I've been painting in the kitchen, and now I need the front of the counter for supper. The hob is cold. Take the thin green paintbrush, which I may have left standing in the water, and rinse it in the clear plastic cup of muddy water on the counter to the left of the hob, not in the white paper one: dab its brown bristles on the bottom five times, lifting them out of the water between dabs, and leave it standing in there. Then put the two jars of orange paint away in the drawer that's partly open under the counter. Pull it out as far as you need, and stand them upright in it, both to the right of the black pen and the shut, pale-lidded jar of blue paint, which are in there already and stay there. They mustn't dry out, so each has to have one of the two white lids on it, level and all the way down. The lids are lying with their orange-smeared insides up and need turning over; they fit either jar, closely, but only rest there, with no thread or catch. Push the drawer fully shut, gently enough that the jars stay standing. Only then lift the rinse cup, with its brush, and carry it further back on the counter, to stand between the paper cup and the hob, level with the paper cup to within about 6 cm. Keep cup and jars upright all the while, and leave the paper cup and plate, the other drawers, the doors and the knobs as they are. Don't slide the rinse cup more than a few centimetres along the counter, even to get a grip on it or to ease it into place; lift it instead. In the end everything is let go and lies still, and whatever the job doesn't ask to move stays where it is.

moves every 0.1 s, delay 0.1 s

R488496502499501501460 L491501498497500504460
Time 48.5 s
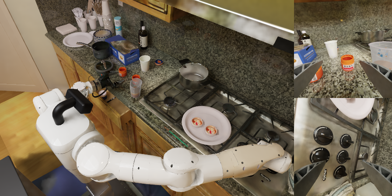C546 R628717365529583548547444568085e526657319 L456723518582510556555513418084e389739401

R475492503498502503460 L481503496494501507460
R467486504499501503460 L474502496494500510460
R466487502498502503461 L472503496493500510460
R468488503498501503474 L475501496494501509473
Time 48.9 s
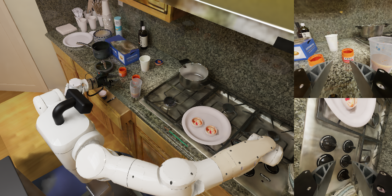C546 R618714367527586544551448569031e523653308 L449725516581523554553510416031e383738404

R468488504498501503490 L475503497494500510489
R467488503498502503500 L474505496493500510500
R466488505498502503500 L473505496493501510500
R466487505498502503500 L473510496493501510500
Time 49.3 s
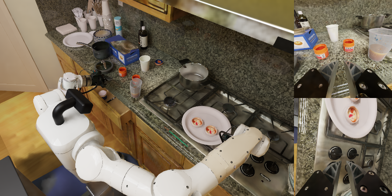C546 R603709368524589539556455569014e518652299 L438727514577542549550507414012e371736410

R465487505497501503500 L473515496493500510500
R466487505497501503500 L473518496493500510500
R468492507498502503500 L473523496493500510500
R470496508498502503500 L474527497493500510500
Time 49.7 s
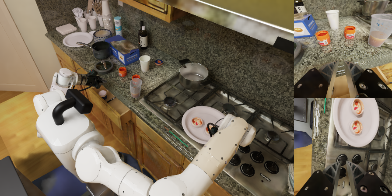C546 R590705370521591535560460570014e516652295 L429733512571555544549506413012e361732413

R470499508497501504500 L474529496492500510500e472484503
R483498505 L484517498495500506500e478487502
R484505509498501502500 L484518497495501506500
R479513513497502503500 L479525495494501508500
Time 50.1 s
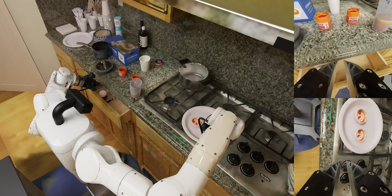C546 R580705373518593531564465569014e516652294 L420743510564567537547504412012e352726414

R475517515497501503500 L476529495493500509500
R477520515497501503500e501490506 L480525496494500507500
R478523517497501503500e502487509 L483521496494500506500e483485504
R480520518497501502500 L485519496495500506500e483484505
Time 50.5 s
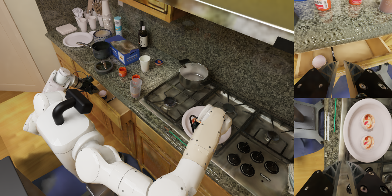C546 R571715379514596526568472568014e516650296 L412753509557576531547501412012e347722415

R479521519497501503500 L490512497497501504500
R478526517496501504500 L497505498
R478526517496501504500
R479525516496501503500
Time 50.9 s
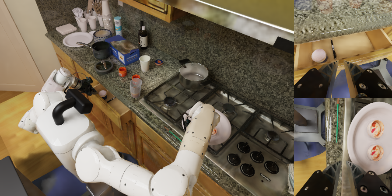C546 R562723387510597522571477567014e518647302 L410755508555579529547500411012e343719416

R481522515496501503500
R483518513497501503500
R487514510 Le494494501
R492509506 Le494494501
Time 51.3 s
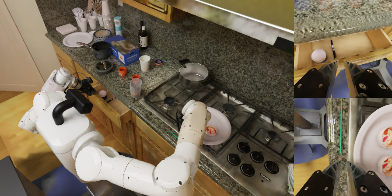C546 R557730391507598519573482566014e521646307 L410755508555578529546500411012e343719416

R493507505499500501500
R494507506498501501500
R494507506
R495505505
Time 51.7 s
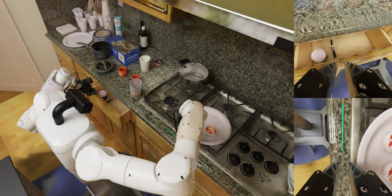C546 R554733393506598517573484566014e521646309 L410756508555579528546500411012e342718416

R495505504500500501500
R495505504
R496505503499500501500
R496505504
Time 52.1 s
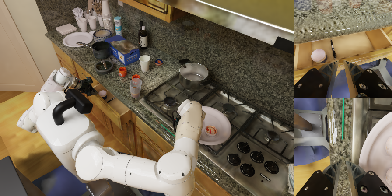C546 R552735394505598517574485566014e522646311 L410755508555579529546500411012e342718416

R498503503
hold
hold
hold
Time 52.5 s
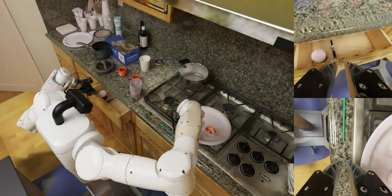C546 R552736395505599516574486566014e523646313 L410756508555579529546500411012e342717416

R491502512498501503500
R482505523496501505500
R478508528495499505500
R477511528494499505500
R483509521496499503500
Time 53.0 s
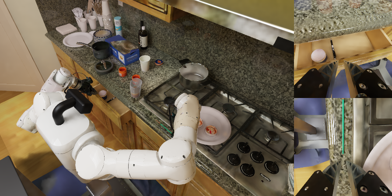C546 R545738404498599511575494565014e524645323 L410756508555579529546500411012e342717416

R489512513497498501500
R493516509498499501500
R495517506
R497515503
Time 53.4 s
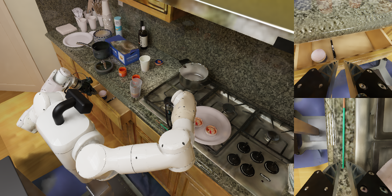C546 R541743409496600508575498567014e525646332 L410756508555579529546500411012e342717416

R499511501
R499508500
R499504500
R499503500
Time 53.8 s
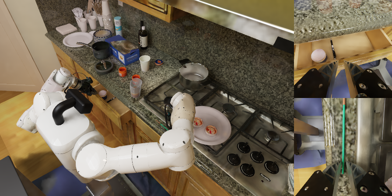C546 R541747410496600508575498567014e526648333 L410756508555579529546500411012e342717416

R499503499500500501492
R499503499500500501492
R500503498
R500503498
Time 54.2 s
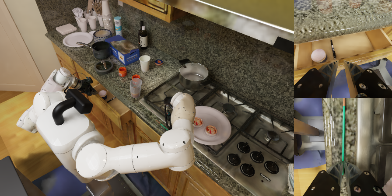C546 R540747410495600508575498567004e526648333 L410756508555579529546500411012e342717416

R500503498
R500503498
R500498498
R500493498
R500480498
R501470500
R502467501
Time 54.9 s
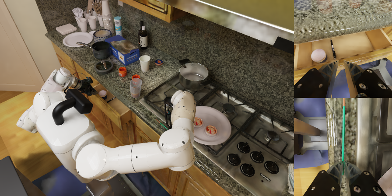C546 R540742410495600507575499567003e525646333 L410756508555579529546500411012e342717416

R502469501
R502482500
R502493500
hold
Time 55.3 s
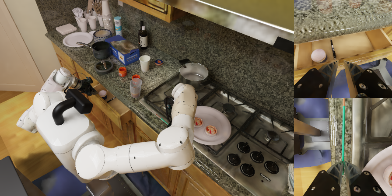C546 R540733410495600508575498567003e524641331 L410756508555579529546500411012e342717416

hold
R497493504501497496500
R494486510502494493500
R489478518504490490500
R487474521505487488500
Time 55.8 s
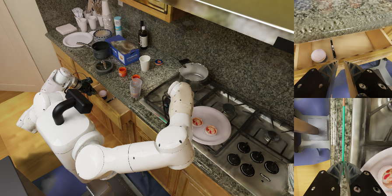C546 R539729413501600510571492570003e523639331 L410756508555579529546500411012e342717416

R484471522506486487500
R484470522506486487500
R484470522505486487500
R484470522505486486500
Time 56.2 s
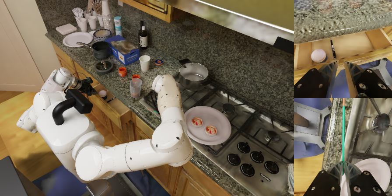C546 R533718421516597519553475581003e520634331 L410756508555579529546500411012e342717416

R484471523506486486500
R484471523506486487500
R484471522505486487500
R484470522505486486500
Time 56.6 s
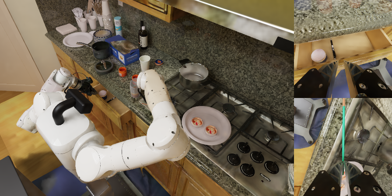C546 R526704432531589533527458587003e516627332 L410756508555579529546500411012e342717416

R483471522505486486500
R483471522505486487500
R483471522505486487500
R484471522506486487500
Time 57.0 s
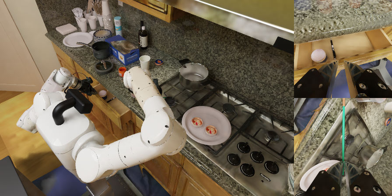C546 R521694440538581545504450586003e513623333 L410756508555579529546500411012e342717416

R483471522506486486500
R483471522505486486500
R483475522505486487500
R484478522505487487500
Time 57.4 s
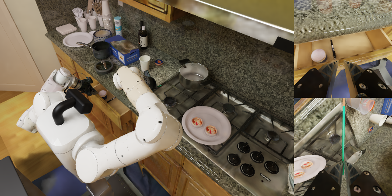C546 R514681450543567561474444579003e509618333 L410756508555579529546500411012e342717416

R483485521505487487500
R482490522505486487500
R482497521505486487500
R483499521505486487500
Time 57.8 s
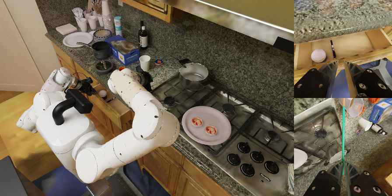C546 R508675458542555573452445568003e507617335 L410756508555579529546500411012e342717416

R482501520504486487500
R483500520504487487500
R482500521504487487500
R482501521504486487500
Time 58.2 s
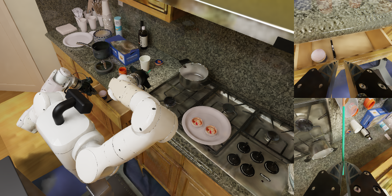C546 R502674467535541584430452553003e506616339 L410756508555579529546500411012e342717416

R482501521505486487500
R483501520505487487500
R482501521504487487500
R483500522504487487500
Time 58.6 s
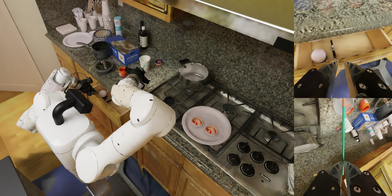C546 R495673476524528593413464534003e505616345 L410756508555579529546500411012e342717416

R483499522505487487500
R483500521505487488500
R483501521505487488500
R484500521505487487500
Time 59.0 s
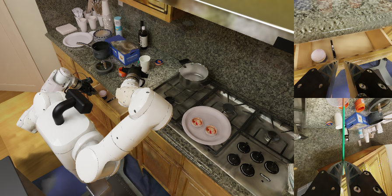C546 R488671485510517598403479514003e504617351 L410756508555579529546500411012e342717416

R484503520504487487500
R485505520504488488500
R489517515503492492500
R492528510502494495500
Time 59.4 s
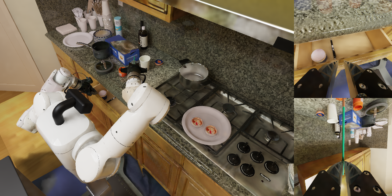C546 R482672493495508600400497495003e502620360 L410756508555579529546500411012e342717416

R494538505500496497500
R497540502
R497535500
R497532500
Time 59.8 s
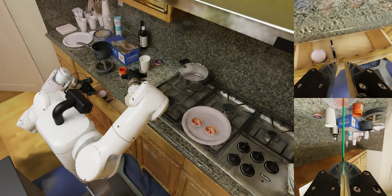C546 R481685495492508599400500492003e503626367 L410756508555579529546500411012e342717416

R498528501e509521510
R498526500e512522506
R501520500
R503511500
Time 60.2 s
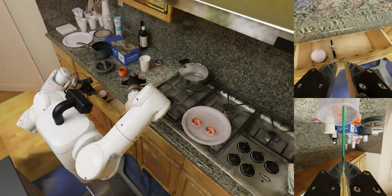C546 R480695495491508599400500491003e505633371 L410756508555579529546500411012e342717416

R501510500
R500510500e508513500
R500511500e511515498
R503508500
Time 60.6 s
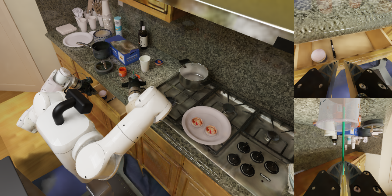C546 R479699495491508599400501490003e507636373 L410756508555579529546500411012e342717416

R503507500
R501507500
R500508500e508512498
R500506500e510513496
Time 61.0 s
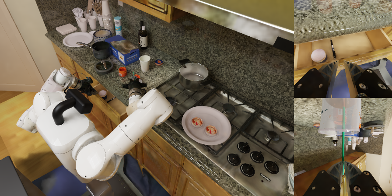C546 R479703495491508599400501490003e509640372 L410756508555579529546500411012e342717416

R504503499
R504501500
hold
hold
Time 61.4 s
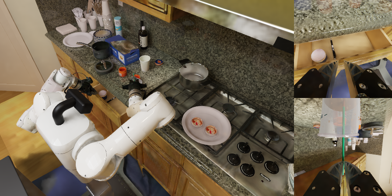C546 R480703495491508599400500491003e511643372 L410756508555579529546500411012e342717416

hold
R501503500
R501506500
R500507500
R499508500
R499508500e507512497
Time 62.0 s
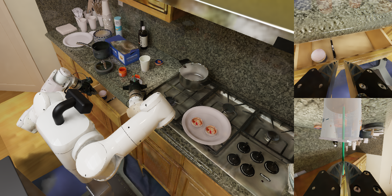C546 R480705495491508599400500491003e511645372 L410756508555579529546500411012e342717416

R499507500e508513496
R503506499
R503507499
R501510499
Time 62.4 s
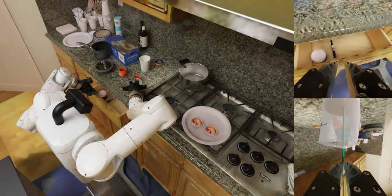C546 R480707495491507599400500491003e513648372 L410756508555579529546500411012e342717416

R500500500500500500500
R500500500
hold
hold
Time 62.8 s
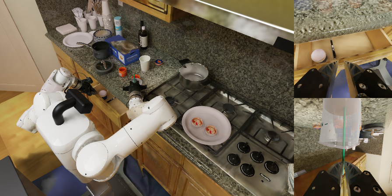C546 R480707495491507599400500491003e513648372 L410756508555579529546500411012e342717416

hold
R500504500
R500507499
R500509499
R499511498e505511498
R500500500500500500500
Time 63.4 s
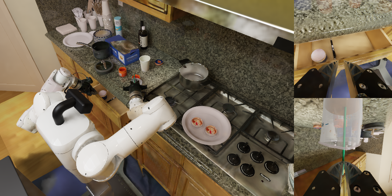C546 R480707495491506599400500491003e513649372 L410756508555579529546500411012e342717416

R500500500500500500500
hold
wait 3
R499483498498500500500
R500464497496501500500
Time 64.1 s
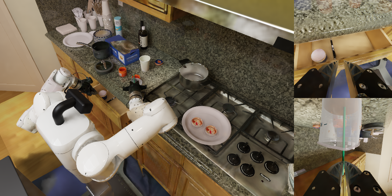C546 R480706495491508599400500491003e514648370 L410756508555579529546500411012e342717416

R501447498
R503446499
R503483500
R503516500
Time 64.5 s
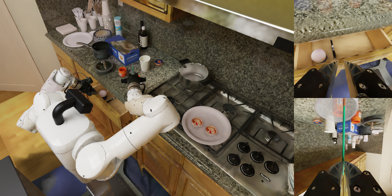C546 R480690495491509599400500491003e514640365 L410756508555579529546500411012e342717416

R501530499
R497529500
R498531501
R498529500
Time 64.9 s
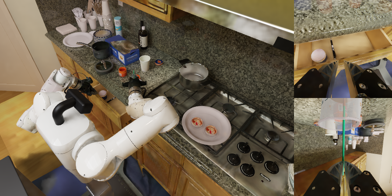C546 R480701495492509599400500492003e514644368 L410756508555579529546500411012e342717416

R498518500
R499512501e503514502
R500508501e503511500
R502506499
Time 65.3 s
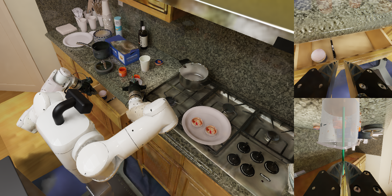C546 R479707495491508599400500491003e514649370 L410756508555579529546500411012e342717416

R502484498
R501462498
R501446500
R503445501
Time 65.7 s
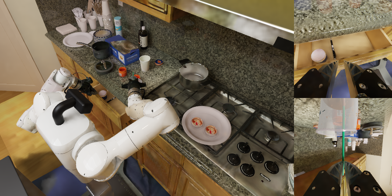C546 R479696495491510599400500491003e515645367 L410756508555579529546500411012e342717416

R503483500
R502516499
R501531499
R498529500
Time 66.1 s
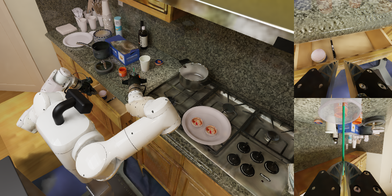C546 R480695494492509599400500492003e515643365 L410756508555579529546500411012e342717416

R499531501
R499529500
R497518501
R499511501
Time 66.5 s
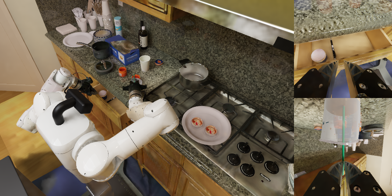C546 R480707495492509599400500492003e515649369 L410756508555579529546500411012e342717416

R499508500
R500506499
R500484499
R500462499
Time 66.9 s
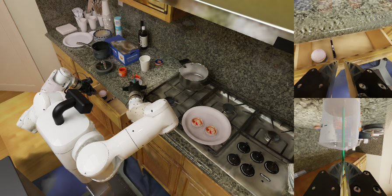C546 R480707495492509599400500491003e515649369 L410756508555579529546500411012e342717416

R501446500
R503445500e504477478
R503468499e503489486
R503487499
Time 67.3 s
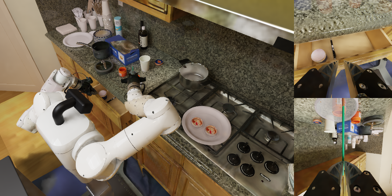C546 R480688495491509599400500491003e515641363 L410756508555579529546500411012e342717416

hold
hold
R501498500
R501498500
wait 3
R500514500
R500530500
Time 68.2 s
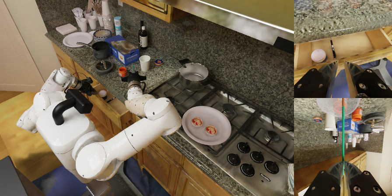C546 R480689495491509599400500491003e516641363 L410756508555579529546500411012e342717416

R500533500
R497531500
R498533501
R499531500
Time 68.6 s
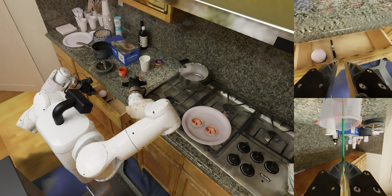C546 R480700495492508599400500492003e516646366 L410756508555579529546500411012e342717416

R498520500
R499513501
R499510500
R499506500
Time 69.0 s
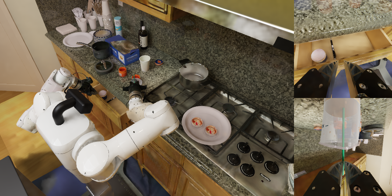C546 R480707495491508599400500491003e515651369 L410756508555579529546500411012e342717416

R499484499
R499462499
R501446500
R503448500
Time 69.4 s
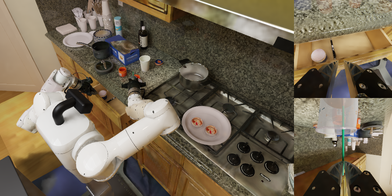C546 R479696495491510599400500491003e515645366 L410756508555579529546500411012e342717416

R503485504496500499500
R501518509491500499500
R501527508491501499500
R496526510491500499500
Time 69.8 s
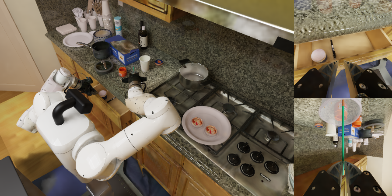C546 R480695497492517598400500492003e515641364 L410756508555579529546500411012e342717416

R496531513488499499500
R497525511490499499500
R497520513490500499500
R496521517488500499500
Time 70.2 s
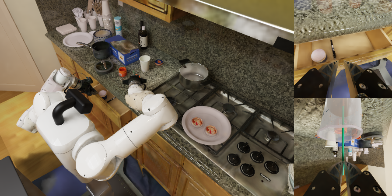C546 R480706501492533594400500492003e512642369 L410756508555579529546500411012e342717416

R495512514492499499500
R496504507496499500500
R498502502499500500531
R499501501500500500531
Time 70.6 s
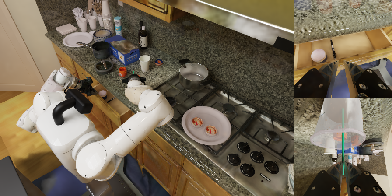C546 R479710505492542590400500491009e509642373 L410756508555579529546500411012e342717416

R499501501500500500518
hold
hold
hold
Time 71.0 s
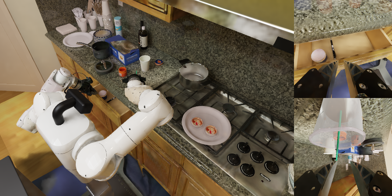C546 R479710505492542590400500491033e509642373 L410756508555579529546500411012e342717416

hold
R501493491
R502485482
R507477475499500499500
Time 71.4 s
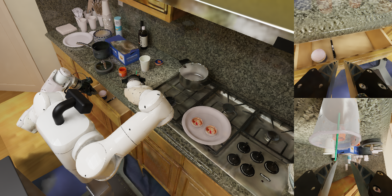C546 R478709503492542590400500491033e510640371 L410756508555579529546500411012e342717416

R510474471499500498500
R516479472496498495540
R521488474493496493540
R527494478491495491537
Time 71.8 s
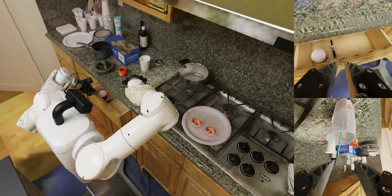C546 R482703491491548587401504487057e512632361 L410756508555579529546500411012e342717416

R529499479489493489518
R531500481489493488507
R531500482489493488500
R529501482489493488500
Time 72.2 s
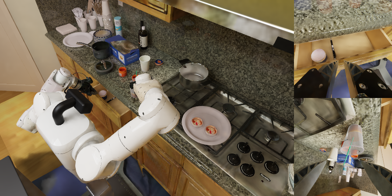C546 R492705482491564576405516475084e510625354 L410756508555579529546500411012e342717416

R529501482489493487500
R527502482489492487500
R527503482488492488500e492492502
R527504482488493488500
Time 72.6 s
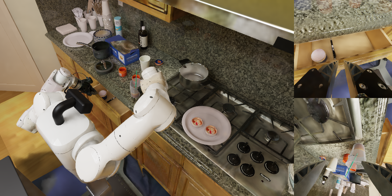C546 R505707472496580560413528458084e506620353 L410756508555579529546500411012e342717416

R527503482488493488500
R526504481488492488500
R527504482488492487500
R526505482488492487500
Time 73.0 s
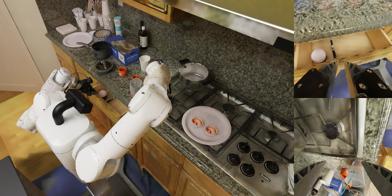C546 R515709465504588547423532446084e503618356 L410756508555579529546500411012e342717416

R525504482488492488500
R526504481487492488500
R526504482487492487500
R525505482487492487500
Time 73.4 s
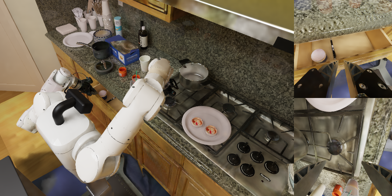C546 R527712456515594531435533431084e498616360 L410756508555579529546500411012e342717416

R525506481487492488500
R526505481488492488500
R526505481487492488500
R525506481487492488500
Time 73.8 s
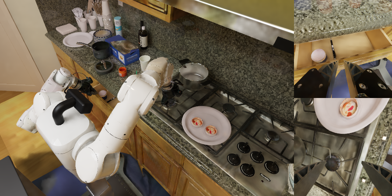C546 R540714446531594514451528417084e493616366 L410756508555579529546500411012e342717416

R525506482487492488500
R524507480487492488500
R525507480487492488500
R525507480486491488500
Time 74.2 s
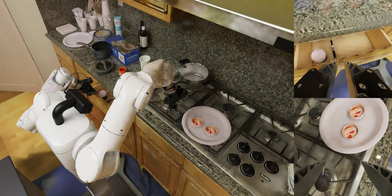C546 R551717438547588501466520408084e489617371 L410756508555579529546500411012e342717416

R523507482487492489500
R512505489492495493500
R510505491494496495500
R513503490493496494500
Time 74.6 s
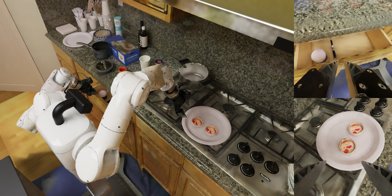C546 R558718433557582494475511404084e487619375 L410756508555579529546500411012e342717416

R512504490493496495500
R508504493495496496500
R505502495497498497500
R504502495497499498500
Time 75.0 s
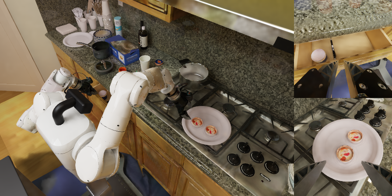C546 R562719430562578491480505402084e486620377 L410756508555579529546500411012e342717416

R505501496497498498500
R506502495497498497500
R505502496497498497500e506502499
R505502496497498498500e507502498
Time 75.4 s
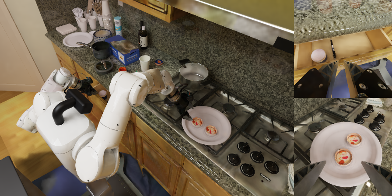C546 R564720428566575490482502402084e486620377 L410756508555579529546500411012e342717416

R505503495498499499500
R503502495
R500501498
hold
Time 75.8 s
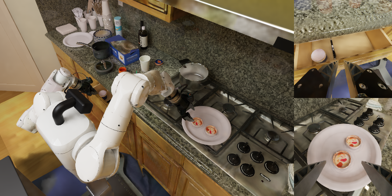C546 R566720427567573489484500401084e487621377 L410756508555579529546500411012e342717417

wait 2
R502507502 L504506503499504503500
R503514504 L508512505498509505500
R506523502500500500495 L511517507498514507500
R510528501500500500495 L512520508497515508500
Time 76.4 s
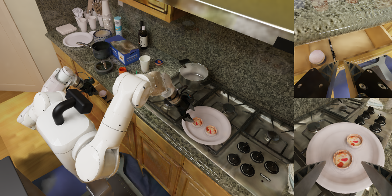C546 R567724428567573489484500401083e488624379 L412759509553582523538501408012e341715422

R512527498 L512521507497512507500
R512523498 L512520506498510505500
R511517498 L511520503498505502500e503492516
R510514498 L510518502e503498508
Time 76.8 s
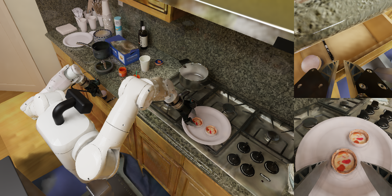C546 R571734428567573489484500401080e492630381 L418768513549586512523500403012e343710434

R508511498 L503514497
R507509497 L498510493
R504505498500500500460e507504497 L496507493
R502501499500500500460e506502497 L497507494
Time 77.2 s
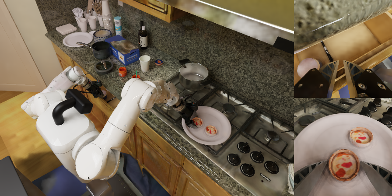C546 R574737427568573489484500401065e494633382 L419770512550586512522501403011e343710435

R500501499500501501460 L498506496
R500501499500501501460 L498504497
R500501499500500500460 L498504497
R500501499500500500460 L498504497
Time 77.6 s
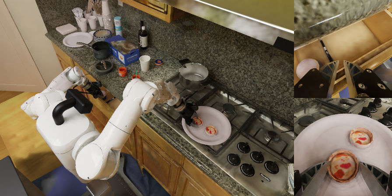C546 R574737427567573489484500401063e495633381 L418770512550586512522500403011e343710434

R499497499 L491504490
R500492499 L483504483
R500482500 L475506476
R501474501 L471506472
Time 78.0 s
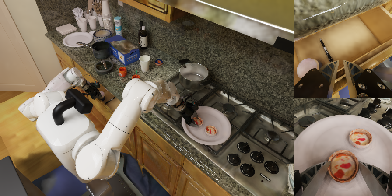C546 R574736427567573489484500401063e495632381 L415770509550586512522501402011e340710431

R501481501 L480506480
R501483500 L480506480498500504500
R499482499 L475502477499500507500
R501484501 L482501483499500505500
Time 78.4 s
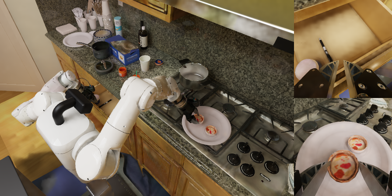C546 R574728427567573489484500401063e494628379 L406771500547588511522501402011e336708422

R500494501 L481503482498500506500e488486491
L476502478497500508500e485481489
L481502483498500506500
L480503482498500507500
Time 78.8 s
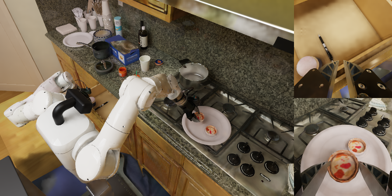C546 R574725427567573489484500401063e493627378 L398771493539592509522500402011e331703417

L477501479498500508500
L478501479498500506500
L481503481498499504500e491486486
L486502486e492487488
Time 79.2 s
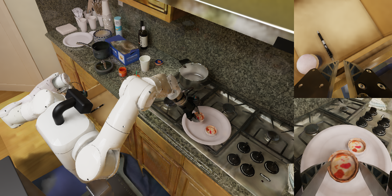C546 R574725427567573489484500401063e493627378 L391771486531595508522501402011e328699413

L489501489
L497493496500502498500
L504484502500503495500
L509475510501503493500
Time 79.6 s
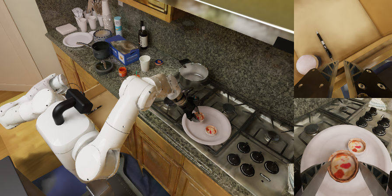C546 R574725427567573489484500401063e493627378 L388770483532594506520500402011e326696410

L513470513502504492500e497491510
L510478511502503494500e496488508
L508480510501501496540
L513475511501501494540
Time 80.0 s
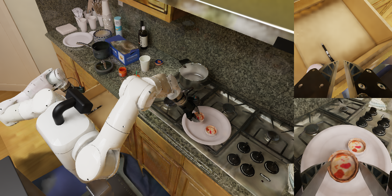C546 R574725427567573489484500401063e493627378 L393759487542590506516499401025e325693413

L516472513502501494540
L515474513502501494540e499492512
L515476511501501494527e498490512
L510481510501500496511
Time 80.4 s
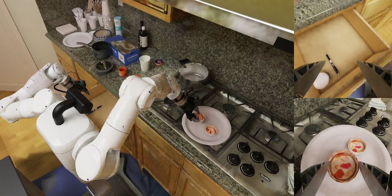C546 R574725427567573489484500401063e493627378 L399749491550586507514500401078e326692417

L509485508501500497500
L506490505
L505491504500500498500
L505491504500500497500e498492504
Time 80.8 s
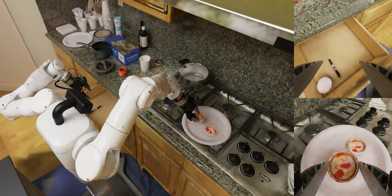C546 R574725427567573489484500401063e493627378 L402744494553585507514500401084e326691420

L506491504e498491504
L503494503
L503494503500500499500
L503494503
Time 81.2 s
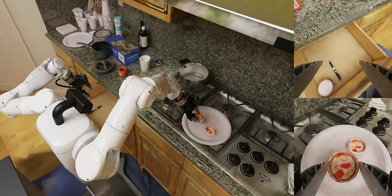C546 R574725427567573489484500401063e493627378 L404741495555583507514500401084e326689421

L503494503501500498500
L504494503
L502496502
L501498501
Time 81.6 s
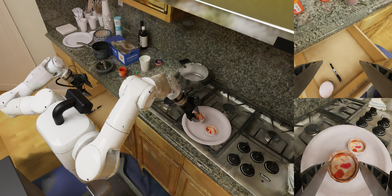C546 R574725427567573489484500401063e493626378 L406740496556582508513500401084e326689422

hold
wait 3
R496490499503500502490
R491479499505499503490
R488470499509498504490
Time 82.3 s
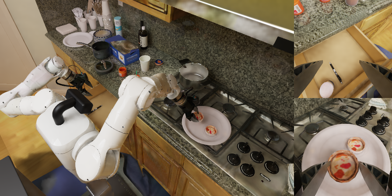C546 R572723427566574491484502401063e492624376 L406739496556582508514500401084e326689422

R483469499511498506490
R485472497510499505490
R486472498511499505490
R482471498512498507490
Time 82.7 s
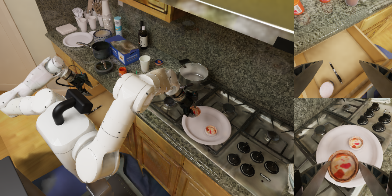C546 R565712427561579503487514402063e490613364 L406739496556582508514500401084e326689422

R482470498512498506490 Le498494501
R482470498512499506490e492482462 Le498493501
R480470498512498507490
R483469498512498506490
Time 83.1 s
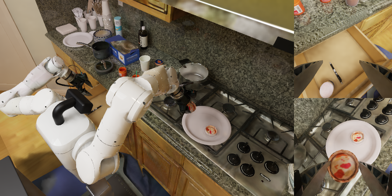C546 R557700426553583518488528405063e488605349 L406739496557582508514500401084e325688422

R482469498513498506490 L508495497498501497500
R480469499513498507490 L516490494497502494500
R481470500512498507490 L518489494497502494500
R481470499512498506490 L522487492497503493500
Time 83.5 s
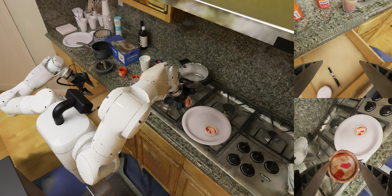C546 R548687426544583535487544411063e486602331 L411736494562579505511497401084e326688424

R480469498513498506490 L527484490496503491500
R480469499513498507490 L528483490495503490500
R477464499515497508490 L535479488494504488500
R472459498517497509490 L541475486493505486500
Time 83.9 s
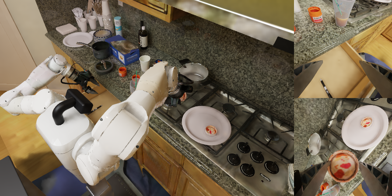C546 R540676425536580548485556418063e484603318 L421729490571570497506490401084e328690426

R472459500518497509490e496513458 L544473484493505485500
R474462501518496509490e498515462 L544473485493505485500
R482476504516497508490 L538477486494505487500
R489487507513498507490 L532481489495504489500
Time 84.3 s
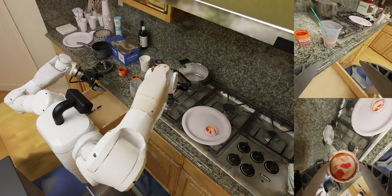C546 R529660426523568570481573435063e484608302 L441717483585551484493480402084e331693433

R491495508511498507490 L530483490495503490500
R495496505508498505490 L518490494497502494500
R496501507508498505490 L517490494497502494500
R496503512510498505490 L524485492495502491500
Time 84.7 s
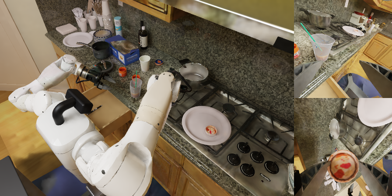C546 R526659428517561577477579443063e487612297 L449711480589541479488476404084e334694436

R495508512511498507490 L529483489495503490500
R497506507507499505490 L518491494497502494500
R498506507507498505490 L518490494497502494500
R497504511510498505490 L525485493495502492500
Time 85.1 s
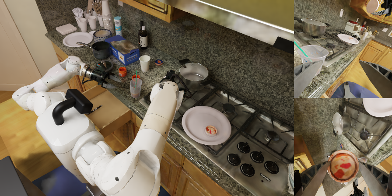C546 R525660432511552585472584453063e492617295 L459705476592529473481474405084e336695440

R496509512511498507490 L529483490494503491500
R497506507506498504490 L517491494497502495500
R498506507506498505490 L517492494497502495500
R497504511510498506490 L525485493495502491500
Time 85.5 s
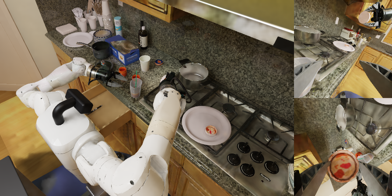C546 R524662437506542591468587462063e497621295 L468699473593518468474471408084e340695445

R497508512511498507490 L529484490494503490500
R498507507506499505490 L517492495496502495500
R498507507506499505490 L517492495496502495500
R496504511510498505490 L524485494495502492500
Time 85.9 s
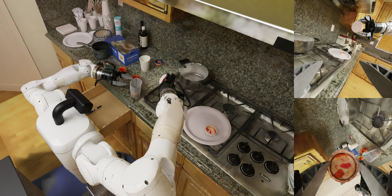C546 R522663441501529596462589474063e503626296 L478692469593504463466470411084e345695450

R496509512511498507490 L529484490495503491500
R498507507506499505490 L518491495497502494500
R498508507506499505490 L518490495496502494500
R497504511510498505490 L525485494495502492500
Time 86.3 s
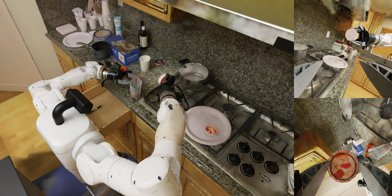C546 R521665445497518598457589482063e508629299 L486687466591493460460470414084e351698454

R498511511510498507490 L530483490494503490500
R500509507506499505490 L518490495496502494500
R499509507506499504490 L517491496496502494500
R498504509508498504490 L521488496496502493500
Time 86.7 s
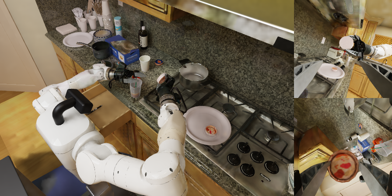C546 R519666449494503600451587494063e514633305 L496680462588480457452471417084e363708455

R498510508506498505490 L522489494495502493500
R499508507506499504490 L517490496496501494500
R499506505503500502490 L510495499497501497500
R500506504502500502490 L508496500498500498500
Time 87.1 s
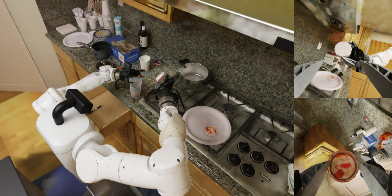C546 R519668452492495600447585500063e517635310 L502676460585471455448471420084e371712455

R500502504504499502490 L509496500498500498500
R499504503503499502490 L509497499498500497500
R500504503 L507498500498500498500
R499502502502499501490 L506499500498500499500
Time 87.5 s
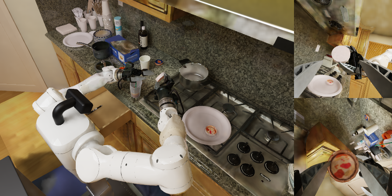C546 R518669453491491599445583503063e519637313 L505674458583467455446473421084e376714455

R500501502503499501490 L505499501498500499500
R501503502 L506499501498500498500
R500502503502500502490 L506499501498500498500
L504500501
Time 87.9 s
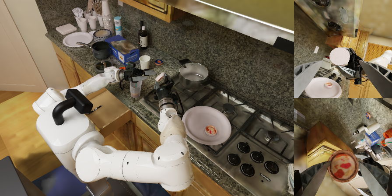C546 R518669454491487599443582506063e520638315 L508673458581464454444473422084e379715455

R500503500 L501501502
L500502503
L500502503
L500502503
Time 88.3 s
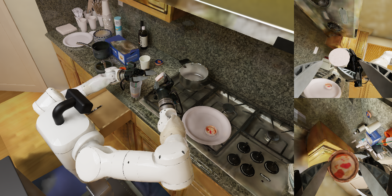C546 R518670454491487599443582506063e520638316 L508673458581464454444473422084e379716455

L500502503
L500502502
L500501502
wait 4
L507499497
L513498494
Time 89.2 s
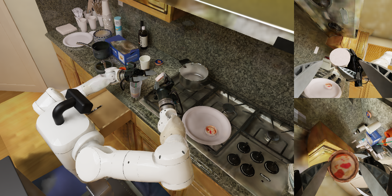C546 R518670454491487599443582506063e520639316 L509673458582464455445472422084e380716455

L517496489
L516496489
L514496490
L509498494
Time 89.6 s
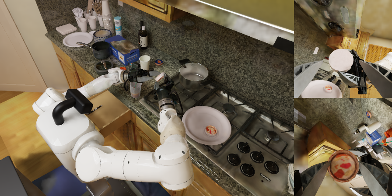C546 R518670454491487599443582506063e520639316 L514671455582464455445472422084e384717455

L507499495
L507499495
L507498494
L507498494
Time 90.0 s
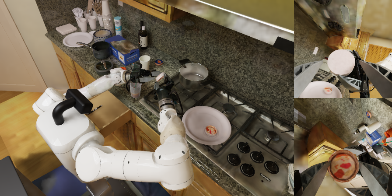C546 R518670454491487599443582506063e520639316 L517671454582463455445472422084e387717454

L506499495
L505499495
L506498496
L505498496
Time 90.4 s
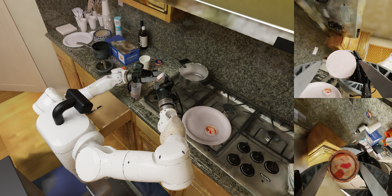C546 R518670454491487599443582506063e520639316 L520670452582463455445472422084e389718454

L503499497500501500460
L501501497500501500460
L501501497500501500460
L501500498501500501460
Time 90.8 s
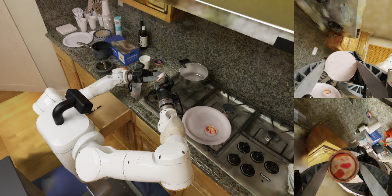C546 R518670454491487599443582506063e520639316 L520669452581463455444472422064e390718454

L501500498501500501460
L500500498500500500460
R499500501500500499522
R499500501500500499522
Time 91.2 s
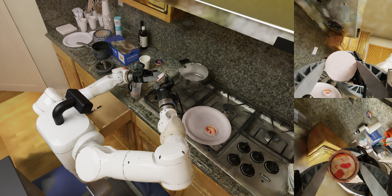C546 R518670454491487599443582506065e520639316 L520669452582464455444472422063e390718454

R499499500500500500518
hold
hold
hold
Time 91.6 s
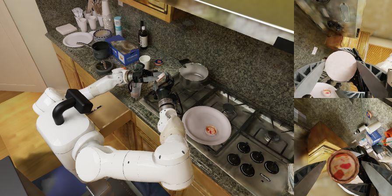C546 R518670454491486599443582506084e520639315 L520669452582464455444472422063e389718454

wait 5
R501502489 L492503506500499501490
R502504477 L484506511
R507503469498501499500 L477506520500495504490
R510501467497501498500 L474504525500492507490
R508495480 L482500515501495504490
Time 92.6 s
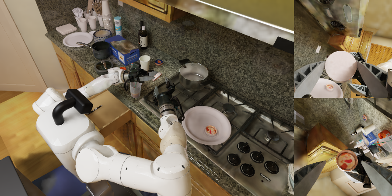C546 R519674445490491599444583502084e518641306 L514672457585468459450469419063e382717454

R512496488497502497500 L484498516500492506490
R515503489490503495500 L481499524499488510490
R513498493494503496500 L484496517501492506490
R512494497493503495500 L485496516501491506490
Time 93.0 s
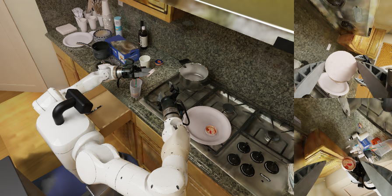C546 R524675439494500600448585496084e514641297 L507672465593477470464464414063e371715453

R518503498487504493500 L481498524500488510490
R513497499492502494500 L484495517501492506490
R514499499491502493500 L484496517500491506490
R519506498485504492500 L480499524499488510490
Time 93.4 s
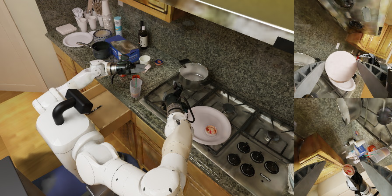C546 R530677438499517599454587484084e510636295 L500672474598489486482460410063e363711452

R515499499491503494500 L485495516501492506490
R514500499491502494500 L485495516501491506490
R519506498486503492500 L480499524499488510490
R514500500490503493500 L485494517501492506490
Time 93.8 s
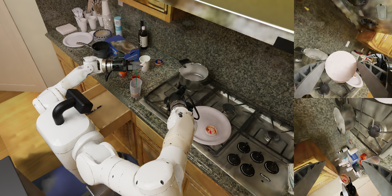C546 R537678437505531595460588473084e508630297 L494672481600500499499459409063e358709451

R513500500490502494500 L485494517501491506490
R519506498486503493500 L480498523500488510490
R515501500490503493500 L486494516501492506490e487481505
R513503499490503494500 L486500516500492506490e485479504
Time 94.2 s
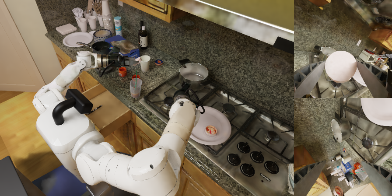C546 R543679437512545588466585461084e505622303 L487670490598511513517460410063e355705452

R518506498486503493500 L481511523499488511490
R514501500490502494500 L486505517501491507490
R512502500491502494500 L488509513501493506490
R515506498489503494500 L484520518500491508490e488487497
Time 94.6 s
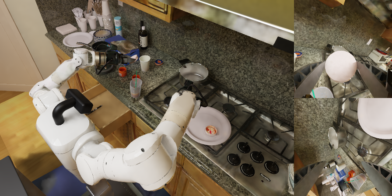C546 R549681436520557580471581449084e502616309 L481674497594522527533463413063e350699453

R515503500489503494500 L484519518500491508490e487485497
R513506499489502494500 L485522516500491508490
R513508498489502493500 L485525517500491507490
R513509497488503493500 L485527517499491507490
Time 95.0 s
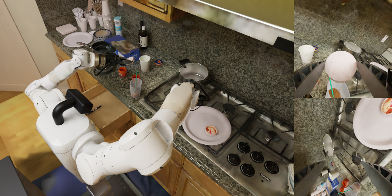C546 R556684434529567568475574437084e499611317 L474684506585533540550468420063e347695452

R507505499492501496500 L491516511499494505490e494491499
R506507499493501496500 L492516510500495505490e494488500
R509513495491502495500 L487522516500492507490
R509516494488502494500 L484528519499490508490
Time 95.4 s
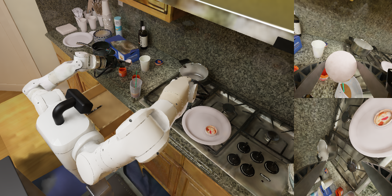C546 R559686433534572560477568431084e498609323 L470691511578539548560472425063e345694451

R506510497492502496500 L491517510499495505490
R505510497493502496500 L491518510500495505490
R507513495490502495500 L486524516500492507490
R508517494488502494500 L484530518499491508490
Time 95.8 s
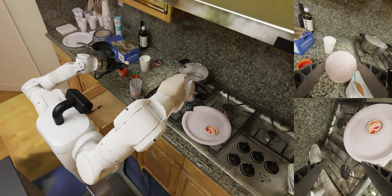C546 R562691430541577549478560424084e496607329 L465699517569546556570477432063e344692452

R505510497493501496500 L491518511499494505490
R505511497493501496500 L490518512500494505490
R509514494490502495500 L487522517500492507490
R509518493488502494500 L484528519499490509490
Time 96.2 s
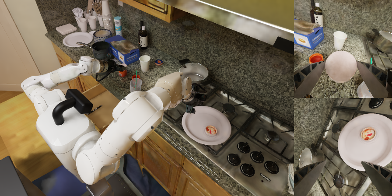C546 R565696428547580538478552417084e494606336 L460708523559552563578483440063e344688453

R505510497492501496500 L490517511500495505490
R505511496492501496500 L490518511500495505490
R509514494490502494500 L486524517499491507490e508483511
R508518493488502494500 L483527519499491509490
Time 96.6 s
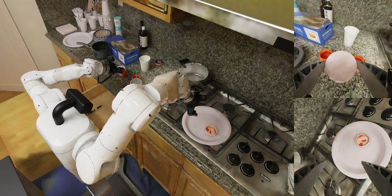C546 R569702424555580524479541411084e493607347 L454718530544557569587492451063e347684457

R510520493486503493500 L485525518500491508490
R513523491484504492500 L487525517500491507490
R512526491482503491500 L494515509499495503490
R511524492483503492500e492520545 L499504503
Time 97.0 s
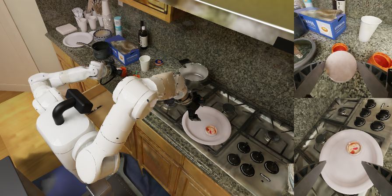C546 R574711420564577503476524406084e491611360 L448728536531561573592500461063e351688459

R506516497489501495500 L500498501
R505512499491501495500
R507512497491502495500
R505514497491501496500
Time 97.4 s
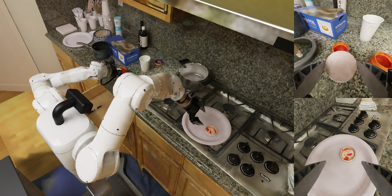C546 R577716417568572491474513404084e490617370 L448727536531561573592500461063e352689459

R504510498493500497500
R502506500496500498500
R503505500497500498500
R503505500496500498500
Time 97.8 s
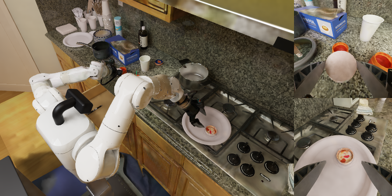C546 R579719416571569484473506404084e490621376 L448727536531561573592500461063e352689459

R503506499496501498500
R502506500496500498500
R502506499496500498500
R502505500497500498500
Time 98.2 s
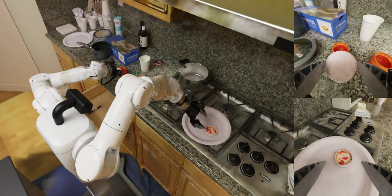C546 R580721415572566479471502404084e490625379 L448727536531561573592500461063e352689459

R501503501
R500501502e504502499
Re505501498
hold
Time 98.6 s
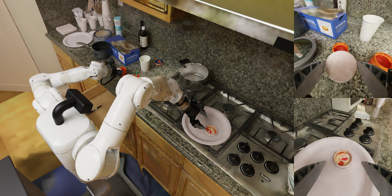C546 R580722415573564478471500404084e490626380 L448727536531561573592500461063e352689459

hold
hold
hold
hold
hold
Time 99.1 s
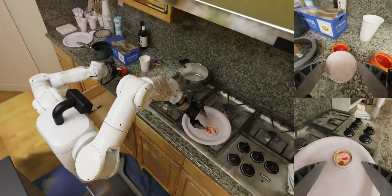C546 R580722415573564478471500404084e491626380 L448727536531561573592500461063e352689459

hold
hold
L501500503502500499490
L503500506505500498490
L502503506505501498490
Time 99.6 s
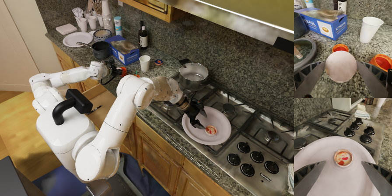C546 R580722415573564478471500404084e491626379 L449726537531559575592500461063e352689459

L503506504505501498490
L501505506505500499490
L502505504504500499490
L502505504504500499490
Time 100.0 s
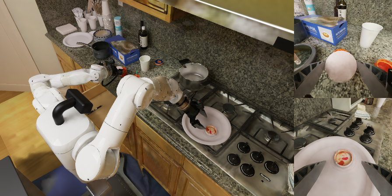C546 R580722415573564478471500404084e491626379 L450726541533551579592500461063e351689458

L503505504504501499490
L503505504505501498490
L503505505505500498490
L503507504504500499490
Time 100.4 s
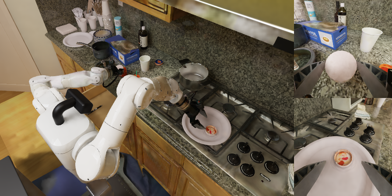C546 R580722415573564478471500404084e491626379 L451726543535544583592500461063e351691457

L503505505505501498490
L502503503504501499490
L501507502502500500490
L503507503
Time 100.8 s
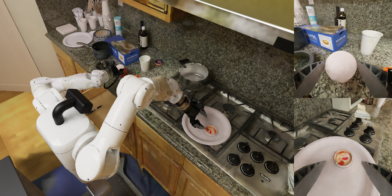C546 R580722415573564478471500404084e491626379 L451726546536538585592500461063e351693457

L504507504502501499490
L504505505503501499490
L502506503
L502507502
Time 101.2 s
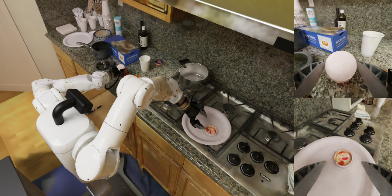C546 R580722415573564478471500404084e491626379 L452728548537534586592500461063e353695457

L503505504
L503507504
L503507503
L504506503
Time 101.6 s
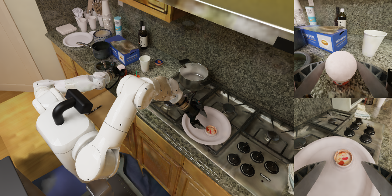C546 R580722415573564478471500404084e491626379 L453730550537534587592500461063e354697457

L504504504
L503503504
L503503504
L504502504
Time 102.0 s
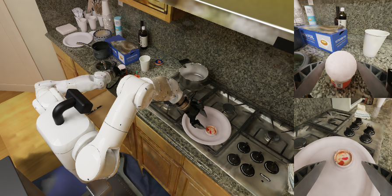C546 R580722415573564478471500404084e491626379 L454731552537534586592500461063e355698457

L504502503
L503502503497500501490
L503504502494500503490
L503502503493500503490
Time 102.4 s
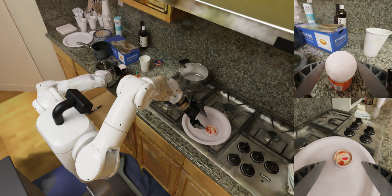C546 R580722415573564478471500404084e491626379 L455732553536538585592500461063e357699458

L503501504492500503490
L502501504492500503490
L503500503492500503490
L502502502492500503490
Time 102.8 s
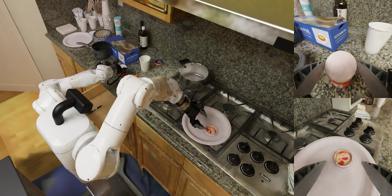C546 R580722415573564478471500404084e491626379 L455733555533551579592501461063e362699460

L502502502492500503490
L502504501493500503490e513506503
L503504501494500502490e512506502
L502506500496500501490
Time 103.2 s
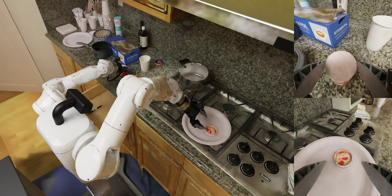C546 R580722415573564478471500404084e491626379 L455734555531560574592501461063e366700461

L501506501
L501506499
L501507499
L501509499
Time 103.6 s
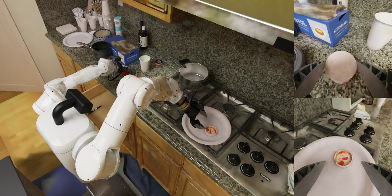C546 R580722415573564478471500404084e491626379 L456736556531561573592500461063e367701462

L501509498
L501507497
L501507497
L500507497
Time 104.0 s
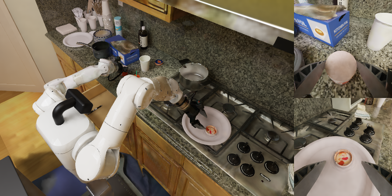C546 R580722415573564478471500404084e491626379 L456736556531560574592500461063e367701462

L500507497
L500507497
L500500500500500500490
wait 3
R505507498500500500495 L500501500500500500517
R509514497500500500495 L500501500500500500517
R514522494 L500509500499500500514
R517527494 L500516500
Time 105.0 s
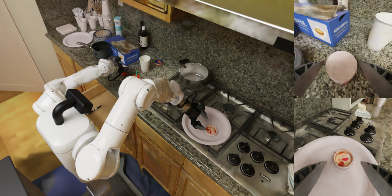C546 R583726414573564478472500404080e493629380 L456736556531560573592500461078e367701462

R516525493 L499521500
R514522495 L500522499499500501500
R513516496 L500518499
R511514496 L500511500
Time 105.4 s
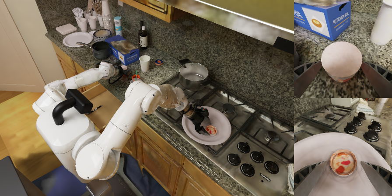C546 R590736412573564478471500404080e498636381 L456745556530562572592500461079e368703461

R509510497 L500505500
R507508498
R504505499500500500460 L500500500500500500460
R500505499499500501460 L500499501500500500460
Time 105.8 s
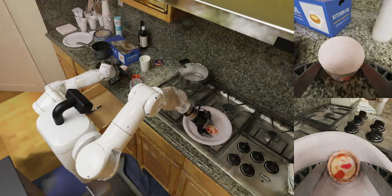C546 R593737411574564478471501404065e500639381 L456746556530562572592500462066e368703460

R498505500499500501460 L500499501500500500460
R497504499500500501460 L500500500500500500460
R497504499500499501460 L500499500501500500460
R497504499500499501460 L500499500501500500460
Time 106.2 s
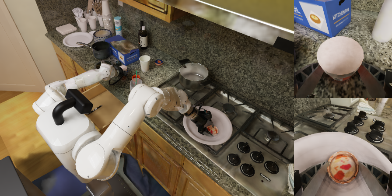C546 R593737411574563478471501404063e500639381 L455746556530562573592500462060e368703461

R497500499 L501495500
R497495499 L501490500
R498484500 L501479500
R500474500 L500470501
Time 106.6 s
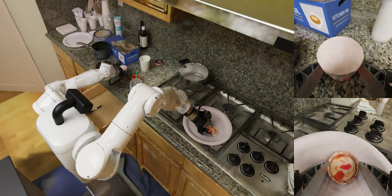C546 R592736411573565478472499404063e499637380 L455744556530562572592500461060e368703461

R502471501 L501469502
R501474501 L501473502
R501484501 L501483501
R501493501 L500491502
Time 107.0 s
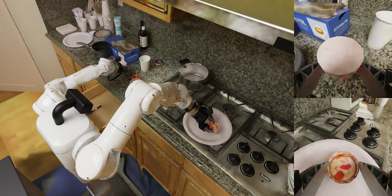C546 R592727411573564478472500404063e498632379 L456735556530562573592500462060e368701462

L500497501
L500498501
L500498501
L500498501
L500498501
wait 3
L498496494500503500490
L495493488500507500490
L490495477500512501490
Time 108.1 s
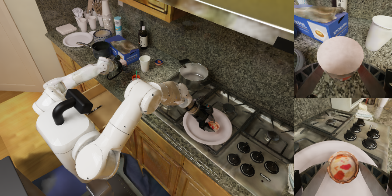C546 R592726411573564478472500404063e497632379 L455733555533561572591499459060e364698462

L487499469500515501490
L485502466500516501490
L482504470500514502490
L489506479500510503490
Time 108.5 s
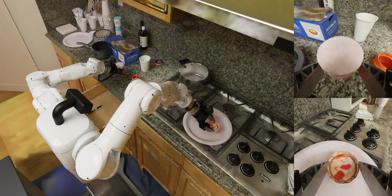C546 R592726411574564478472500404063e497632379 L451731543548560564581497441059e349681458

L494508485500507505490
L491508477499510502490
L485507468500515502490
L481508477500511504490
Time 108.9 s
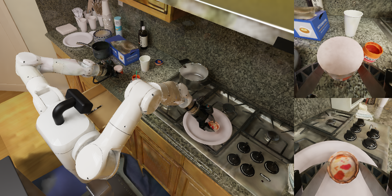C546 R592726411574564478472500404063e497632379 L450731534558560556570498429059e347652457

L483509476499511503490
L486504470500515501490
L486505477500510502490
L485506477499510502490
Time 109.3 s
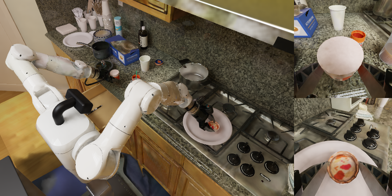C546 R592726411574564478472500404063e497632379 L444732524566561544556500417059e348638451

L487504469499515500490
L486505477500511501490
L487506476500511501490
L489506468500515501490
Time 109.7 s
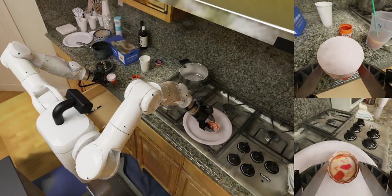C546 R592726411574564478472500404063e497632379 L440733513573561532540500408059e347633448

L490507478499510501490
L494509478499511501490
L496511471500516500490
L497516467500518501490
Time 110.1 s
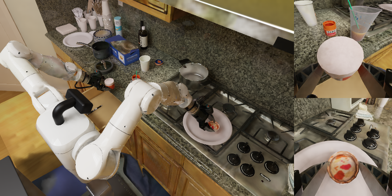C546 R592726411574564478472500404063e497632379 L438735502577561516520500402059e347632447

L498518467499517501490
L500517467499518500490
L501517467500518500490
L501519469500517501490
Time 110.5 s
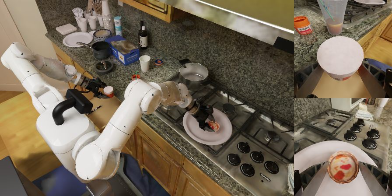C546 R592726411574564478472500404063e497632379 L438741487579561495493500400059e347636450

L502520470499516501490
L502526479499511500490
L503533485500507499490
L501527490500504500490
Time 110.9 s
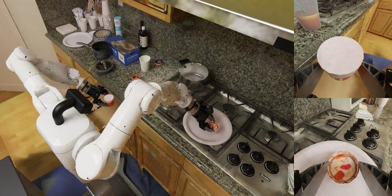C546 R592726411574564478472500404063e497632379 L439750477576562479473501404059e347645454

L502527494
L502533499
L501538496
L500523498
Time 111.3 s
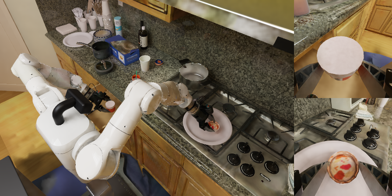C546 R592726411574564478472500404063e497632379 L440763475575562477470501405059e346656457

L501523499
L501532500
L501539496
L501524498
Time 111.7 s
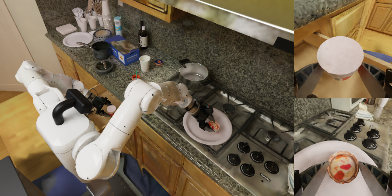C546 R592726411574564478472500404063e497632379 L440774474575562477470501405059e345668457

L501523499
L500532500
L500529498
L500524499
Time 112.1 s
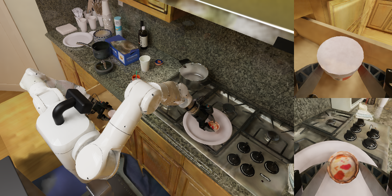C546 R592726411574564478472500404063e497632379 L441785473575562477470501404059e345679457

L500525499
L500523498
L500519498
L500513500
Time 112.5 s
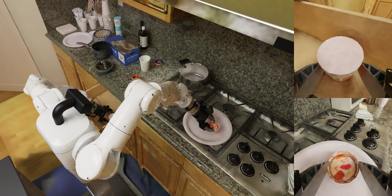C546 R592726411574564478472500404063e497632379 L441794473575562477471501404059e346688455

L499510498
L499505499
L499503498
L500502499499500500518
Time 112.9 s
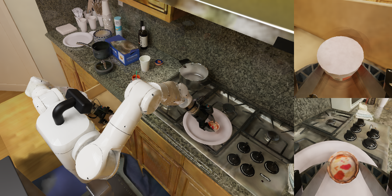C546 R592726411574564478472500404063e497632379 L441796474575562477471501404059e347691455

L500502499499500500518
L500501499500500500515
hold
L499501498
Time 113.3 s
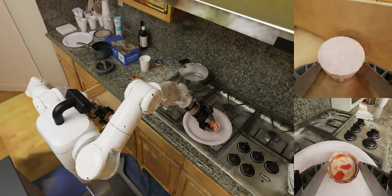C546 R592726411574564478472500404063e497632379 L441796474575562477471501404076e347690455

L499502498
hold
L496494500
L493486502
L490476504
L488471505
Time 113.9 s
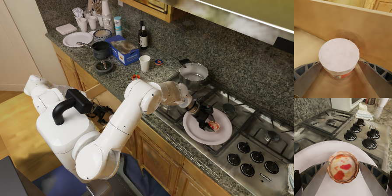C546 R592726411574564478472500404063e497632379 L438792474575562477471500404076e346684456

L489464505
L491459503
L495453502
L496450501
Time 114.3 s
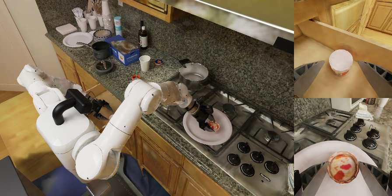C546 R592726411574564478472500404063e497632379 L435777475576561477471500404076e345669457

L496449500
L496449500e516441497
L496448500e517443493
L496450500
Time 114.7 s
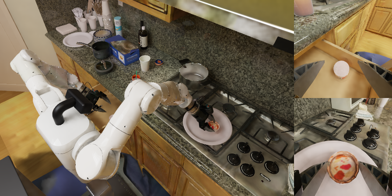C546 R592726411574564478472500404063e497632379 L434756476576561477471500404076e349647456

L497458500
L498466501
L499482500
L500494500
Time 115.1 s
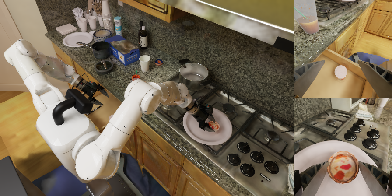C546 R592726411574564478472500404063e497632379 L432741476575562477471500404076e352632451

hold
hold
L501498500
L501498500
hold
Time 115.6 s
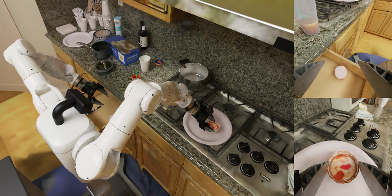C546 R592726411574564478472500404063e497631378 L432740476575562477471500404076e352631451

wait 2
R497494502502500502490
R493488505505499503490
R488483510510498504490
R482483513514498506490
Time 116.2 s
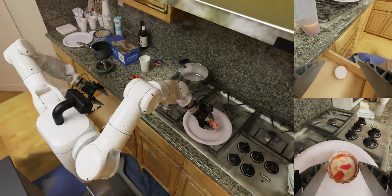C546 R590724413572567483473505404063e497628375 L432740476575562477471500404076e352631451

R480482514516497507490
R479482515517497508490
R478483514517497508490
R478484515517497508490
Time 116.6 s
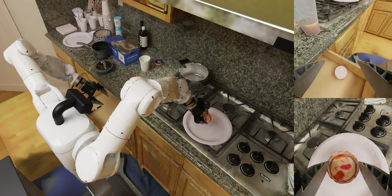C546 R581717420565576503477524406063e496617364 L432740476575562477471500404076e352631451

R477484515517497509490
R477484515518497509490
R478483515518497508490
R477484515518497509490e502492468
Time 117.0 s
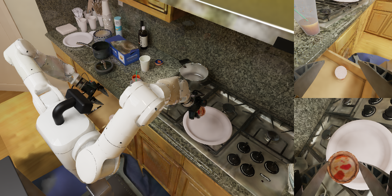C546 R572710428555579526478544413063e497611350 L432740476575562477471500404076e352631451

R477484516518497509490e502495470
R479483515517497508490
R477484516517497508490 L510490501498501498508
R477483516517497508490 L520479502496501495508
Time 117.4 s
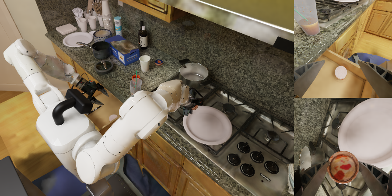C546 R562704435544576548476562425063e499609338 L433739475575561476470499404078e352632451

R479486514515497508490 L526473506496501493500
R484488511513498507490 L526473505496502494500
R485489510512498506490 L526473505496502494500
R484489511512497506490 L527472505496501493500
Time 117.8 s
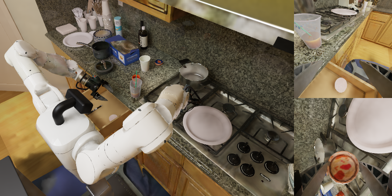C546 R555698441535568564472573438063e502611328 L442729476579553471468495405084e351634452

R484490511511497506490 L526472505496501493500
R486490510511498506490 L526472505496502493500
R490494507507499504490 L517482504498501495500
R490495506507499504490 L517482504497501496500
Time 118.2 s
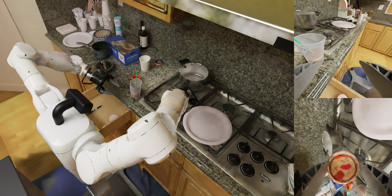C546 R548693445528559576469580449063e505615322 L453718478584543466466492406084e350640454

R486492509510498505490 L522477503496501495500
R485491510511498506490 L527472505496501493500e495524507
R490495506507499504490 L517483503497501495500e495520505
R490495506507498504490 L517481504497501495500
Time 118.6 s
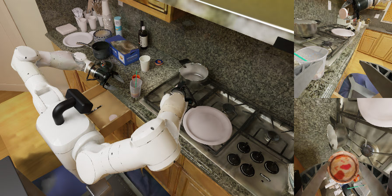C546 R544690449523551583466584458063e507617320 L460710478585536462464489407084e349645456

R487492509509498505490 L521477503496501495500
R485492510510498505490 L525472504496501493500
R489495507507498504490 L517481503497501495500
R490496507507498504490 L517482503497501495500e506513508
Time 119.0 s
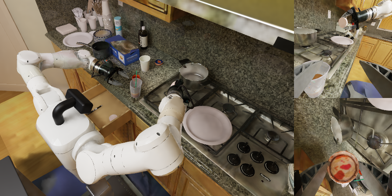C546 R539687452518541589462587468063e509620318 L469701479587528459461487409084e350652459

R487491510510498505490 L523478502495501494500e516500511
R484492510511497506490 L526474502494501492500
R484492510511497506490 L527479498494502492500
R484491511512498506490 L528483496493503491500
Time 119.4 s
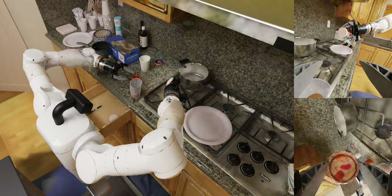C546 R534682457512528595457588479063e512624318 L478691480589515456458484411084e356652463

R484492510510498506490 L526487495493503493500
R484494510510497506490 L526488494493502492500
R483491512512497506490 L529484493492502490500
R485495510510498506490 L525488493492502492500
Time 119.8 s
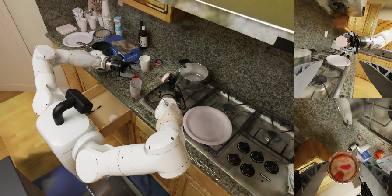C546 R527677461507512599451587493063e516628320 L489683477588498452453481414084e368650468

R486496509509497505490 L523489493493502492500
R486495509508497504490 L522489494494502492500
R489497508507498504490 L520491494495502494500
R490497507506498503490 L516492496495502495500
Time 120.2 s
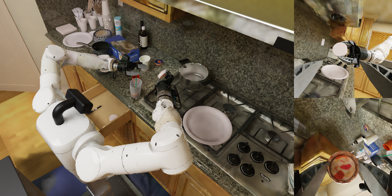C546 R522673465504498600445583504063e519633325 L499678474585482451448479418084e378652472

R494500505503499502490 L509496498497501497500
R495500504502499502490 L507497499498500498500
R495498504503499502490 L508496500498500497500
R495499504503499502490 L508496499498501497500
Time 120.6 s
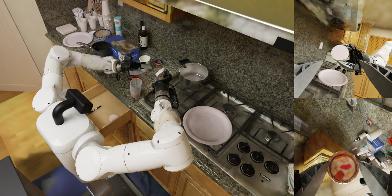C546 R519672467503493600442581508063e520635327 L503675473583476450445477419084e383654473

R495500503 L506497499498501498500
R496499503502499501490 L506497499498500498500
R496498503 L506497499499500498500
R496500503502499501490 L506497499499500498500
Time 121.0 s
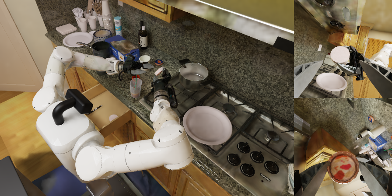C546 R518671468502489599441580510063e521636329 L505674472582472450444477421084e386655473

R496499502 L505497500
R498501502 L502500500
hold
hold
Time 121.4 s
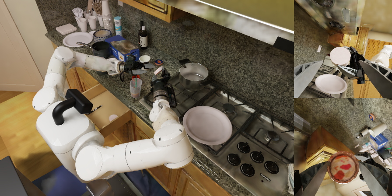C546 R517670468501487599440579511063e521636330 L507673472581470450443477421084e387656474

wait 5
L506499497
L513497493
L517496488
L517497487
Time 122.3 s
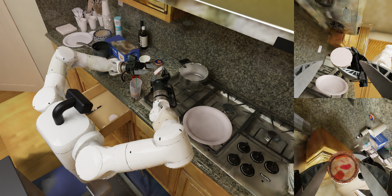C546 R517671469501488599440579511063e521636331 L510673471582470451444478420084e389655474

L514497489
L508498493
L507499494
L508498495
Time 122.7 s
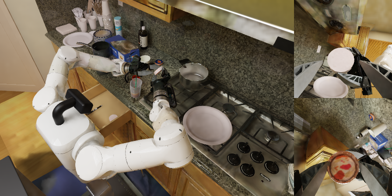C546 R517671469501488599440579511063e521636331 L515672468582470451444478420084e392655473

L507498494
L506498495e510494498
L505499496e510494498
L505500494
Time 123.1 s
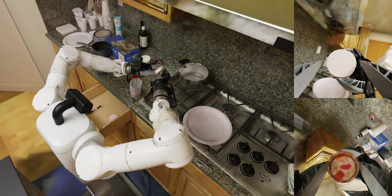C546 R517671469501488599440579511063e521636331 L517670466582470451444477420084e395653473

L505499495
L504498496
L502499498499501500460
L501499499499501500460
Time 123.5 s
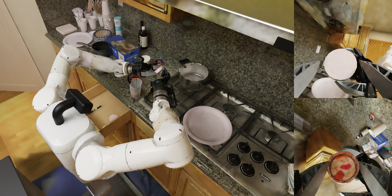C546 R517671469501488599440579511063e521636331 L519670465581470450443477421070e396652473

L501500499500500500460
L500500498500500500460
L500500498500500500460
L500500498500501500460
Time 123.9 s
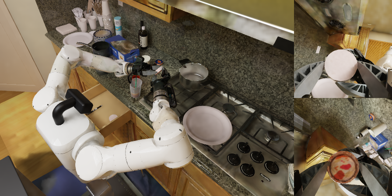C546 R517670469501488599440579511063e521636331 L519670465582470451444477421064e397653473

R500501499500500500522
R500500499500500500522
R500500500500500500518
hold
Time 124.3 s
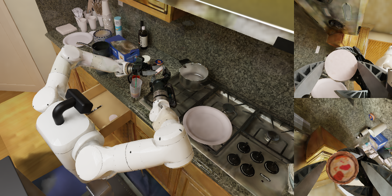C546 R517670469501487599440579511084e521636330 L519670465581470450443477421064e397653473

hold
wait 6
R500502488 L491504507501499501490
R500503476 L481507513
R502502473500501499500 L474507521502497504490
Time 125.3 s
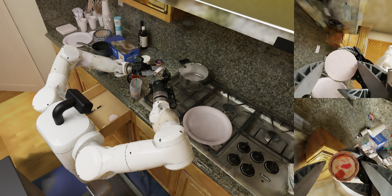C546 R516672466501488599440580510084e521636328 L517671466581470450443477421064e395652473

R504498476500501498500 L472507523503496507490
R504498479500500498500 L474504522503496506490
R506497487498500495500 L474504521504496507490
R507496493497499493500 L473504523505495508490
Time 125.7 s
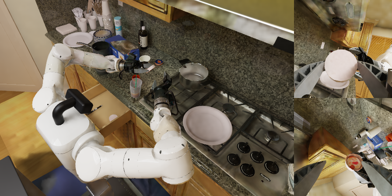C546 R518673457501490599443582509084e520637319 L506674474586480452449476418064e385650472

R507494495497499491500 L472502526506494508490
R506496497498500494500 L481502517503496505490
R507495500498500493500 L481501516503496505490e476501494
R509497503496499491500 L476505519505495509490e472501492
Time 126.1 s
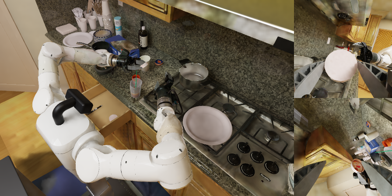C546 R520672455499494600453588504084e518634315 L496677482590494457457476413064e373647469

R511495504495499489500 L472500526506494508490
R506496503496499492500 L482499516503496505490
R506496503497500492500 L482501518503496505490
R508497503495499490500 L476504521505496508490
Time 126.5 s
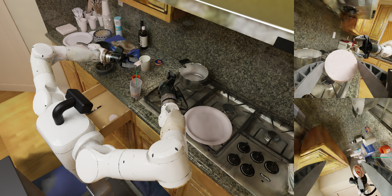C546 R524670456498500600463593499084e517632315 L488678490592505462464477410064e365647466

R509496504495499489500 L472502526506494508490
R506495503497499492500 L481499517504496505490e484505494
R504497500496499492500 L482503517503496505490
R505495498495499489500 L478507522505495507490
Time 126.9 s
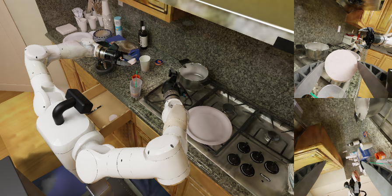C546 R527670457497506600475596493084e515628315 L479680497593518468471479406064e359647463

R506492498495499488500 L476507526506494508490
R503492493495499488500 L481515524505495508490
R500491489495499488500 L486523523505495508490
R498490488496499490500 L488525519504495508490
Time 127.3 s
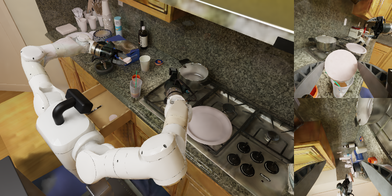C546 R529668455498515599491598485084e511625313 L470685506592531476480484403064e356647462

R498491490497500492500 L492527517504496507490
R498493490497500493500 L496530516504496507490
R497494490497499493500 L497535516504496508490e505504504
R498495494498499496500 L498523509502498505490e502505503
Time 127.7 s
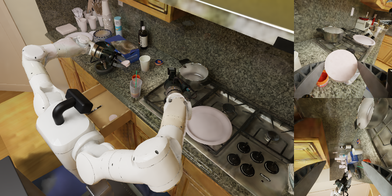C546 R529665450500521598504598479084e507622309 L467699514589544485488489401064e357647463

R498497498 L499521510502497504490
L498528514504496505490
L497534515504497507490
L497524509502498505490
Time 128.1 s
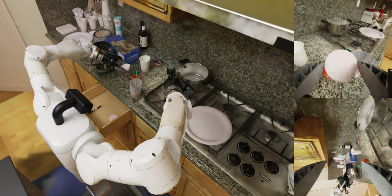C546 R528664449499521598505598479084e506621307 L467708519586549490493492401064e359648464

L498522510502497505490
L499525512503497505490
L498525511503498505490
L498520509502498504490
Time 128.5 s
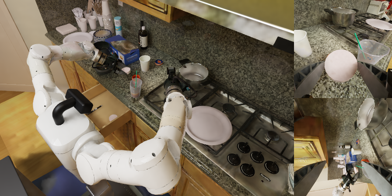C546 R528664449499521598505598479084e506621307 L466718523583556495497495400064e363647466

L499512506501498503490
L500510505501499502490
L500510505502499502490
L499510505e500504501
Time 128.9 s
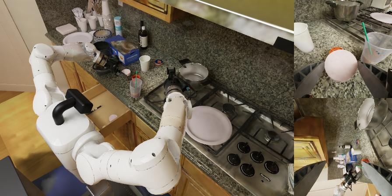C546 R528664449499521598505598479084e506621307 L465723526580560498499497400064e365647467

L499507503501499501490
L499506504
L500506502501499501490
L500506503
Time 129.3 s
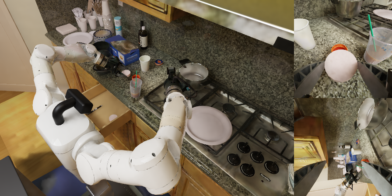C546 R528664449499521598505598479084e506621307 L465727527579561500500499400064e366648467

L500506502500499502490
L500505502
hold
hold
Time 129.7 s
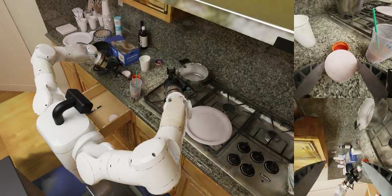C546 R528664449499521598505598479084e506621307 L465729528578563500501499400064e367648468

hold
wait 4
L503500500501500497490
L506500500501500494490
L506502498499500494490
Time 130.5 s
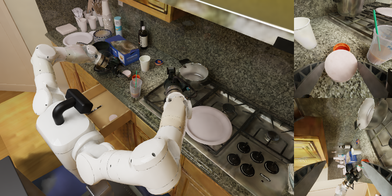C546 R528664449499521598505598479084e506621307 L466728528580560502502501400064e367649468

L506502499499500494490
L507501500500500494490
L504502500500500496490
L504501500500500496490
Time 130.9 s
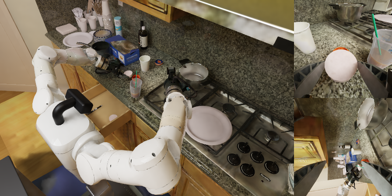C546 R528664449499521598505598479084e506621307 L469729528585553501501500400064e367652469

L506500500499500494490
L507502500499500494490
L506503500500500494490
L507501499500500494490
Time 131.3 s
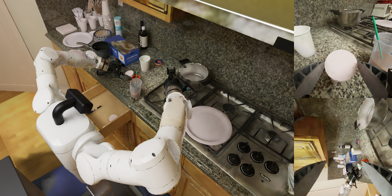C546 R528664449499521598505598479084e506621307 L472728528590544501501500400064e369655470

L506502499499500494490
L506503499500500496490
L506505499500500497490
L507503499500501497490
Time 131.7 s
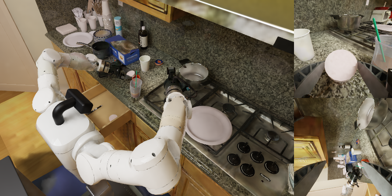C546 R528664449499521598505598479084e506621307 L474729528592539501502500400064e370657471

L506505499500501497490
L504503500
L503505499
L505504499
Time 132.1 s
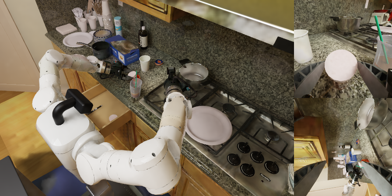C546 R528664449499521598505598479084e506621307 L476730528594535501501500400064e373659472

L506506499
L505505500
L505504500
L506503500
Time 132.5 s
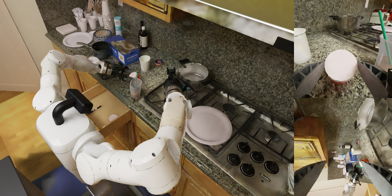C546 R528664449499521598505598479084e506621307 L479732528594535501501500400064e375660472

L506502500e510496502
L506501500e510495501
L505502499
L504500499
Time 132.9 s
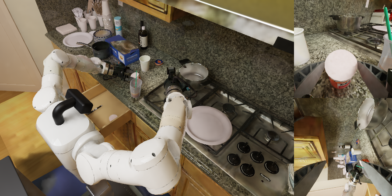C546 R528664449499521598505598479084e506621307 L481733528594535501501500400064e379659473

L503501500500500504490
L504502500499500507490
L505500499500500508490
L504502498500500509490
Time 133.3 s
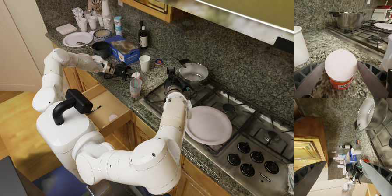C546 R528664449499521598505598479084e506621307 L483733529591541501502499400064e380657473

L503502498500501509490
L503502499500501509490
L501503500501500510490
L501503500501500510490
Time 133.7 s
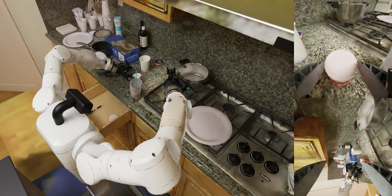C546 R528664449499521598505598479084e506621307 L484734528585553501502499400064e383652473

L501504498500501508490
L500505499500501507490
L499506500500500504490
L500506500
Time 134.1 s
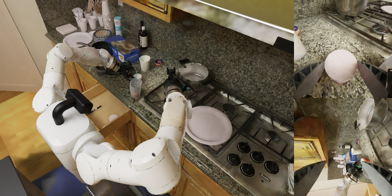C546 R528664449499521598505598479084e506621307 L485736528578562501501499400064e387649472

L499506500
L499507500
L499509499
L500500500500500500490
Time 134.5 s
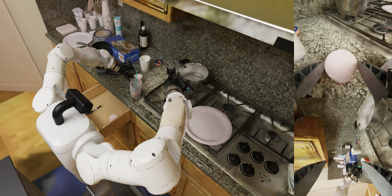C546 R528664449499521598505598479084e506621307 L486737529579561501501500400064e388650472

L500500500
hold
hold
hold
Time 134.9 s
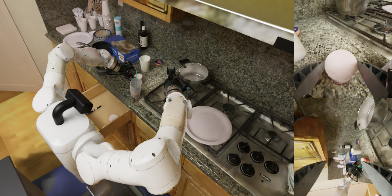C546 R528664449499521598505598479084e506621307 L486737529579561501502500400064e388650472

hold
L499501499500500500517
L499501499500500500517
L500501499500500500514
hold
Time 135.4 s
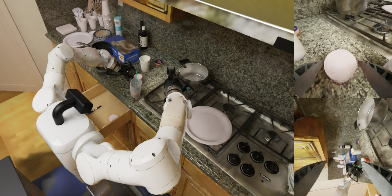C546 R528664449499521598505598479084e506621307 L486737529579561501502500400078e388650472

hold
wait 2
L500507501
L500514501
L500519500
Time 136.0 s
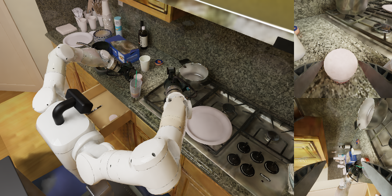C546 R528664449499521598505598479084e506621307 L485740529579561501501500400079e389651473

L501519500
L501514501
L501510501
L502503501
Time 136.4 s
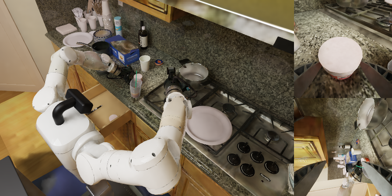C546 R528664449499521598505598479084e506621307 L485746529579561501502500400079e390655474

hold
L501499500500500500460
L501499500500500500460
L500500500500500500460
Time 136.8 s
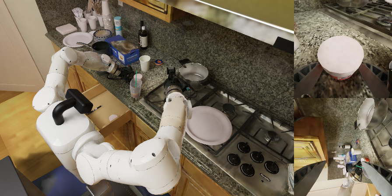C546 R528664449499521598505598479084e506621307 L485746529579561501501500400063e391655474

L500500500500500500460
L500499500500500500460
L500499500500500500460
L500495500
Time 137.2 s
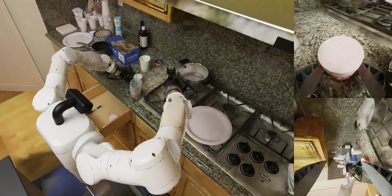C546 R528664449499521598505598479084e506621307 L485746529579561501501500400059e391655474

L500490500
L500480500
L499475500
L500474501
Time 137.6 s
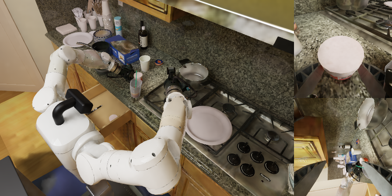C546 R528664449499521598505598479084e506621307 L486739529579561501502500400059e389652473

L499477500
L499488499
L499496499
L498501499
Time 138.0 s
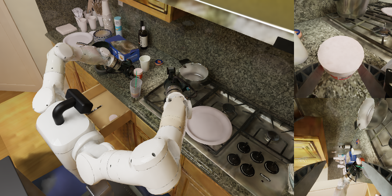C546 R528664449499521598505598479084e506621307 L486733529579561501502500400059e387648472

hold
hold
L491498495500501501490
L484495490500503500490
L477495484500504500490
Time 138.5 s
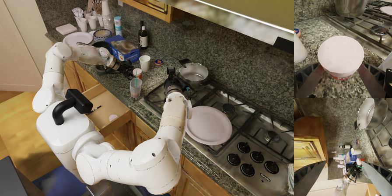C546 R528664449499521598505598479084e506621307 L484733527579562500500500400059e385647471

L472498480500505500490
L476499481499505499490
L475500482499504500490
L473501480500505500490
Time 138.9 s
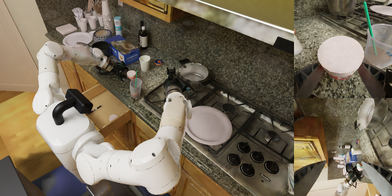C546 R528664449499521598505598479084e506621307 L473732520578562495493500400059e375646469

L471501478500506499490e465507491
L481501486500503499490e475508494
L483500487499503499490
L477500482500505500490
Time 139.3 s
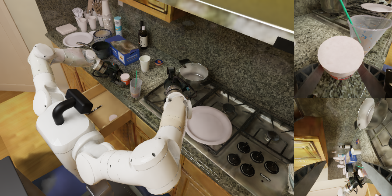C546 R528664449499521598505598479084e506621307 L463733513578561490487500401059e364647466

L470502479500505500490
L482500486500503499490e477510490
L483502487500503499490e480510491
L476503482500505499490
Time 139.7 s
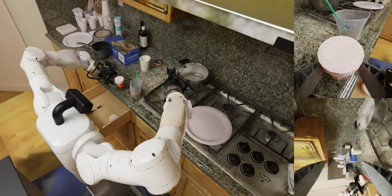C546 R528664449499521598505598479084e506621307 L454734506577562485481500402059e355649462

L470505479499506500490
L482504488499503500490
L482508490500504501490
L476511486500506500490
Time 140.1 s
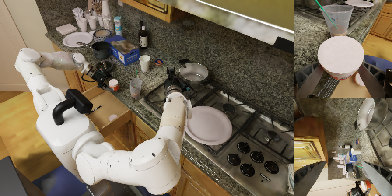C546 R528664449499521598505598479084e506621307 L445735500576561479474500403059e350649459

L469515484500507501490
L480510492500504501490
L482513494500503500490
L478518490500505499490
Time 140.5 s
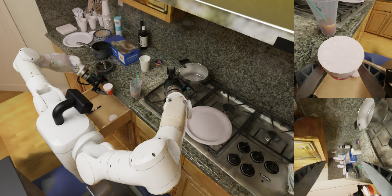C546 R528664449499521598505598479084e506621307 L436740495575561473466500406059e350648458

L473524487499506501490
L480528491500505501490
L486533493500503501490
L491531493499502500490
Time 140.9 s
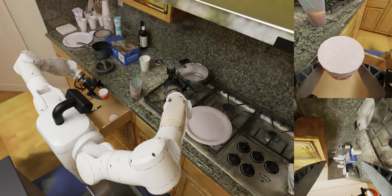C546 R528664449499521598505598479084e506621307 L427750490572561468459500409059e348654458

L497530497e492536498
L501533499
L504534499
L503520500
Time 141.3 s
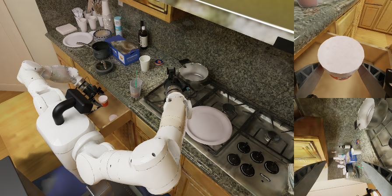C546 R528664449499521598505598479084e506621307 L425764488571562466457499410059e345668458

L504520500
L503528501
L504535498
L503520501
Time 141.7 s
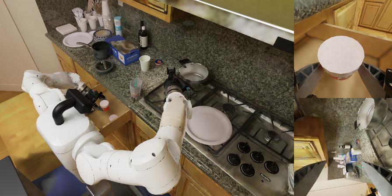C546 R528664449499521598505598479084e506621307 L426775488571562466457499410059e345682456

L502520500
L501529501
L502527497
L502522499
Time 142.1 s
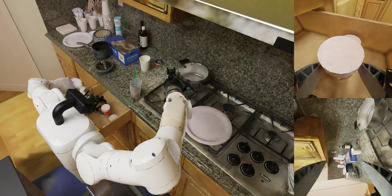C546 R528664449499521598505598479084e506621307 L427787487571561466458499409059e349694454

L501523501
L501522500
L501517500
L500511501
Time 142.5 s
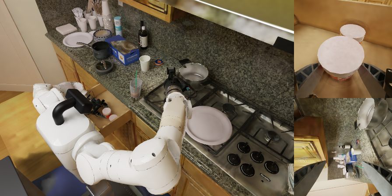C546 R528664449499521598505598479084e506621307 L427794487572561466458500409060e352700453

L500509500
L500504500
hold
L499501499500501500518
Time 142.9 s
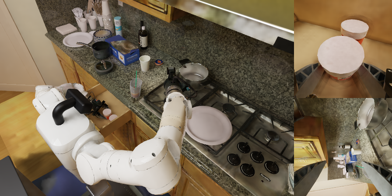C546 R528664449499521598505598479084e506621307 L427797488572561466458500409060e354703453

L499501499500501500518
L500501500500500500515
hold
hold
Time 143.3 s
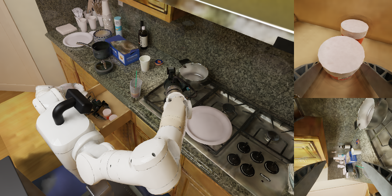C546 R528664449499521598505598479084e506621307 L427797488572561466457500409076e354703453

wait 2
L496493501
L493486502
L490476506
L489470507
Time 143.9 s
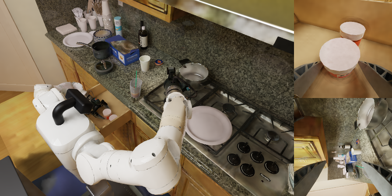C546 R528664449499521598505598479084e506621307 L425793488572561466457500410076e352700453

L489463507
L491459505e482466501
L494453503e484456503
L497448502
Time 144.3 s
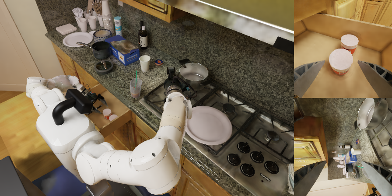C546 R528664449499521598505598479084e506621307 L421778490572561466458499409076e347686455

L496447501
L495449500
L493452499500502503500
L492453499
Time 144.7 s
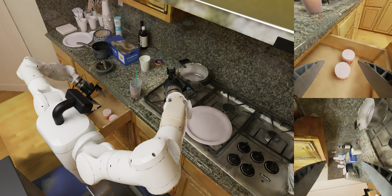C546 R528664449499521598505598479084e506621307 L421756491573560467458501409076e348660459

L495459500
L497467501
L499482500
L500493500
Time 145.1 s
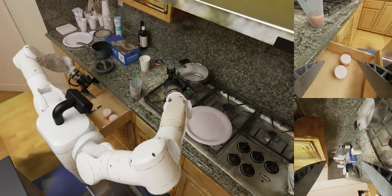C546 R528664449499521598505598479084e506621307 L419741491571561466457500410076e353644459

L501498499
L502498500
L502498501
L502498501
L501498501
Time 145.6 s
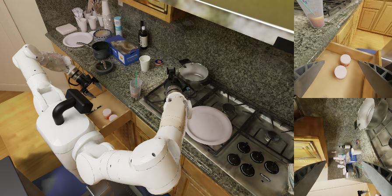C546 R528664449499521598505598479084e506621307 L419741491571561466457500410076e353643458

hold
hold
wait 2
L492503493500495502460
L484507485501491504460
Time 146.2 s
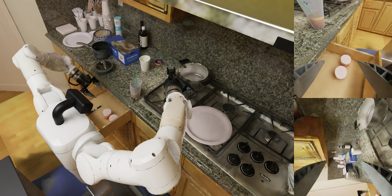C546 R528664449499521598505598479084e506621307 L418740491572562469460501409063e354640457

L475512476499488506460
L472513474499487507468
L477511477499490506481e496481483
L478509477499490506493e494484482
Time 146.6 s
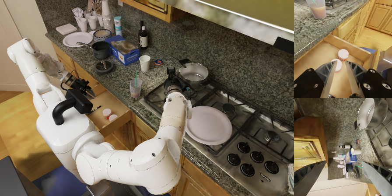C546 R528664449499521598505598479084e506621307 L410744484571567480474499403016e356630452

L477509477500487505500
L477510478500489505500
L477511476499489506500
L476511476500487506500e496487483
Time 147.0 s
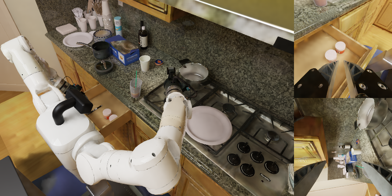C546 R528664449499521598505598479084e506621307 L400748476568573494492498400012e355623446

L478510476499489505500e493490483
L479509477500489505500
L476512477500487506500
L479511478499489505500
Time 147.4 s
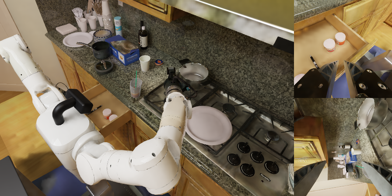C546 R528664449499521598505598479084e506621307 L392752468563578504508499400012e354620441

L482518481499491504500e491504496
L483525483500491504500e486512500
L492518486499495502500
L497521491
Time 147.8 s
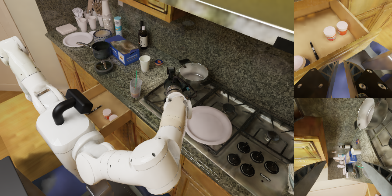C546 R528664449499521598505598479084e506621307 L385759462557581512520500402012e351622441

L498531497500499501500
L499528496
L502526498
L502529502
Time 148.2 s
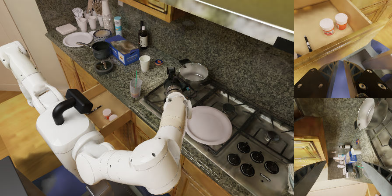C546 R528664449499521598505598479084e506621307 L384770461556582513522500402012e347630445

L506524504
L509515506
L511508509
L512506510
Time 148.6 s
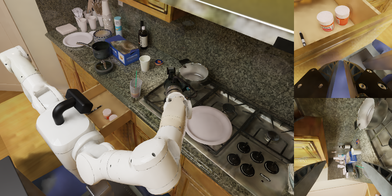C546 R528664449499521598505598479084e506621307 L387778463555582512522500402012e345638449

L514504512501499497500
L516503514501499496500
L519502516501499495500
L524499521503498493500
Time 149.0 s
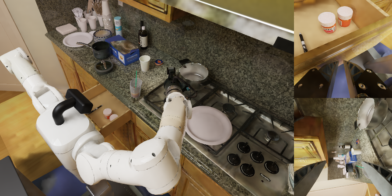C546 R528664449499521598505598479084e506621307 L391780467558580513523499403011e343642450

L525498522503498492500
L524498521503498492500
L524498521503498492500
L524498521503498492500
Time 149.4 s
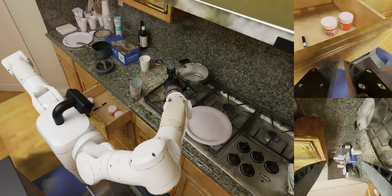C546 R528664449499521598505598479084e506621307 L400780475565574518526500404011e342648451

L524498521503498492500
L524498521503498492500
L524498521503498493500
L523498521503498493500
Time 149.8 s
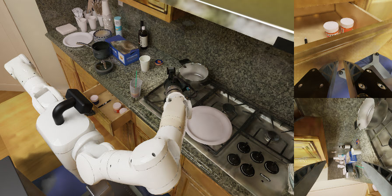C546 R528664449499521598505598479084e506621307 L408780483571566522529500404011e342655453

L523498521503498492500
L523499521503498492500
L523499521503498493500
L523498521503498493500
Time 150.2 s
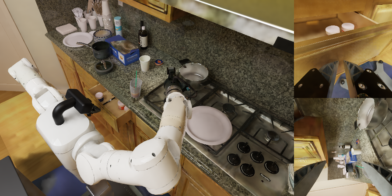C546 R528664449499521598505598479084e506621307 L416780490577558526532501405011e342662455

L523498521503498492500
L523498521502498492500
L522498521502498493500
L522498521503498493500
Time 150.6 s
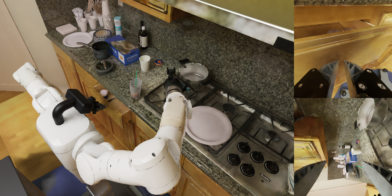C546 R528664449499521598505598479084e506621307 L425780498582550530534500406011e343669456

L514498513502498495500
L512498512502499496500
L512500512501499497500
L514498512501499496500
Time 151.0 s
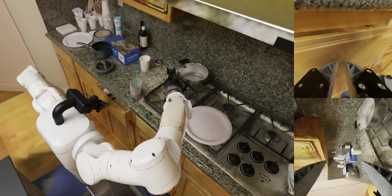C546 R528664449499521598505598479084e506621307 L429780502583545532536500407011e345674457

L513497511501499497500
L510498509
L509498507501499498500
L508498507
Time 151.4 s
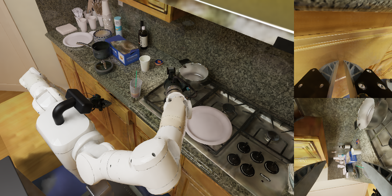C546 R528664449499521598505598479084e506621307 L433780506584542533537500407011e346678458

L506498505
L506498505
L507498506
L507498506
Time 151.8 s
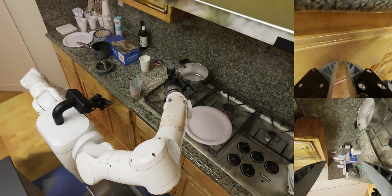C546 R528664449499521598505598479084e506621307 L435780508585542533537500407011e346679458

L505498504
L503498502
L503498502
L503498502
L502498501
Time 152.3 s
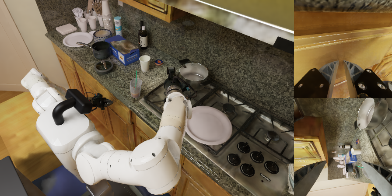C546 R528664449499521598505598479084e506621307 L436780508585541534537500407011e347679458

L501498501
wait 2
L503499502
L505499504
L506500506
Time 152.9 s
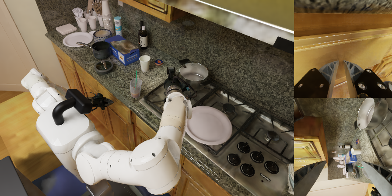C546 R528664449499521598505598479084e506621307 L437780509585541534537500407011e347680458

L506500506
L504500504
L504500504
L504501504
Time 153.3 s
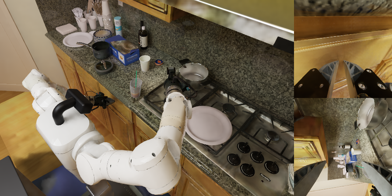C546 R528664449499521598505598479084e506621307 L439780511585541534537500407011e348681458

L505501505
L507500506
L500500500
L500500500500500500500
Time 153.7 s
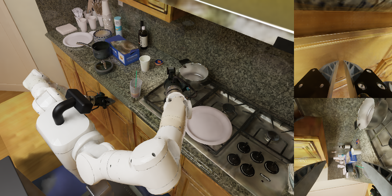C546 R528664449499521598505598479084e506621307 L439781511585542533536500407011e348681458

L497499498
L497499497
L497501498
L497503498
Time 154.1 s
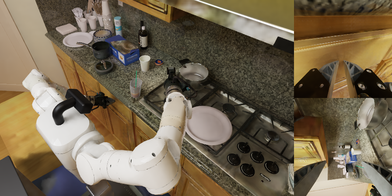C546 R528664449499521598505598479084e506621307 L439780511585541533537500407011e347680458

L497503498
L490501491
L483499484
L477495478
L475489475
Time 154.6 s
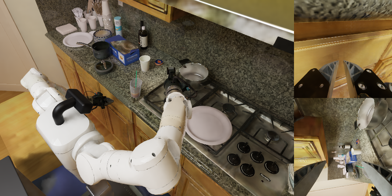C546 R528664449499521598505598479084e506621307 L434777507585540534537500407011e346675457

L476477477
L479469478
L489460482500499500540
L496457483500498500540
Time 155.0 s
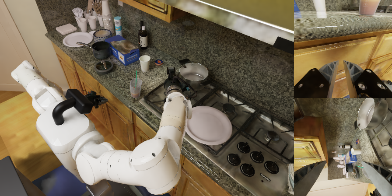C546 R528664449499521598505598479084e506621307 L428765501585540534537500407018e342663455

L510457482500497498540
L519458483501496497540
L529458481502496496528
L532459481503494495511
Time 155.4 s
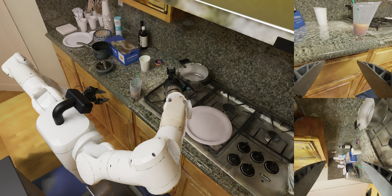C546 R528664449499521598505598479084e506621307 L433747495584537540543500410078e341650450

L533469481503495495500
L531479482502495495500
L527484485501495496500
L529490483501496496500
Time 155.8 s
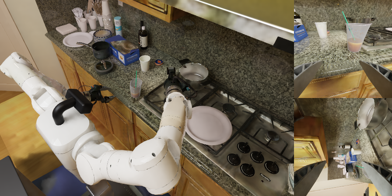C546 R528664449499521598505598479084e506621307 L445735490582529550552501414084e340649450

L528495485502496496500
L525498485501497496500
L520498488501497496500
L512499492
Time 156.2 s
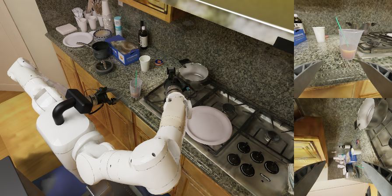C546 R528664449499521598505598479084e506621307 L455732485580523556557501418084e341660454

L510501493500499499500
L509501494501498499500
L510500492
L508502494500500499500
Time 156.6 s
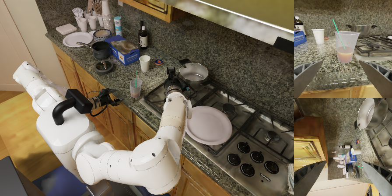C546 R528664449499521598505598479084e506621307 L459732483579520558560500420084e343667456

L507501495501499499500
L507502496
L507502495500499500500
L505501497
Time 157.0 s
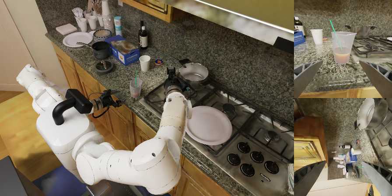C546 R528664449499521598505598479084e506621307 L462732482578519560561500421084e345672457

L504501497
L501501498
hold
hold
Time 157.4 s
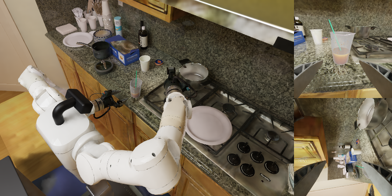C546 R528664449499521598505598479084e506621307 L463732481578518560561500421084e346674458

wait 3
L505503504
L511505508
L518505514
L521506517
L523506519
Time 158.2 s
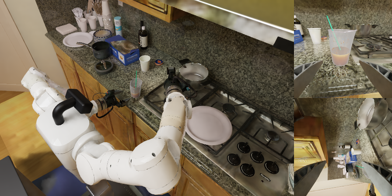C546 R528664449499521598505598479084e506621307 L468735485578519560561500421084e348678459

L523506519
L522505517
L520505516
L517504514
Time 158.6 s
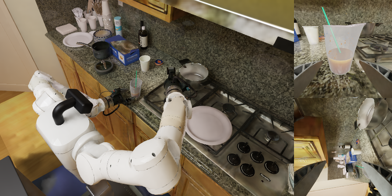C546 R528664449499521598505598479084e506621307 L477738491578519560561500421084e352685460

L514502512
L511501509
L509500507
L505500504501500499460
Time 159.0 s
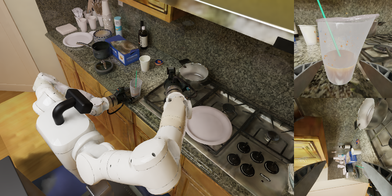C546 R528664449499521598505598479084e506621307 L482740496578519560561500421084e356689461

L502499502501500499460
L501500500500500499460
L501500499499500500460
L501500499500500500460
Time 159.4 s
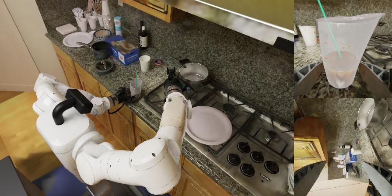C546 R528664449499521598505598479084e506621307 L482739496578518560561500421068e356690461

L500500499500500500460
L500493500
L500485500
L501478501
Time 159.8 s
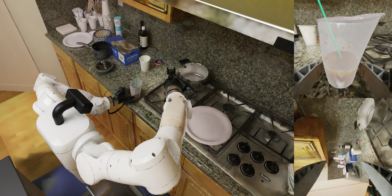C546 R528664449499521598505598479084e506621307 L482739496578519560561500421068e356689461

L502476501
L501484501
L501492501
L501497501
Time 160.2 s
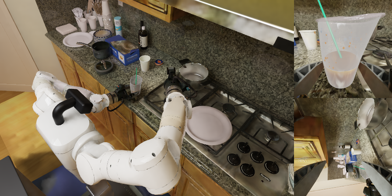C546 R528664449499521598505598479084e506621307 L482733496578518560561500421068e355686462

L501497501
L501497501
L501497501
L500498501
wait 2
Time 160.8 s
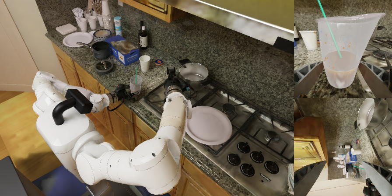C546 R528664449499521598505598479084e506621307 L482732496578518560561500421068e355687462

hold
L507499508
L513499516
L519499524
L522500528
L516499520
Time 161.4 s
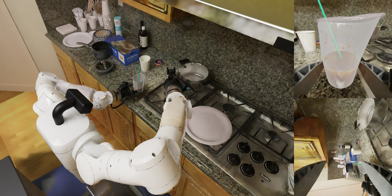C546 R528664449499521598505598479084e506621307 L488732503578518560561500421068e358689463

L515499520
L520501524
L516499522
L517499522
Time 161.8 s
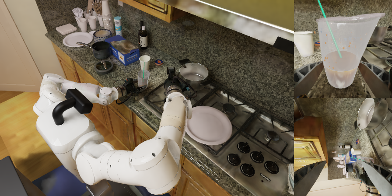C546 R528664449499521598505598479084e506621307 L495732512578518560561500421068e364693464

L521502526e518515501
L516500522e515513500
L515499522
L520503525
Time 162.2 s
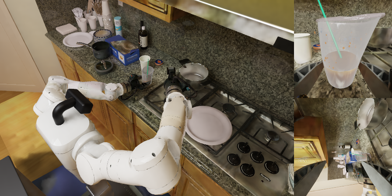C546 R528664449499521598505598479084e506621307 L503733521578518560561500421068e372697465

L517499522
L516499522
L520501525
L516500522
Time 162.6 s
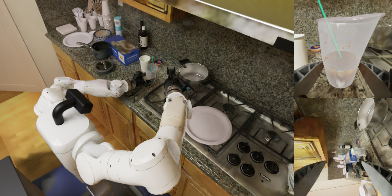C546 R528664449499521598505598479084e506621307 L511732531578518560561500421068e380700466

L515502521e521509498
L519505523e526510497
L515509520
L509512514
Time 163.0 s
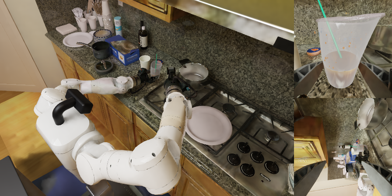C546 R528664449499521598505598479084e506621307 L517733538578518560561500421068e388703466

L504513507
L501514502
L500512499
L500512498
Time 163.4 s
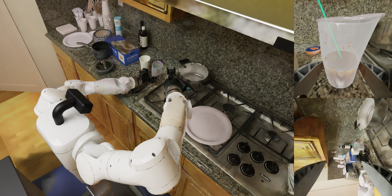C546 R528664449499521598505598479084e506621307 L519737541578517561561500421068e392704465

L500508498
L500505499
L500503499500500500518
L500503499500500500518
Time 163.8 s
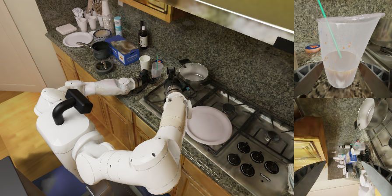C546 R528664449499521598505598479084e506621307 L519739541578517560561500421069e393704464

L500504498500500501514
L499504499
L500503499
L500503498
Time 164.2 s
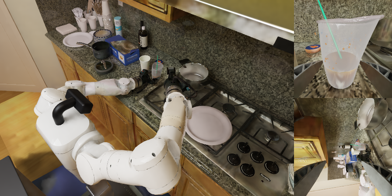C546 R528664449499521598505598479084e506621307 L519739541578517561562500421084e392704464

L500503499
L494500494
L487498490
L480495486
L477491483
L475484480
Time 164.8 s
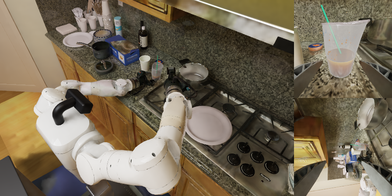C546 R528664449499521598505598479084e506621307 L512737535577518561562501421084e383703465

L473480479
L472473479e463489496
L472468479e464486496
L477467482
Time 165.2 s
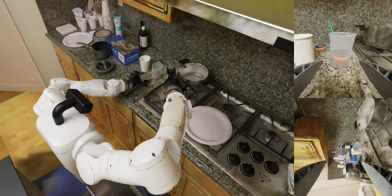C546 R528664449499521598505598479084e506621307 L502730527577519560561500421084e371699464

L480472485
L489485492
L496494498
hold
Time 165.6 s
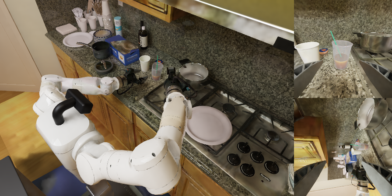C546 R528664449499521598505598479084e506621307 L496721522578518560561500421084e363693464

hold
hold
hold
hold
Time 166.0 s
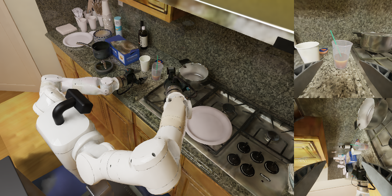C546 R528664449499521598505598479084e506621307 L496722522578518560561500421084e363693464

hold
hold
hold
hold
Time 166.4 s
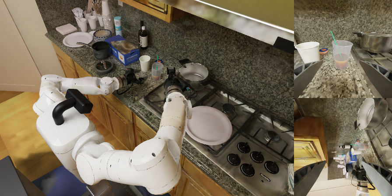C546 R528664449499521598505598479084e506621307 L496721522578518560561500421084e363693464

hold
hold
hold
hold
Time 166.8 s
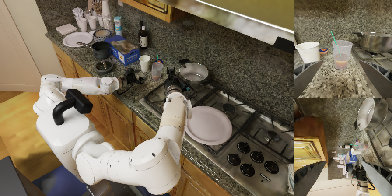C546 R528664449499521598505598479084e506621307 L496721522578518561561500421084e363693464

done
